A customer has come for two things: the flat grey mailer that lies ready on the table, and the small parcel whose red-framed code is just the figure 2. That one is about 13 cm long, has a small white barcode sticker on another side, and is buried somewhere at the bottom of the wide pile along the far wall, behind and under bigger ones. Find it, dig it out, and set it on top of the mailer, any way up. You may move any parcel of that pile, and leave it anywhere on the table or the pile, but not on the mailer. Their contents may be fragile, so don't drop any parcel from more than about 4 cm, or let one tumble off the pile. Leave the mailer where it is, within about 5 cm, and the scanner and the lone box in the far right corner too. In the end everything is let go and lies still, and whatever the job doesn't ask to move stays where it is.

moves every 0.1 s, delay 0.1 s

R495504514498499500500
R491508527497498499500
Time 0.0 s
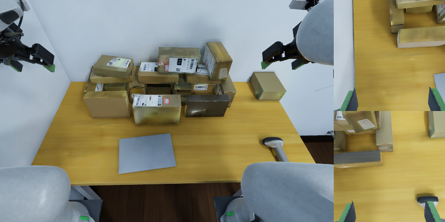C550 R589583364498588548600501501087e578538215 L408585356499589545600501502087e429538209

R487511538496498499500
R483513547494497499500
R481512552493497499500
R481510552493498500500
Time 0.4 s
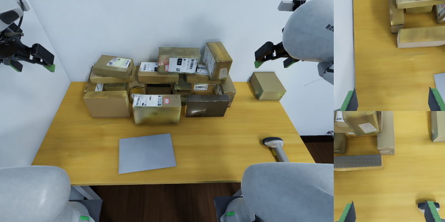C550 R586587373499589545600499504087e579530224 L408585356499589545600501502087e429538209

R480509553493498500500
R480509553494498501500
R480508552494499501500
R479508552494499501500
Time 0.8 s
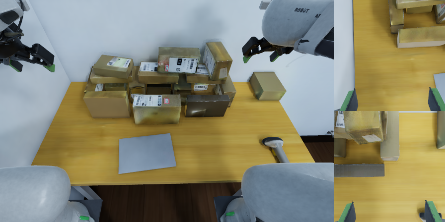C550 R582591386500592540600497507087e580519241 L408585356499589545600501502087e429538209

R479509552494499501500
R479508551495498502500
R478509552495498502500
R478509553495498502500
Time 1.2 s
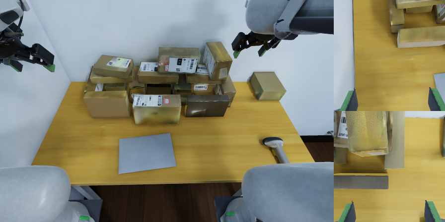C550 R578595399500594535599497510087e579514258 L408585356499589545600501502087e429538209

R479509552495498501500
R479510552495498501500
R479511552495499501500
R479510549494499501500
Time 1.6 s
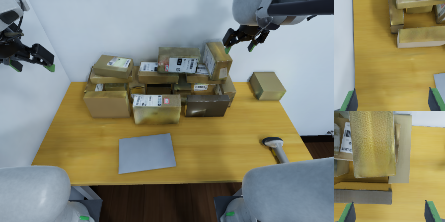C550 R573599412500595531599496513087e578512275 L408585356499589545600501502087e429538209

R480510545495499502500
R482509539495500502500
R484508533496500502500
R486506525497500502500
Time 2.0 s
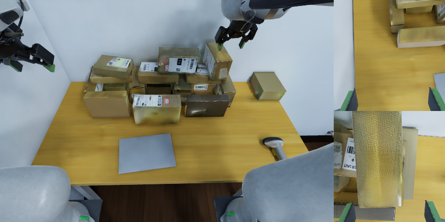C550 R570603423500596528599495515087e576513288 L408585356499589545600501502087e429538209

R488504520498501502500
R489503516498501503500
R490502513498501503500
R490502511499501503500
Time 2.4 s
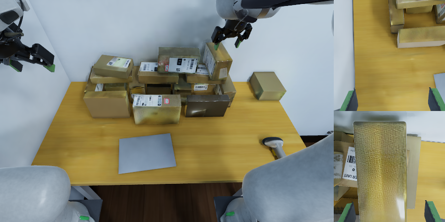C550 R568605428500596527599496515087e575514295 L408585356499589545600501502087e429538209

R490502511
R490502510
R490502511
R491501510
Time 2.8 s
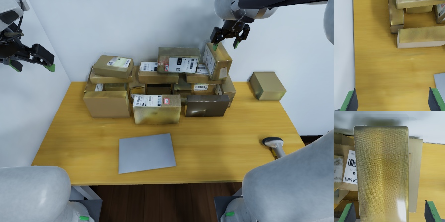C550 R567607430500597526599496515087e575515297 L408585356499589545600501502087e429538209

R491499508
R492498507
R492497506
R493496505
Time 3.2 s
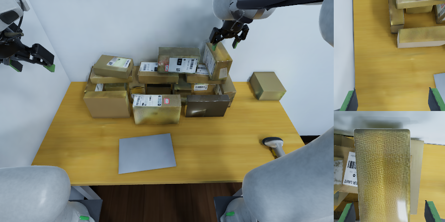C550 R567608431500597526599496516087e575515299 L408585356499589545600501502087e429538209

R493496505
R493496505
R493497505
R493497504
R494498504
R495498503
R495498503
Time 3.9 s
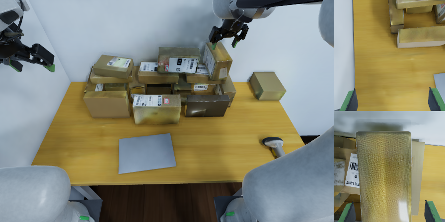C550 R566607431499597526599497515087e575515299 L408585356499589545600501502087e429538209

R495498503
R495499503
R495499502
R496499502
R497499501
R498499501
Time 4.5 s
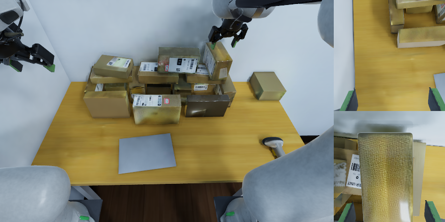C550 R566607432499596526599497515087e575515299 L408585356499589545600501502087e429538209

R498499501
R498499501
R498499501
R498499501
R498499501
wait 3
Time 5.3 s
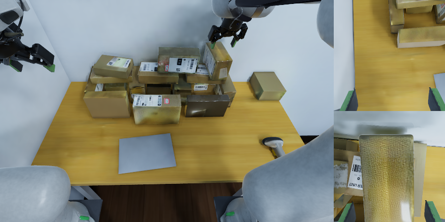C550 R565607432498596526599498515087e575515299 L408585356499589545600501502087e429538209

hold
hold
hold
R500510501499500501500
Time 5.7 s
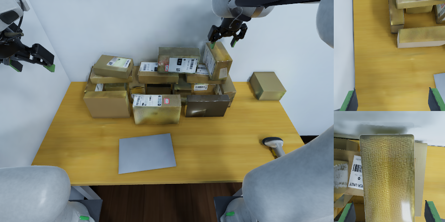C550 R565607432498597526599498514087e575516300 L408585356499589545600501502087e429538209

R499520502499500502500
R500530502
R501535503
R502538503
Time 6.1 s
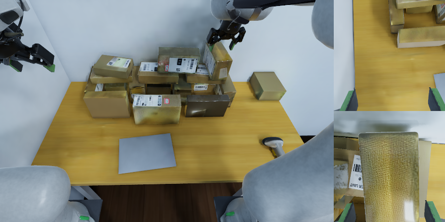C550 R564613433497597524599500513087e574516302 L408585356499589545600501502087e429538209

R503536501
R503526499
R503515498
R503505497503498500500
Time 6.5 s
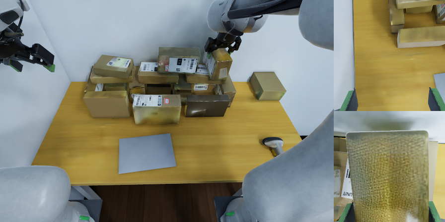C550 R564622434497597523599500513087e574518306 L408585356499589545600501502087e429538209

R503500497503498500500
R503499496502498500500
R503500495502498500460
R503500495502498500460
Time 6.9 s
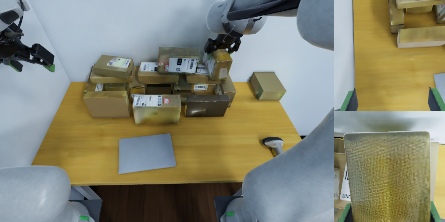C550 R564622434497597524599500513087e574518307 L408585356499589545600501502087e429538209

R503500495502498500460
R503500495502498500460
R503500495502498500460
R503500495502498500460
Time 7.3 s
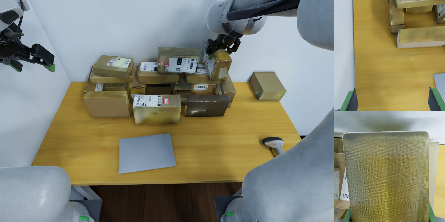C550 R564622434497597524599500513079e574518307 L408585356499589545600501502087e429538209

R503500495
R503500495
R503500495
R503500496
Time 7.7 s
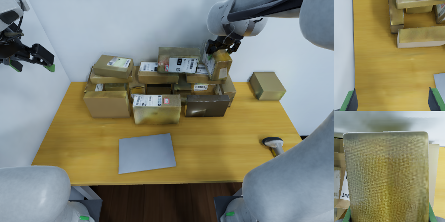C550 R564622434496596526599500515079e574518306 L408585356499589545600501502087e429538209

R503494495
R503488495
R503478494
R502468493
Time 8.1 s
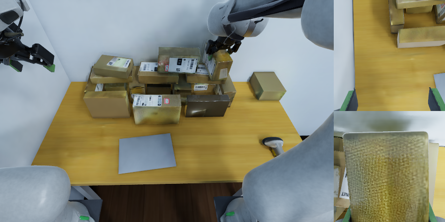C550 R565622433496596526599500515079e574517304 L408585356499589545600501502087e429538209

R501470495
R500475497
R500482499
R500489500
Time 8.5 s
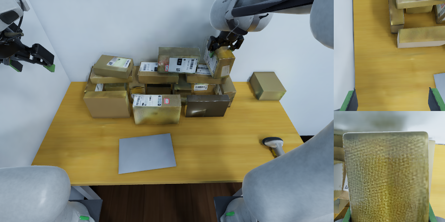C550 R565616431496596526599500515079e575516302 L408585356499589545600501502087e429538209

R500492501
R500492501
R500491501
R500491502
R500491502
R500491502
R500491502
R500491502
R500491502
R500491502
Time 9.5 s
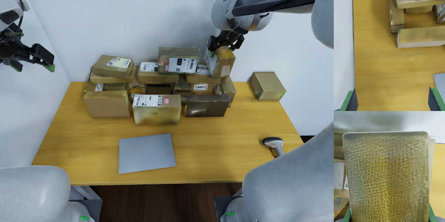C550 R565616431496597526599500515079e575516301 L408585356499589545600501502087e429538209

R500494502
R500496502
R500498502
R500498502
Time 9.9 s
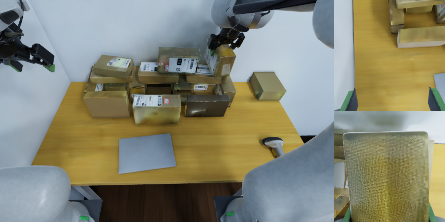C550 R565615431496597526599500515079e575516301 L408585356499589545600501502087e429538209

R500498502
R500498502
R500498502
R500499502
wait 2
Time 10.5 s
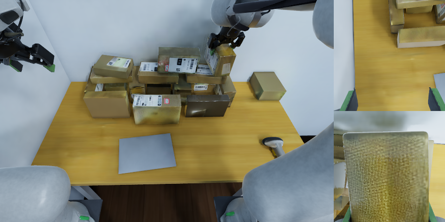C550 R565614431496597526599500515079e575516301 L408585356499589545600501502087e429538209

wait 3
R514501494500501499490
R527501487500503499490
R540501481500504499490
R535500480
R536499476
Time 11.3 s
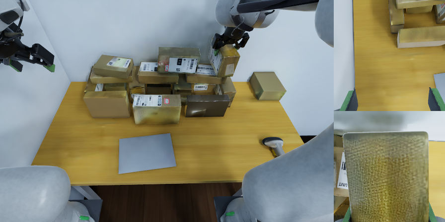C550 R573615430497597525599500510079e576515300 L408585356499589545600501502087e429538209

R536497473501501500490
R540498470501501500490
R531498474
R531499473501501500490
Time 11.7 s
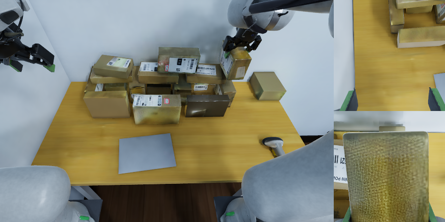C550 R584614424499597524600500508079e578514296 L408585356499589545600501502087e429538209

R531501473502501501490
R536502471502501501490
R539508468502502501490
R538513467502503501490
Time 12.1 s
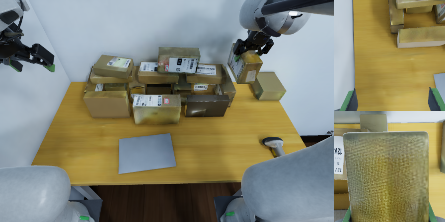C550 R595615418500597523600499505079e579513291 L408585356499589545600501502087e429538209

R533516467503503501490
R528522468503502501490
R524527469503502501490
R521529470503502501490
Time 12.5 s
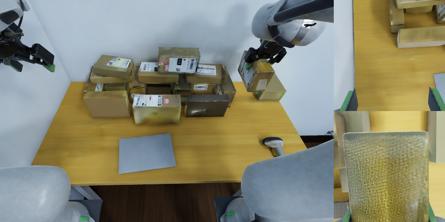C550 R605621410501597523600499500079e581513288 L408585356499589545600501502087e429538209

R517534474503501501490
R513538477503501501490
R509536483503500501490
R505541489503500502490
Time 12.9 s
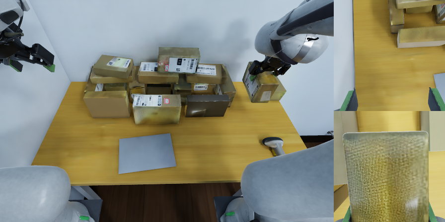C550 R610631403502597524600498498079e582513289 L408585356499589545600501502087e429538209

R503546495
R503546498
R503547500
R502544501
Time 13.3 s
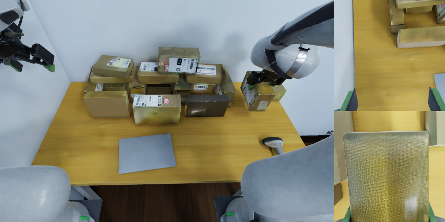C550 R611643401500597524600500498079e582514294 L408585356499589545600501502087e429538209

R501538501
R499531501
R499525501
R500520501
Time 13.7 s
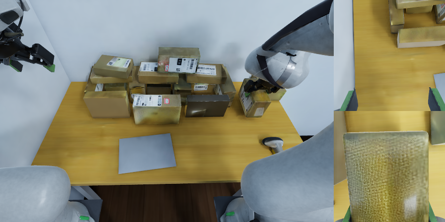C550 R611653401500597524600500498079e582516302 L408585356499589545600501502087e429538209

R501516501
R502515500
R502512500
R503512500
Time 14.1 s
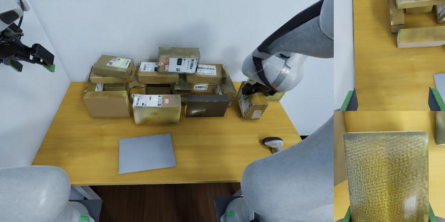C550 R610657402500597524600501499079e582518305 L408585356499589545600501502087e429538209

R503513500
R504513500
R505511500
R505508500
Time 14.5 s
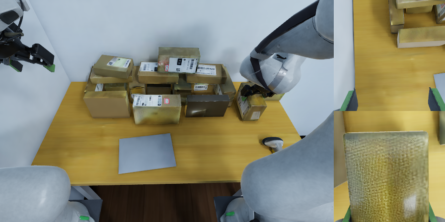C550 R610659401500597524600501499079e582518307 L408585356499589545600501502087e429538209

R505505500
R505504501
R505503501502500499514
R505503501502500499509
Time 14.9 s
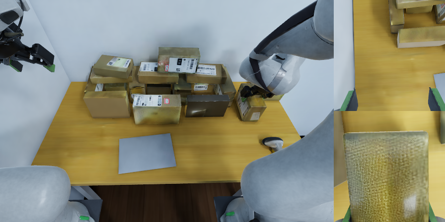C550 R610659401500597524600501499079e582519308 L408585356499589545600501502087e429538209

R505503501502500499509
R505504501502500499507
R504504499
R503505498
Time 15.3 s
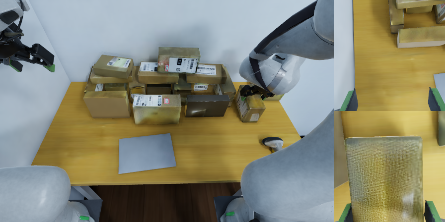C550 R610659402500597526600500499087e582519308 L408585356499589545600501502087e429538209

R503506498
R502506497
R502506497
R502506497
R503506497
R503506497
R502506497
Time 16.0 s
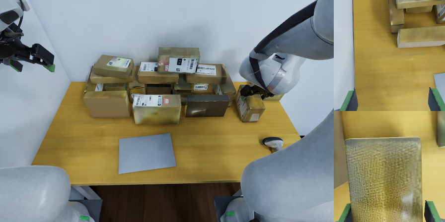C550 R611659402500597526600500499087e582519308 L408585356499589545600501502087e429538209

R502505497
R502504497
R502504497
R502504497
R502504497
R502504497
R502504497
R502504497
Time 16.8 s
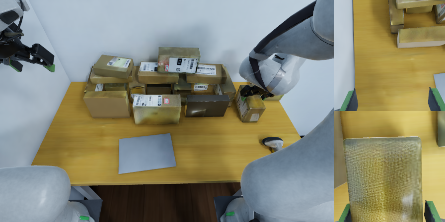C550 R611659402500597526600500499087e582519308 L408585356499589545600501502087e429538209

R502503497
R501502498
hold
hold
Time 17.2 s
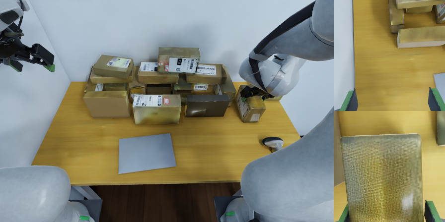C550 R611660402501597526600500499087e583519308 L408585356499589545600501502087e429538209

hold
R499481500
R499462500
R495444501499503501500
R489429501498506502500
R475422502498512503500
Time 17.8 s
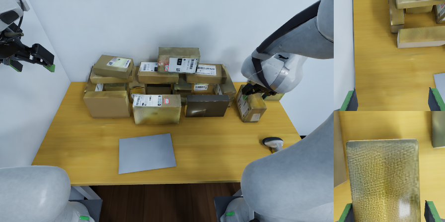C550 R611652403501597525600500497087e582517303 L408585356499589545600501502087e429538209

R464422503497517504500
R457428503495521504500
R454434504494523504500
R455444507494524503500
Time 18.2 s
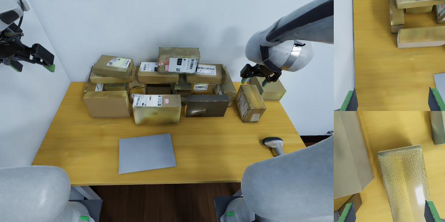C550 R600632406499597523598506479087e580513291 L408585356499589545600501502087e429538209

R456451508494525502500
R459462509494525502500
R460469510493524502500
R473478507495519500500
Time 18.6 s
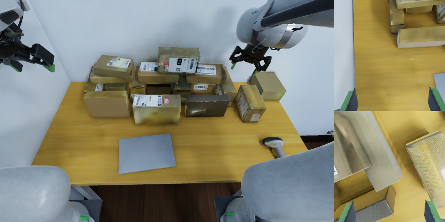C550 R585621409498598518589510456087e578513287 L408585356499589545600501502087e429538209

R473482508494519500500
R472485510494521500500
R477489510494517499500
R472488514494518499500
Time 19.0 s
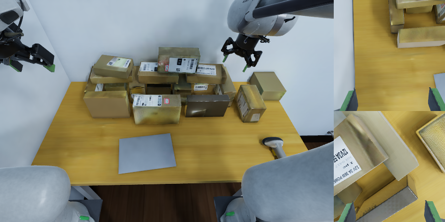C550 R575616411497599515580511440087e577513288 L408585356499589545600501502087e429538209

R469488515494520500500
R476489513495518500500
R472488515495519500500
R468487515494521501500
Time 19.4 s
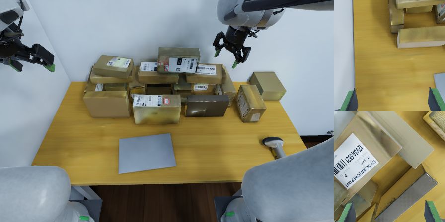C550 R566614414497599512569511428087e575513292 L408585356499589545600501502087e429538209

R473489513494518500500
R468488514494519501500
R465487515494521502500
R472489513495518502500
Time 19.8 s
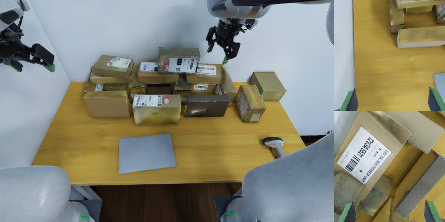C550 R556611417496600508555509417087e574515296 L408585356499589545600501502087e429538209

R468487514495519502500
R465487515494521502500
R471488512494518502500
R466487514494520502500
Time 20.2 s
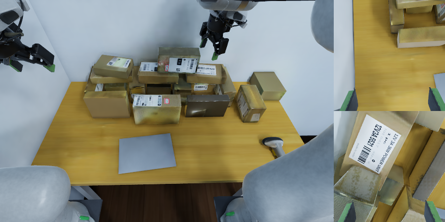C550 R546608420494600506540507408087e572516301 L408585356499589545600501502087e429538209

R464487515494521503500
R470488513495518502500
R467488514495519502500
R465487514494521502500
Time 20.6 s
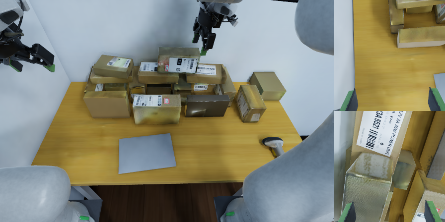C550 R536605424490599503524506403087e570518306 L408585356499589545600501502087e429538209

R471489512494518501500
R471492513495515500500
R475496513496513500500
R477499512496512500500
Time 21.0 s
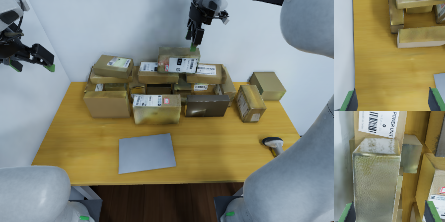C550 R527603427488599502510503401087e568520311 L408585356499589545600501502087e429538209

R483499509496509499500
R486501507497507499500
R489501506498505498500
R490502505498504498500
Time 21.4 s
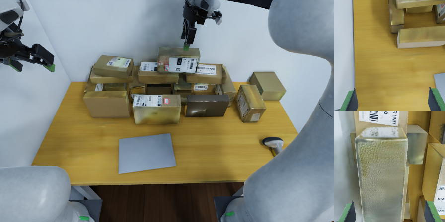C550 R522605429487599501505501400087e566523314 L408585356499589545600501502087e429538209

R491501505498504498500
R491501506498504498500
R492501506499504498500
R492502506499504498500
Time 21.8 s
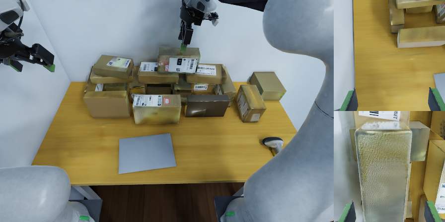C550 R520606430487599500505501400087e565524316 L408585356499589545600501502087e429538209

R494501505499503498500
R496499504499503498500
R497498504499504498500
R499497503499504498500
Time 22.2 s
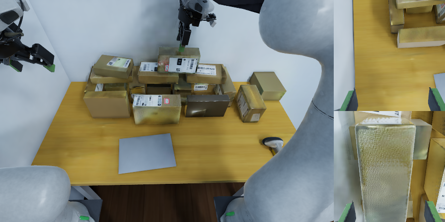C550 R519607431487599500505501400087e565524317 L408585356499589545600501502087e429538209

R499496502499504498500
R499496502499503498500
R499496502499503498500
R499497502499503498500
R499497502499503498500
R499497501499503498500
R499497501499503498500
R499497501499503498500
R499497502499503498500
R499497502499503498500
R500497501499503498500
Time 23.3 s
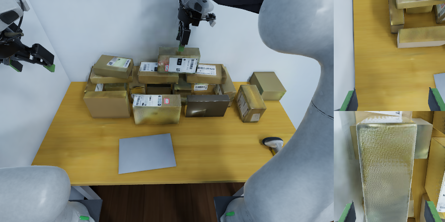C550 R518607431487599500504501400087e565525317 L408585356499589545600501502087e429538209

R501498501499503498500
R501498500499503498500
R501498500499503498500
R502498500499502498500
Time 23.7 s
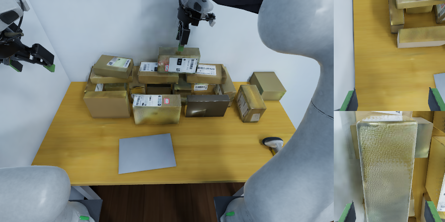C550 R518607431487599500503501400087e564525317 L408585356499589545600501502087e429538209

R502498500499502498500
R502498500499502498500
R502498500499502498500
R502498500499502498500
R502498500499502498500
R502508502499503499500
R502519504499504500500
R502530504500503500500
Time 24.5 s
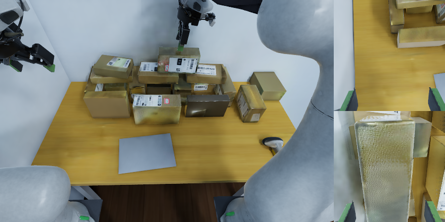C550 R518608431487599499501500400087e564525318 L408585356499589545600501502087e429538209

R500536504
R499538502
R499535500
R499526498
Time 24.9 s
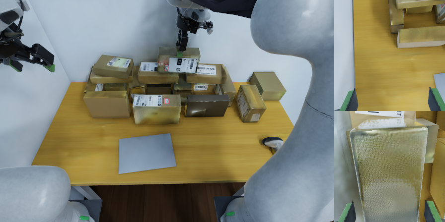C550 R518618433487599499500499400087e563527321 L408585356499589545600501502087e429538209

R500515497
R501506497
R501501497
R501500497
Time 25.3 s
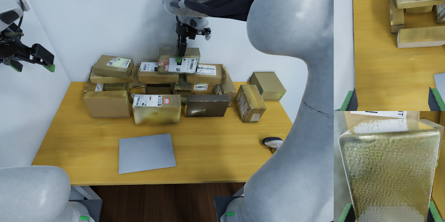C550 R518622433487599499500499400087e563528322 L408585356499589545600501502087e429538209

R501500497501500501460
R501500497501500501460
R502500497501500501460
R502500496500500500460
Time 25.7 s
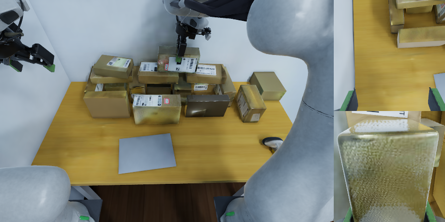C550 R518622433487599499499499400077e563528322 L408585356499589545600501502087e429538209

R502500496500500500460
R502500496500500500460
R502500496
R502500496
R502500496
R502500496
R502494495
R502489494
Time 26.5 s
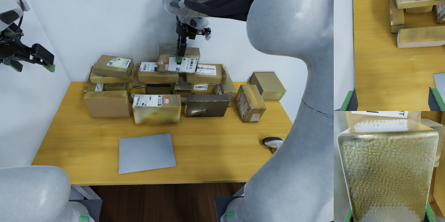C550 R518622433487599499499499400077e563528322 L408585356499589545600501502087e429538209

R501480493
R501472492
R500474493
R500479495
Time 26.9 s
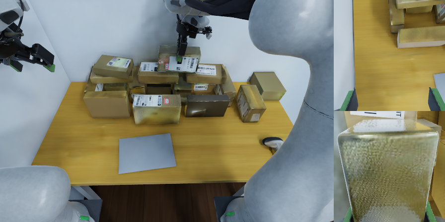C550 R518619432487599499499499400077e563527321 L408585356499589545600501502087e429538209

R500486497
R499491498
R499493498
R499493498
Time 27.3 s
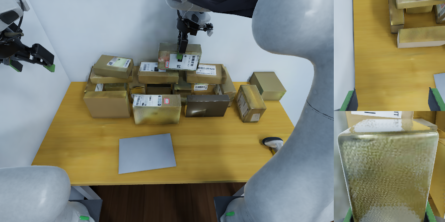C550 R518617431487599499500499400077e564526319 L408585356499589545600501502087e429538209

R499493499
R499492499
R499492499
R499492499
R499492499
R499492499
R499492499
R499493500
R499495500
R499498501
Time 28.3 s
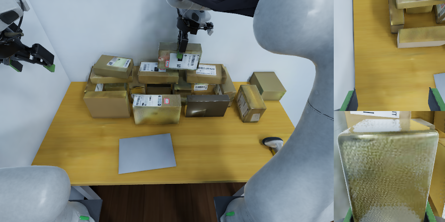C550 R518615430487599499500499400077e564526319 L408585356499589545600501502087e429538209

hold
R499501502
R499501502
R499501502
R499501502
R499501502
R499501502
R499501502
R499501502
R486501503
R474501503500499499490
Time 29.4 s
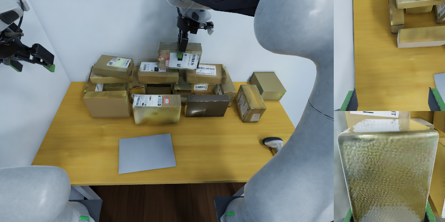C550 R518615430487599499499499400077e563526319 L408585356499589545600501502087e429538209

R462501504
R455503506
R455505508501498498490
R460506510501498497490
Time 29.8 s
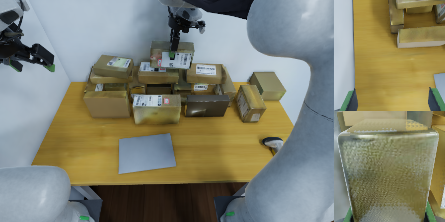C550 R505614429486599499500499400077e560527320 L408585356499589545600501502087e429538209

R472506511501498496490
R480508511501499496490
R486510512501499495490
R490510511502499495490
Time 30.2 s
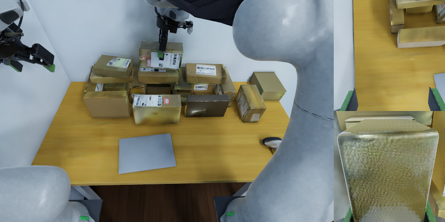C550 R496615429486599498501498400077e556530323 L408585356499589545600501502087e429538209

R495513510502499496490
R499514509502499496490
R503514509502499496490
R503514510502499496490
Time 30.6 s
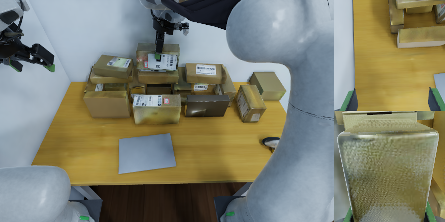C550 R494617429487599497501497400077e555532324 L408585356499589545600501502087e429538209

R503514510503499497490
R503515511503499497490
R503514510504499497490
R503511509503499497490
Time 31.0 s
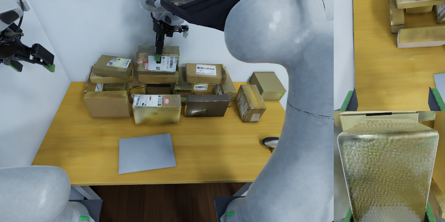C550 R494620430487599497501497400077e554533325 L408585356499589545600501502087e429538209

R504509509503499497490
R504507508503499497490
R504505508503499497490
R504505508504499497514
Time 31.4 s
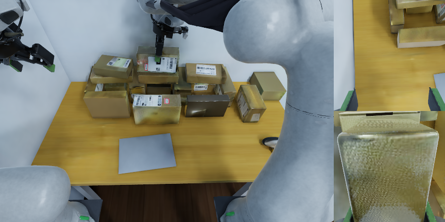C550 R494621430487599497501497400077e554533325 L408585356499589545600501502087e429538209

R504505508504499497510
R504505508503499497510
R504506507503499497508
R505506507503499497500
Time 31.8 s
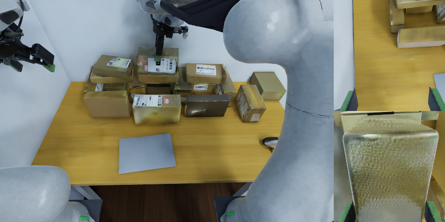C550 R493620430487599497501497400087e554533325 L408585356499589545600501502087e429538209

R505506506503499497500
R505506506503499497500
R505506506503499497500
R505506506503499496500
R505506506503499496500
R503506505502499497500
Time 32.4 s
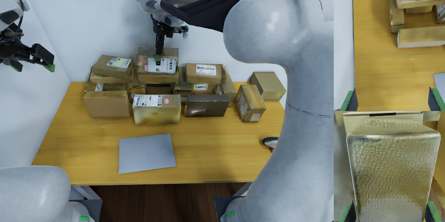C550 R494620431488599498501498400087e554533325 L408585356499589545600501502087e429538209

R502506504
R502506504
R502506504
R502506504
R502506504
R502506504
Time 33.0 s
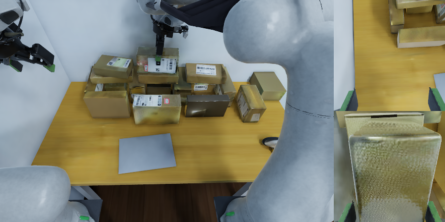C550 R494620431490599499502499400087e554533326 L408585356499589545600501502087e429538209

R501506503
R501504502
R501502502
R502501501
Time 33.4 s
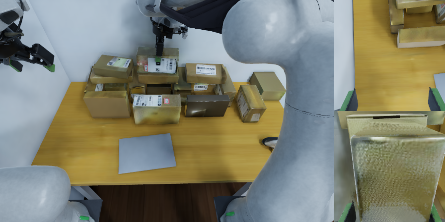C550 R494622432490600499502500400087e554534326 L408585356499589545600501502087e429538209

R502500501
R502500501
R502500501
R502500501
R502500501
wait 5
R500482501
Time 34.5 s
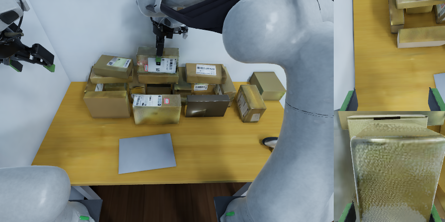C550 R495622432490600499502500400087e554534326 L408585356499589545600501502087e429538209

R500463500
R511456497503499504500
R524454493506499508500
R538466486508499512500
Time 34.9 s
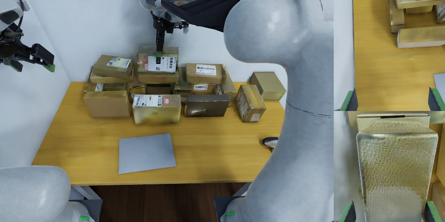C550 R496613435489599503501504400087e556531324 L408585356499589545600501502087e429538209

R546478480509498515500
R545489473508498515500
R546496469509498515500
R544499468511498515500
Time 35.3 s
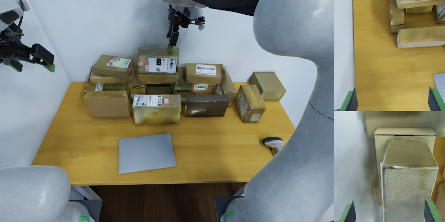C550 R510608435476596514501514401087e564523315 L408585356499589545600501502087e429538209

R537499470510498513500
R539501470512498512500
R540503472515498511500
R531502475512499508500
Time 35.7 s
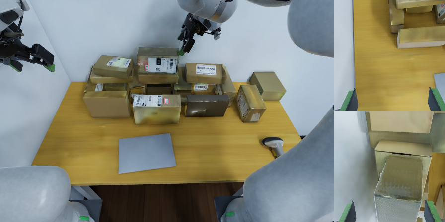C550 R521609431465590525501527404087e569518305 L408585356499589545600501502087e429538209

R534507475514499506500
R535509475517500505500
R539513476520499505500
R544516474521500503500
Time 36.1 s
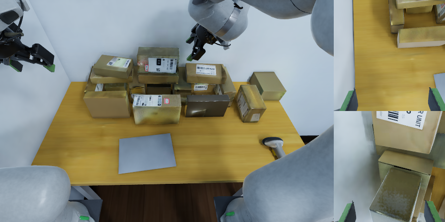C550 R530614429460583539500543410087e571515298 L408585356499589545600501502087e429538209

R545516474521500502500
R534509477515500501500
R531506480515500501500
R521500484512501502500
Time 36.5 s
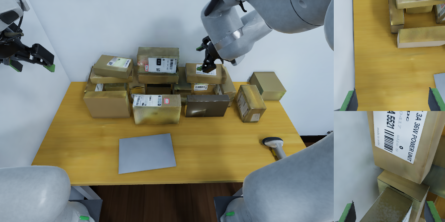C550 R541620424460575553501558418087e572514294 L408585356499589545600501502087e429538209

R523504486514500502500
R526508487515501502500
R521506489512501502500
R518509495510500502500
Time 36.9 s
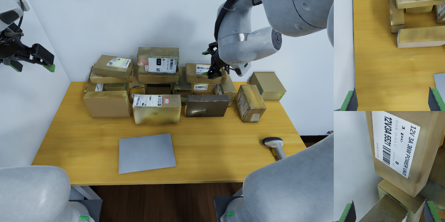C550 R549624422460568562501568427087e573514294 L408585356499589545600501502087e429538209

R512509501508500503500
R509510505507500503500
R507512508504501503500
R505512510503501503500
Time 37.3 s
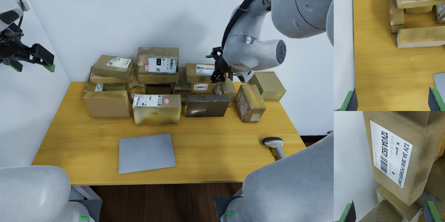C550 R551627422459564565501572430087e573514295 L408585356499589545600501502087e429538209

R503510512502501503500
R502507514503502502500
R503506515503502502500
R503505514503502502500
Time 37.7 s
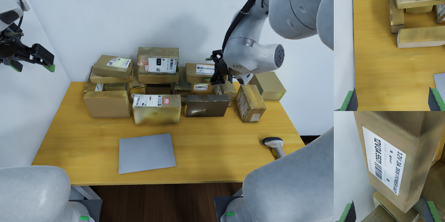C550 R551631423458564564501571430087e573515299 L408585356499589545600501502087e429538209

R504506514503502502500
R504504512503502502500
R504502511503502502500
R503499509503502502500
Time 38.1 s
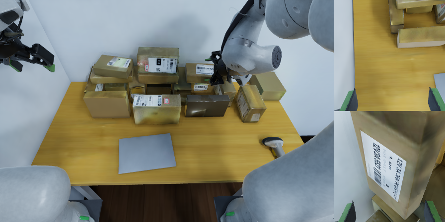C550 R552633425458564564501571430087e573516301 L408585356499589545600501502087e429538209

R503497508503502502500
R503497507503502502500
R503497506503502502500
R503497506503502502500
R503497506503502502500
R503497506503502502500
R503497506503502502500
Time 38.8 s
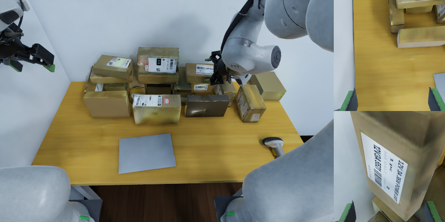C550 R552633426458564565501572430087e573516302 L408585356499589545600501502087e429538209

R503498505502501502500
R502500503
hold
hold
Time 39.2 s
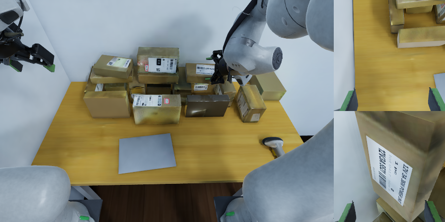C550 R553632427458562566500573431087e573516302 L408585356499589545600501502087e429538209

R498500500
R498500500
hold
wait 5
R499511500501501500500
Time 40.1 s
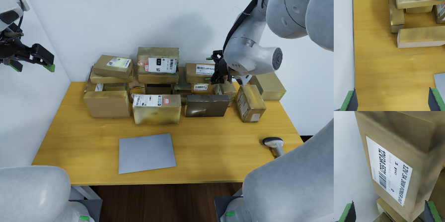C550 R553632427458562566499573432087e573517303 L408585356499589545600501502087e429538209

R499521501502501499500
R499530501
R500535502502500499500
R501533505
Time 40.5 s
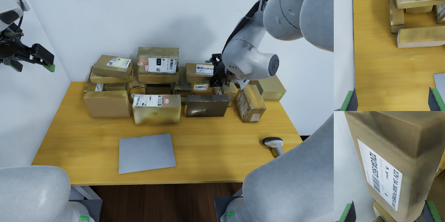C550 R552638427459560568499575434087e573518306 L408585356499589545600501502087e429538209

R501529508502500499500
R501520512503500499500
R500512516503500499500
R500508518504500499500
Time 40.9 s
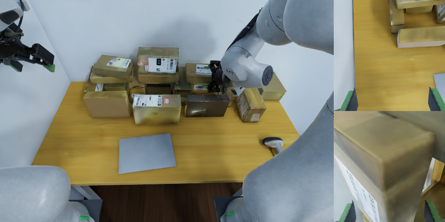C550 R553646429459558570499577436087e572521313 L408585356499589545600501502087e429538209

R500505519504500499500
R499504513
R499503507
R499502503
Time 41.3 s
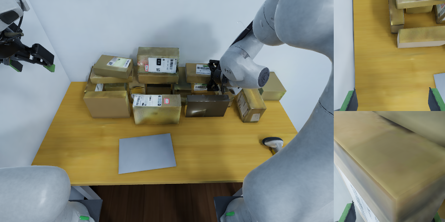C550 R553647434460556572500579439087e572523317 L408585356499589545600501502087e429538209

hold
R500496499499500500493
R500491498499500500493
R501482497499500500484
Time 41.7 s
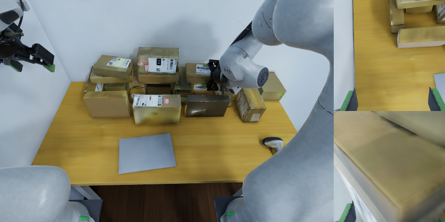C550 R553647435460556573500579439081e572523317 L408585356499589545600501502087e429538209

R502473495499500500491
R502465496499500500481
R502458496499499500489
R502456495498499500477
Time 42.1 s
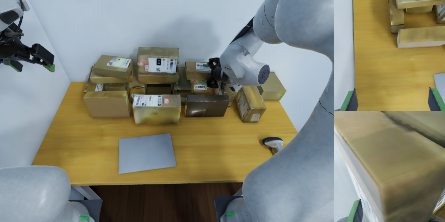C550 R553642436460555573499580440063e572522315 L408585356499589545600501502087e429538209

R501457494498499500485
R500468492498499500460
R499479491498499500460
R498488490498499500460
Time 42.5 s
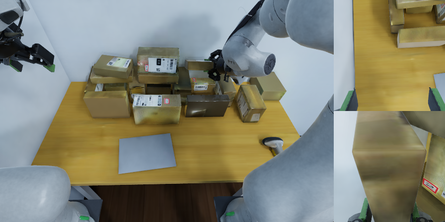C550 R554633438460555574499580440044e572520311 L408585356499589545600501502087e429538209

R498493489497499500460
R498493489498499500460
R498493489498499500460
R497493489
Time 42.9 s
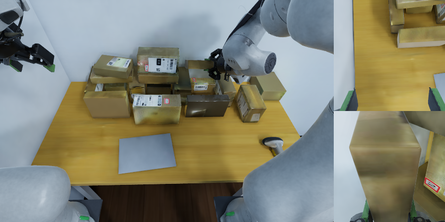C550 R554633437460555574499580440044e573520310 L408585356499589545600501502087e429538209

R497493489
R497493489
R497493489
R497493489
R498493489
R498493490
R500494493
R501494496
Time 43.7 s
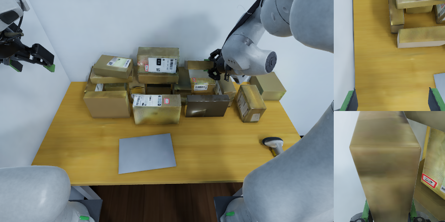C550 R553632435460556572499579438044e573519309 L408585356499589545600501502087e429538209

R501495498
R501495499
R501495499
R501495499
R501495499
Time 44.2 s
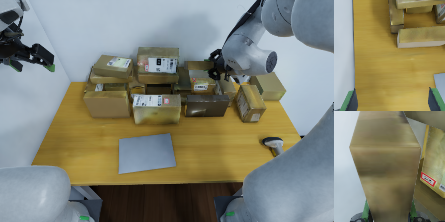C550 R553632435460556572499579438044e573519308 L408585356499589545600501502087e429538209

R501496499
R501497499
R501498499
hold
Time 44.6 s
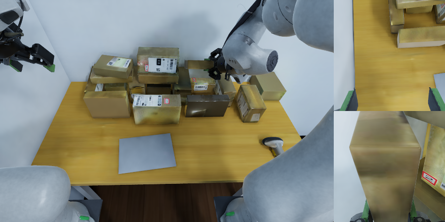C550 R553631435460556572499579439044e573519307 L408585356499589545600501502087e429538209

hold
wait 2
R501493494493500500490
R501485488485499500490
R501477484481500500490
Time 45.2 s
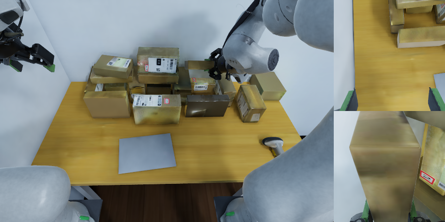C550 R554631433459561568501574433044e573518306 L408585356499589545600501502087e429538209

R499477487486501500490
R500476483485501500490
R501479479483500500490
R502479477479500500490
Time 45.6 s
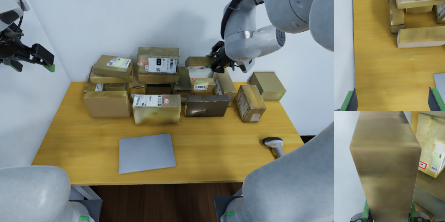C550 R554623430460573556502562421044e574515299 L408585356499589545600501502087e429538209

R502478471478500501490
R505479466478500502490
R509486458481500502490
R511492453484500501490
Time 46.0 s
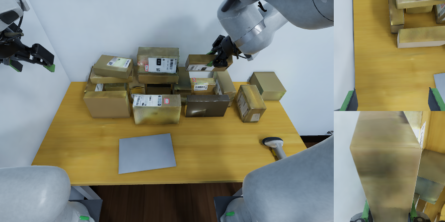C550 R553617421460583539502543410044e575513290 L408585356499589545600501502087e429538209

R511497449487500501490
R510499447488500501490
R509499446488500501490
R510498447489499501490
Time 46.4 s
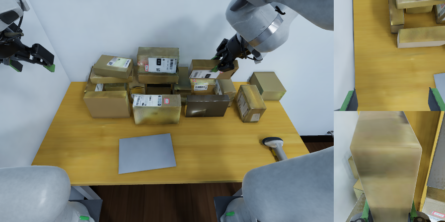C550 R556617407461588527502531405044e577512281 L408585356499589545600501502087e429538209

R508497462492500501490
R508496462492500501490
R508496460492500501490
R509496454490500501490
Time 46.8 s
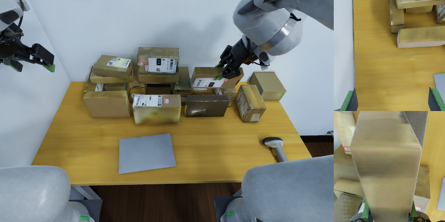C550 R557617394461590519503522403044e578512272 L408585356499589545600501502087e429538209

R507495464493500501490
R508494463493500501490
R507494460492500501490
R508494454490500501490
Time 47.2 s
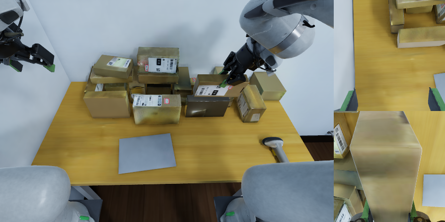C550 R559617383462592511503514401044e578512264 L408585356499589545600501502087e429538209

R507494465493500502490
R507496464493500502490
R508500462493500502490
R507502464493500501490
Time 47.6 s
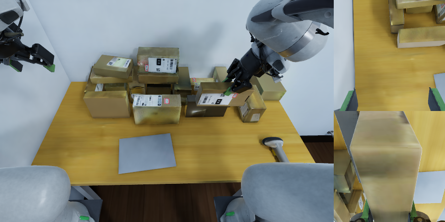C550 R561618371461592503504505400044e578514257 L408585356499589545600501502087e429538209

R507510465493500501490
R506518467493500501490
R504514477495500502490
R503522484497500502490
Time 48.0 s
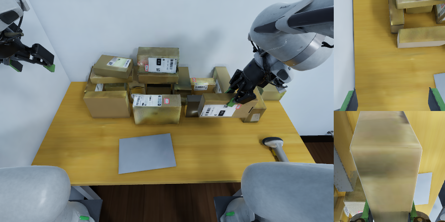C550 R563623361462592496504497400044e577514253 L408585356499589545600501502087e429538209

R503528491
R503527497
R502534501
R500539505500499503490
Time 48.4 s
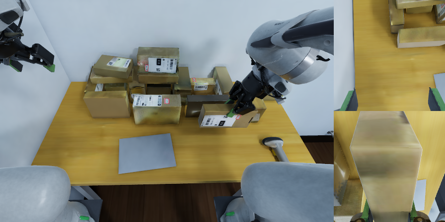C550 R564632356463593496503496400044e577514254 L408585356499589545600501502087e429538209

R498541509500499504490
R495543511499499505490
R493541512499499505490
R493536512499500505490
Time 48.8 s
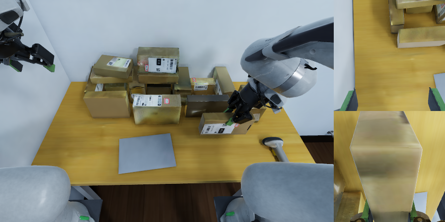C550 R565643355464593495503496400044e578513261 L408585356499589545600501502087e429538209

R493530512500500504490
R494524511500500504490
R494520511500500504490
R494517510501500505490
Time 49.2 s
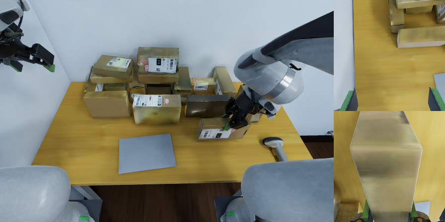C550 R565651356464593494504495400044e578512270 L408585356499589545600501502087e429538209

R495515510501500505490
R495513510501500504490
R495513510501501504490
R495513510501501504490
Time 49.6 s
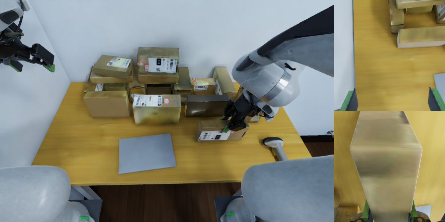C550 R565654356464593494504495400044e578512274 L408585356499589545600501502087e429538209

R495513509501500504490
R496511509500500503490
R496509509500500503490
R495506510500501503490
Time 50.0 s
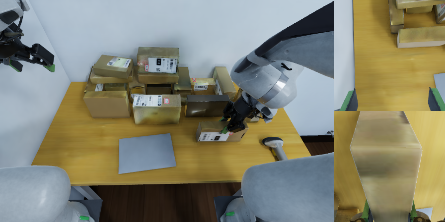C550 R565656356464593494504495400044e578512276 L408585356499589545600501502087e429538209

R495505510501501504490
R495504511501501504540
R495504510501501504540
R496504510501500503540
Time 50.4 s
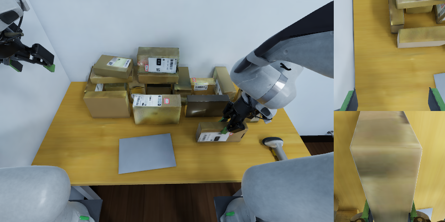C550 R564656356463593494504495400049e578512276 L408585356499589545600501502087e429538209

R496504510501500503538
R496504510501500503525
R495504510501500504513
R496504509501500504500
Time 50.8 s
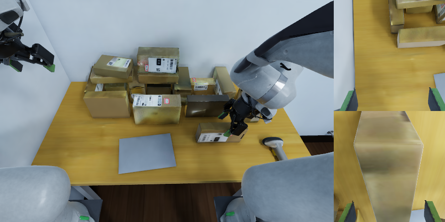C550 R564656356463593495504496400087e578512276 L408585356499589545600501502087e429538209

R497504509
R497505508
R497505508
R497505508
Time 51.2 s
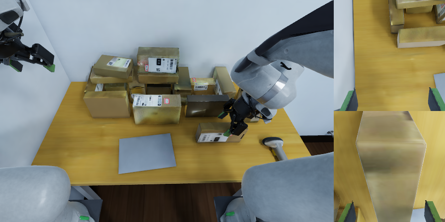C550 R564656356462592495504496400087e578512277 L408585356499589545600501502087e429538209

R497505508
R497505508
R498504507
R499504505
R500502503
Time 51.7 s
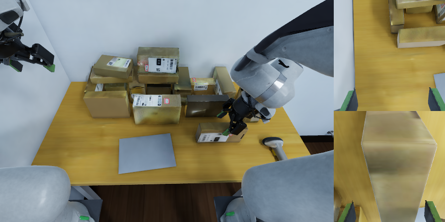C550 R563657358460592495504496400087e578512279 L408585356499589545600501502087e429538209

hold
hold
hold
hold
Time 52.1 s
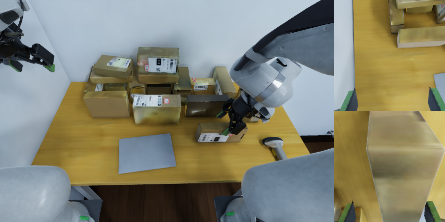C550 R563657358460592495504496400087e578512280 L408585356499589545600501502087e429538209

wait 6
R499479501
R499459502500500499500
R497443514500500496500
R499433525500500493500
R499436538501500489500
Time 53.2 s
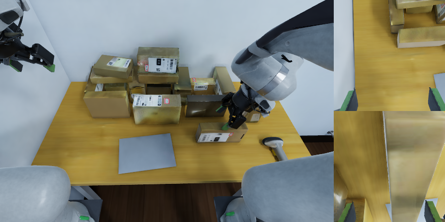C550 R561646363460592496504497400087e578512276 L408585356499589545600501502087e429538209

R500445546501500487500
R502465548499500486500
R503482547498500487500
R505495547497500487500
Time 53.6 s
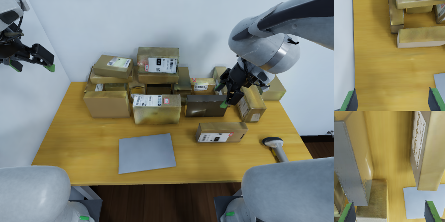C550 R558630378469595501505502400087e577512273 L408585356499589545600501502087e429538209

R508505535496500489500
R508509537495500490500
R507509541496500489500
R506506547497501488500
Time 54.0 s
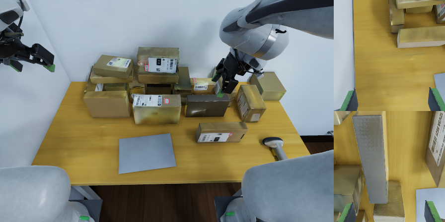C550 R557630388475597500506501400087e576512282 L408585356499589545600501502087e429538209

R506505540497501490500
R505505542497501490500
R505506544497500489500
R504505548498500488500
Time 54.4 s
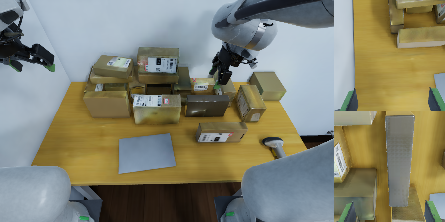C550 R556629400482598501506502400087e575514292 L408585356499589545600501502087e429538209

R504505539497501490500
R503506541497501491500
R503507543497501490500
R502506546498501489500
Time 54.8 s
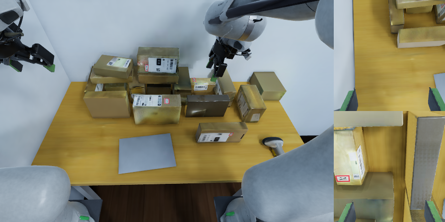C550 R555629412488599501506502400087e574517302 L408585356499589545600501502087e429538209

R500512549498500489500
R500518550498500489500
R502529543498501491500
R504537536498501492500
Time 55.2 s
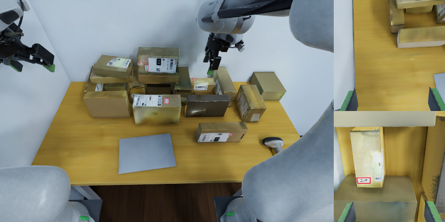C550 R552631425494600502507502400087e572521313 L408585356499589545600501502087e429538209

R507541527498501493500
R509539521498501494500
R509533517499502495500
R509523512500502495500
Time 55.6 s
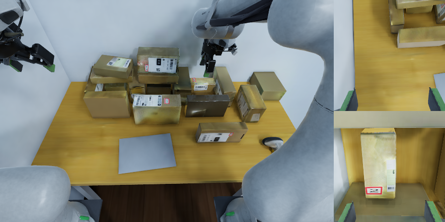C550 R552642430496600500507500400087e571527322 L408585356499589545600501502087e429538209

R509518510500502495500
R509515509500501495500
R509515508500501495500
R509516508500501495500
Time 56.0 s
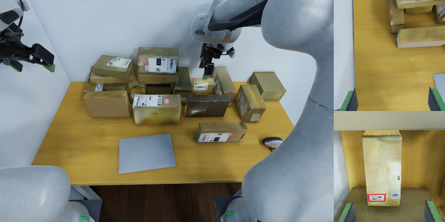C550 R551646432496600500507500400087e571529325 L408585356499589545600501502087e429538209

R509516508500501495500
R509517508500501495500
R509516508500501495500
R509514508500501495500
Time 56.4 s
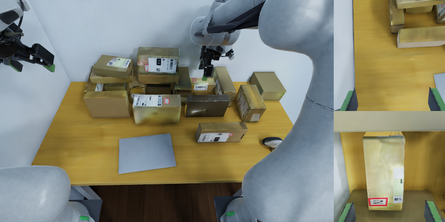C550 R551649433496600500507500400087e571530326 L408585356499589545600501502087e429538209

R509511507500501495500
R509509506500501495500
R509507505500501495500
R509506505500501495500
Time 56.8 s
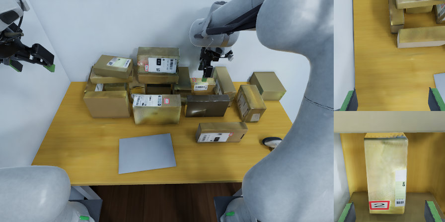C550 R552650433497600500507500400087e571531328 L408585356499589545600501502087e429538209

R508505504500501496500
R505504503
R504503502
R503502502
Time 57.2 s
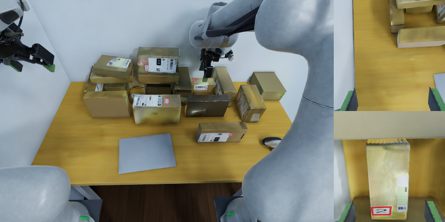C550 R553651434499600500506500400087e571532328 L408585356499589545600501502087e429538209

R503501501
R502501501
R502501501
R502501500
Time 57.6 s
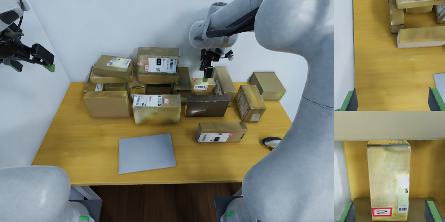C550 R553651434500600500506500400087e571532329 L408585356499589545600501502087e429538209

R502501500
R502501500
R502501500
R502501500
R502501500
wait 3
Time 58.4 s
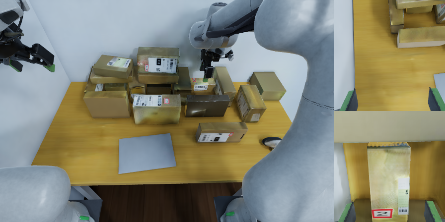C550 R554652434500600500506500400087e571533329 L408585356499589545600501502087e429538209

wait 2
R500511499500501501500
R500521499500502501500
R500531500
R500537500
R500539499
R499536499
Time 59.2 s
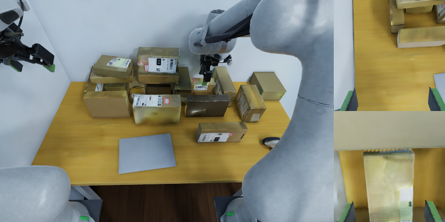C550 R554661435500600499505499400087e570536332 L408585356499589545600501502087e429538209

R499526498
R499514499
R499504499
R499498499501501500460
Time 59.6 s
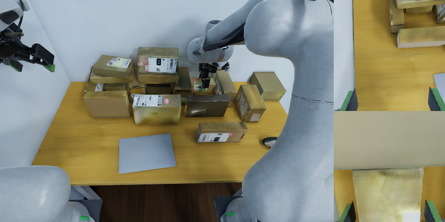C550 R554669434500600499504499400087e570539336 L408585356499589545600501502087e429538209

R499496499501501500460
R499497499501501500460
R499497499501500500460
R500497499501500500460
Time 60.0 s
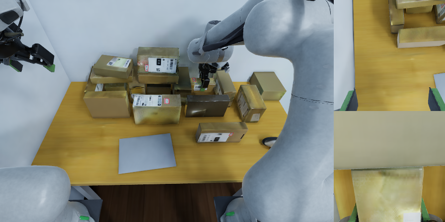C550 R554668434500600499504499400067e570539336 L408585356499589545600501502087e429538209

R500497499501500501460
R500497499501500501460
R500497499
R500497499
R500497499
R499497499
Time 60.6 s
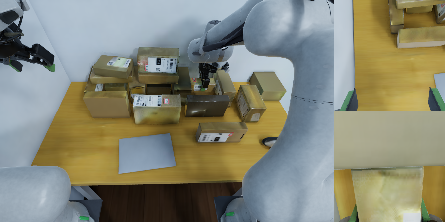C550 R554668435500600499504499400067e570539336 L408585356499589545600501502087e429538209

R500491497
R500484495
R501475493
R502466491
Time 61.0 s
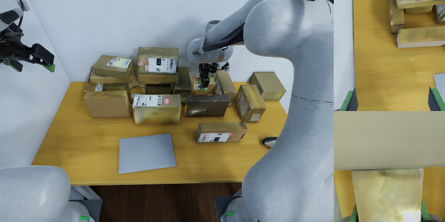C550 R554667435500600500504500400067e570539335 L408585356499589545600501502087e429538209

R501469490
R501476488
R501485487
R500491487
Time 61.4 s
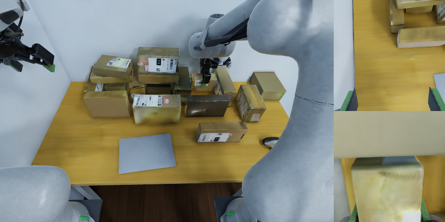C550 R555661436500600502504502400067e570536333 L408585356499589545600501502087e429538209

R500493488
R500493490
R500493492
R499493492
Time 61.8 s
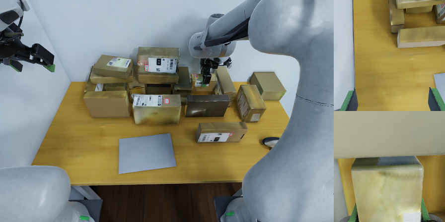C550 R555661435500600501504501400067e570536332 L408585356499589545600501502087e429538209

R499493493
R499493494
R499494495
R499495495
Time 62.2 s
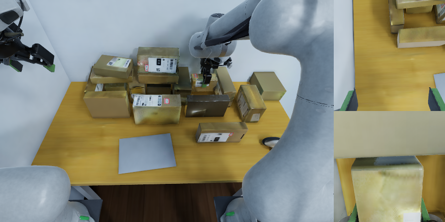C550 R555661434500600501504501400067e570535332 L408585356499589545600501502087e429538209

R499496495
R499496496
R498496497
R498497497
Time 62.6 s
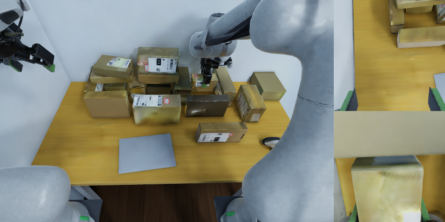C550 R555660433500600500504500400067e570535331 L408585356499589545600501502087e429538209

R498497498
R498497498
R498497498
R498497498
R498497498
R498497498
R499498498
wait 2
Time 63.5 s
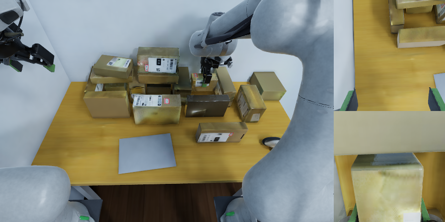C550 R555659433499600500504500400067e570534331 L408585356499589545600501502087e429538209

hold
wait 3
R500478500
R500455498
R500434497
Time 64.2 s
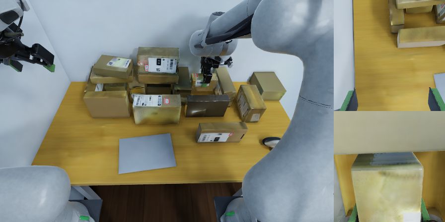C550 R555657432499600500504500400067e571532328 L408585356499589545600501502087e429538209

R500421496
R499424490
R497434484
R494451473500499499490
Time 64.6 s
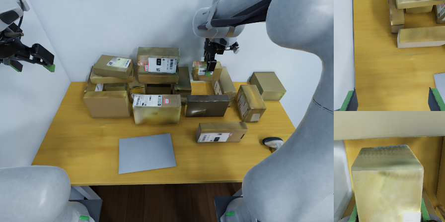C550 R555633430499600500504500400067e571525319 L408585356499589545600501502087e429538209

R491465463
R488481454
R488490450500499500490
R488495450
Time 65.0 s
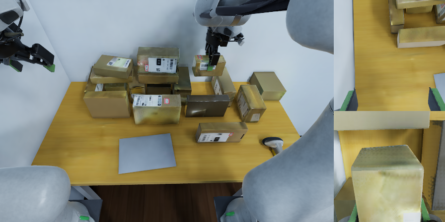C550 R552625418499600499506499400067e572519308 L408585356499589545600501502087e429538209

R488497451501500499490
R487498453
R486499454503500499490
R489498469503501500490
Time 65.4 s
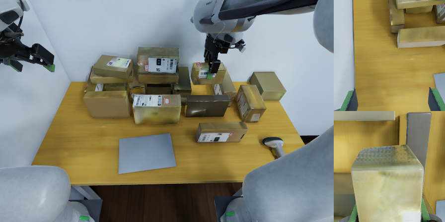C550 R549625403500600497509497400067e572515296 L408585356499589545600501502087e429538209

R487498470504501500490
R484498469504501500490
R480498466503501500490
R474499463503501500490
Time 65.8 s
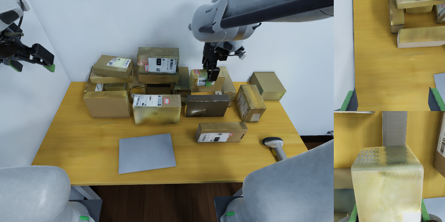C550 R546625392499600497510497401067e573513287 L408585356499589545600501502087e429538209

R471498463504501500490
R471498465504501499490
R468498467504501499490
R466498469504500500490
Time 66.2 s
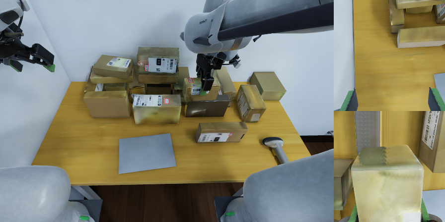C550 R538627380500600496512496401067e573512279 L408585356499589545600501502087e429538209

R464499471504500500490
R462499473504500500490
R460500474504501500490
R459500475504501500490
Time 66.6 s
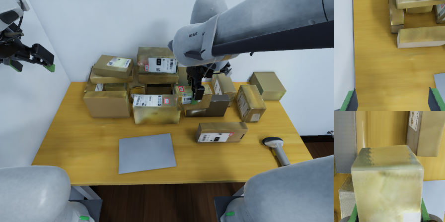C550 R528628370500600497514497401067e573512273 L408585356499589545600501502087e429538209

R469498484504501500490
R469498484504501501490
R466497484503501501490
R461498480503500501490
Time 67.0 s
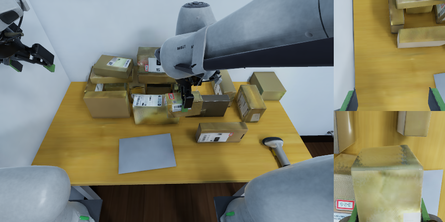C550 R519630362500600497515497401067e572512271 L408585356499589545600501502087e429538209

R467497485503500501490
R466498484504500501490
R464498482504501501490
R460499479504501501490
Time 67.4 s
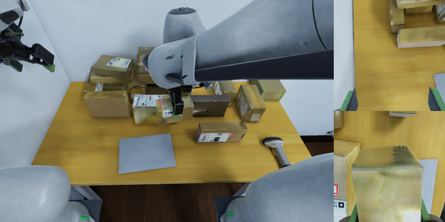C550 R511631356501600497517497402067e571512269 L408585356499589545600501502087e429538209

R466497484503501501490
R465498483503500501490
R463500482503500501490
R457501479503500501490
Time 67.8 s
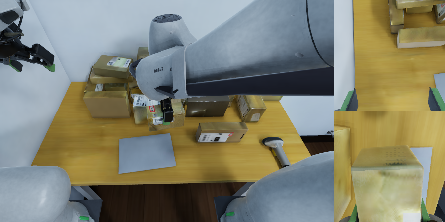C550 R502632349501600498519497402067e570512268 L408585356499589545600501502087e429538209

R455511479
R455520480
R459525485501500502490
R464535491
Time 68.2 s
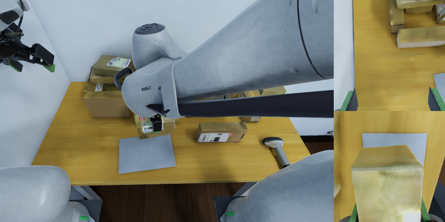C550 R493635340502600500520500402067e568512270 L408585356499589545600501502087e429538209

R468542496
R471547499
R476548502
R479544504
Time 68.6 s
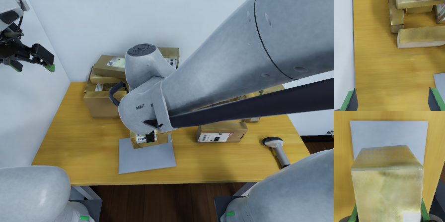C550 R489647338501600499520499402067e564513278 L408585356499589545600501502087e429538209

R482537505
R484530506
R485523507
R486519508
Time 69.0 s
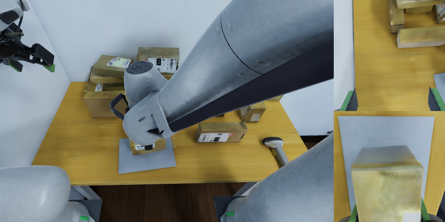C550 R487657337501600498520498402067e560514287 L408585356499589545600501502087e429538209

R487515509
R487513509
R487511508
R487511508
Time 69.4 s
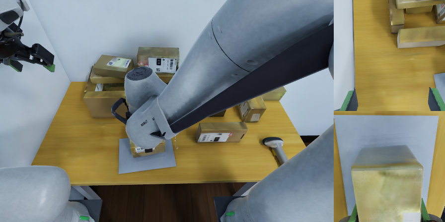C550 R487661337501600498520498402067e558515291 L408585356499589545600501502087e429538209

R487511508
R487512507
R487510507
R486508506
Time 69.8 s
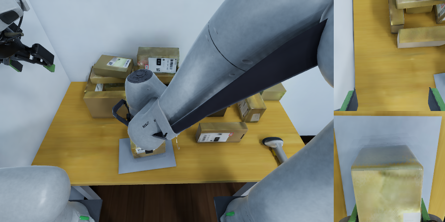C550 R488663337501600498520498402067e557516293 L408585356499589545600501502087e429538209

R486505506
R486503506
R486503507
R486502507
R486502507
R486502507
R486502507
R486503507
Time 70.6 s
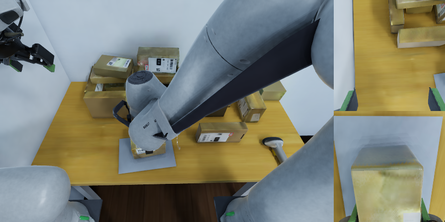C550 R487663337501600499520498402067e557516294 L408585356499589545600501502087e429538209

R487503506
R489503504
R492502503
R493501502
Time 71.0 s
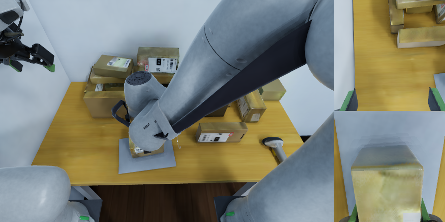C550 R486664338500600500519500402067e556517295 L408585356499589545600501502087e429538209

R494501502
R495501501
R496500501
R496500501
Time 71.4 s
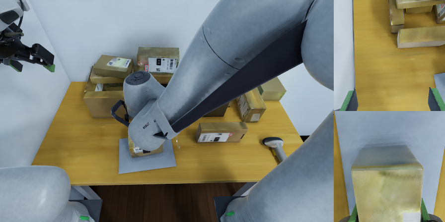C550 R485664339500600500519500402067e556517296 L408585356499589545600501502087e429538209

R496500501
R496500501
R496500501
R497500501
R498501500
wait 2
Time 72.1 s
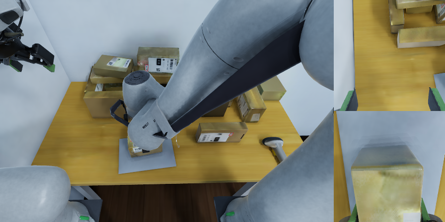C550 R484664339500600500520500402066e556517296 L408585356499589545600501502087e429538209

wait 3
R499502500
R500504500
R500504500
R500504500
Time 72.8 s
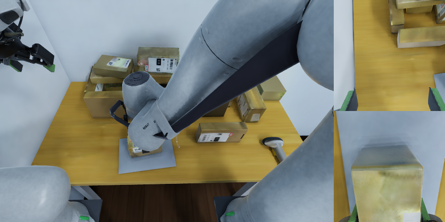C550 R484665339500600500520500402066e555517297 L408585356499589545600501502087e429538209

R500503500
R500503500
R500502500500499500521
R500502500500499500521
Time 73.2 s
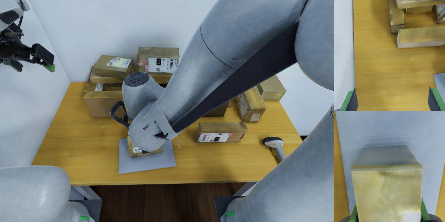C550 R484665339500600500520500402066e555518297 L408585356499589545600501502087e429538209

R500501500499499500521
R500500499499500500517
R501486499
R502471498
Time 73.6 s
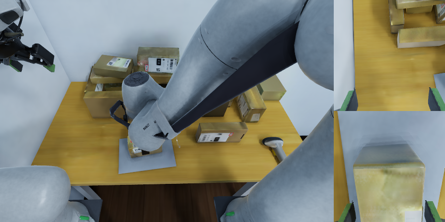C550 R483665340500600501520501402087e556517296 L408585356499589545600501502087e429538209

R507456498
R513444497
R528435497
R541431497
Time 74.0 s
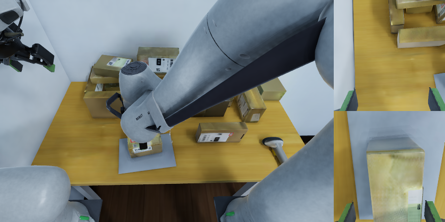C550 R483654341500600499519499402087e559515288 L408585356499589545600501502087e429538209

R551430497
R559432497
R548452495
R533473492
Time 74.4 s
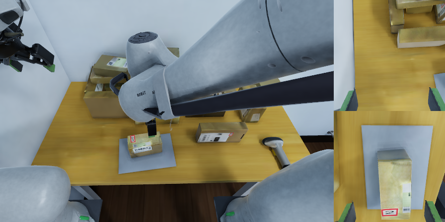C550 R494634344501600500520500402087e568512272 L408585356499589545600501502087e429538209

R519491489
R512501488
R509503489497499501500
R507502490497499502500
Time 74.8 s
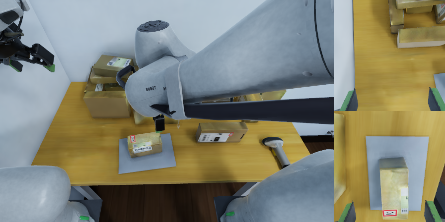C550 R497632343502600502519502402087e571512265 L408585356499589545600501502087e429538209

R506501490497499502500
R506501490497499502500
R506501491498499502500
R506501491498499502500
R506501491498499502500
R506500491498499502500
R506500491498499502500
R506499492
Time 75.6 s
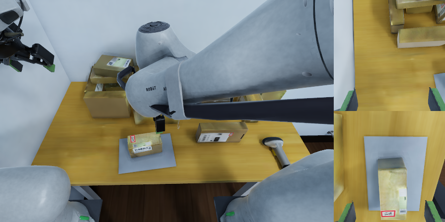C550 R498632342501600501520501402087e571512265 L408585356499589545600501502087e429538209

R506498493
R505498494
R506498495
R505498496
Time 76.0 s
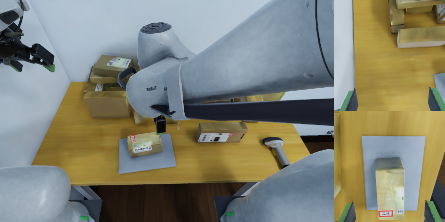C550 R498632342501600500520500402087e572512265 L408585356499589545600501502087e429538209

R504498497
R504498497
R504499497
R504499497
R504499497
R504499497
R504498497
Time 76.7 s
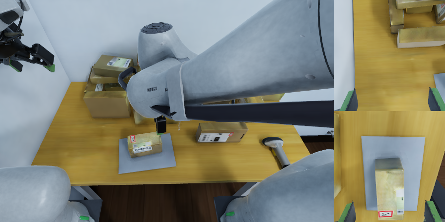C550 R498632341500600500520500402087e572512264 L408585356499589545600501502087e429538209

R504498498
R503498498
R502499498
R502499499
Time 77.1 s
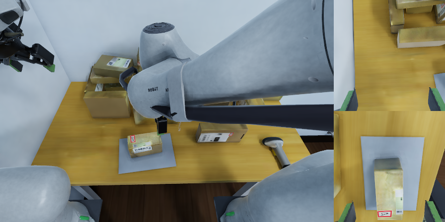C550 R499632341500600500520500402087e572513263 L408585356499589545600501502087e429538209

hold
hold
hold
hold
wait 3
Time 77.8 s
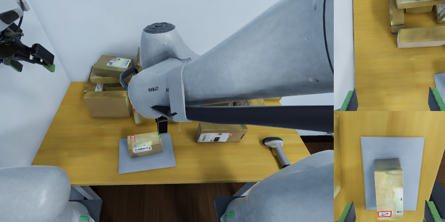C550 R499632341500600500520500402087e572513263 L408585356499589545600501502087e429538209

hold
hold
hold
hold
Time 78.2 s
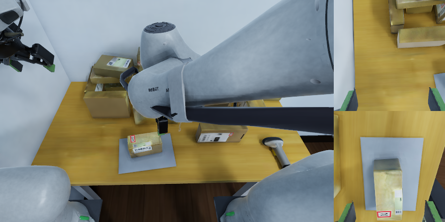C550 R499632341500600500520500402087e572513262 L408585356499589545600501502087e429538209

hold
hold
hold
hold
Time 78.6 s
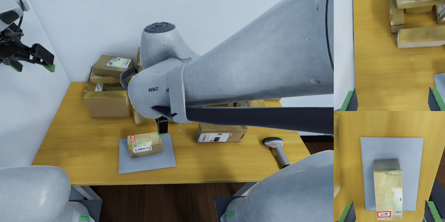C550 R499632341500600500520500402087e572513262 L408585356499589545600501502087e429538209

hold
hold
hold
hold
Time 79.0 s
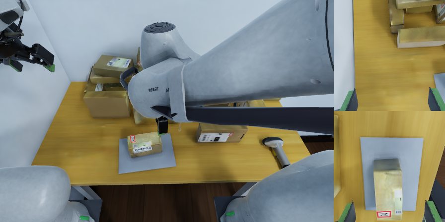C550 R499632341500600500520500402087e572513262 L408585356499589545600501502087e429538209

hold
hold
hold
hold
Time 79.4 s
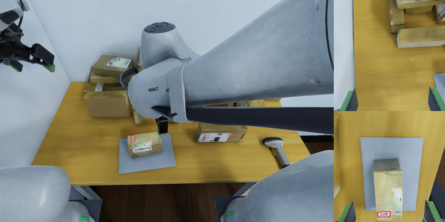C550 R499632341500600500520500402087e572513262 L408585356499589545600501502087e429538209

done
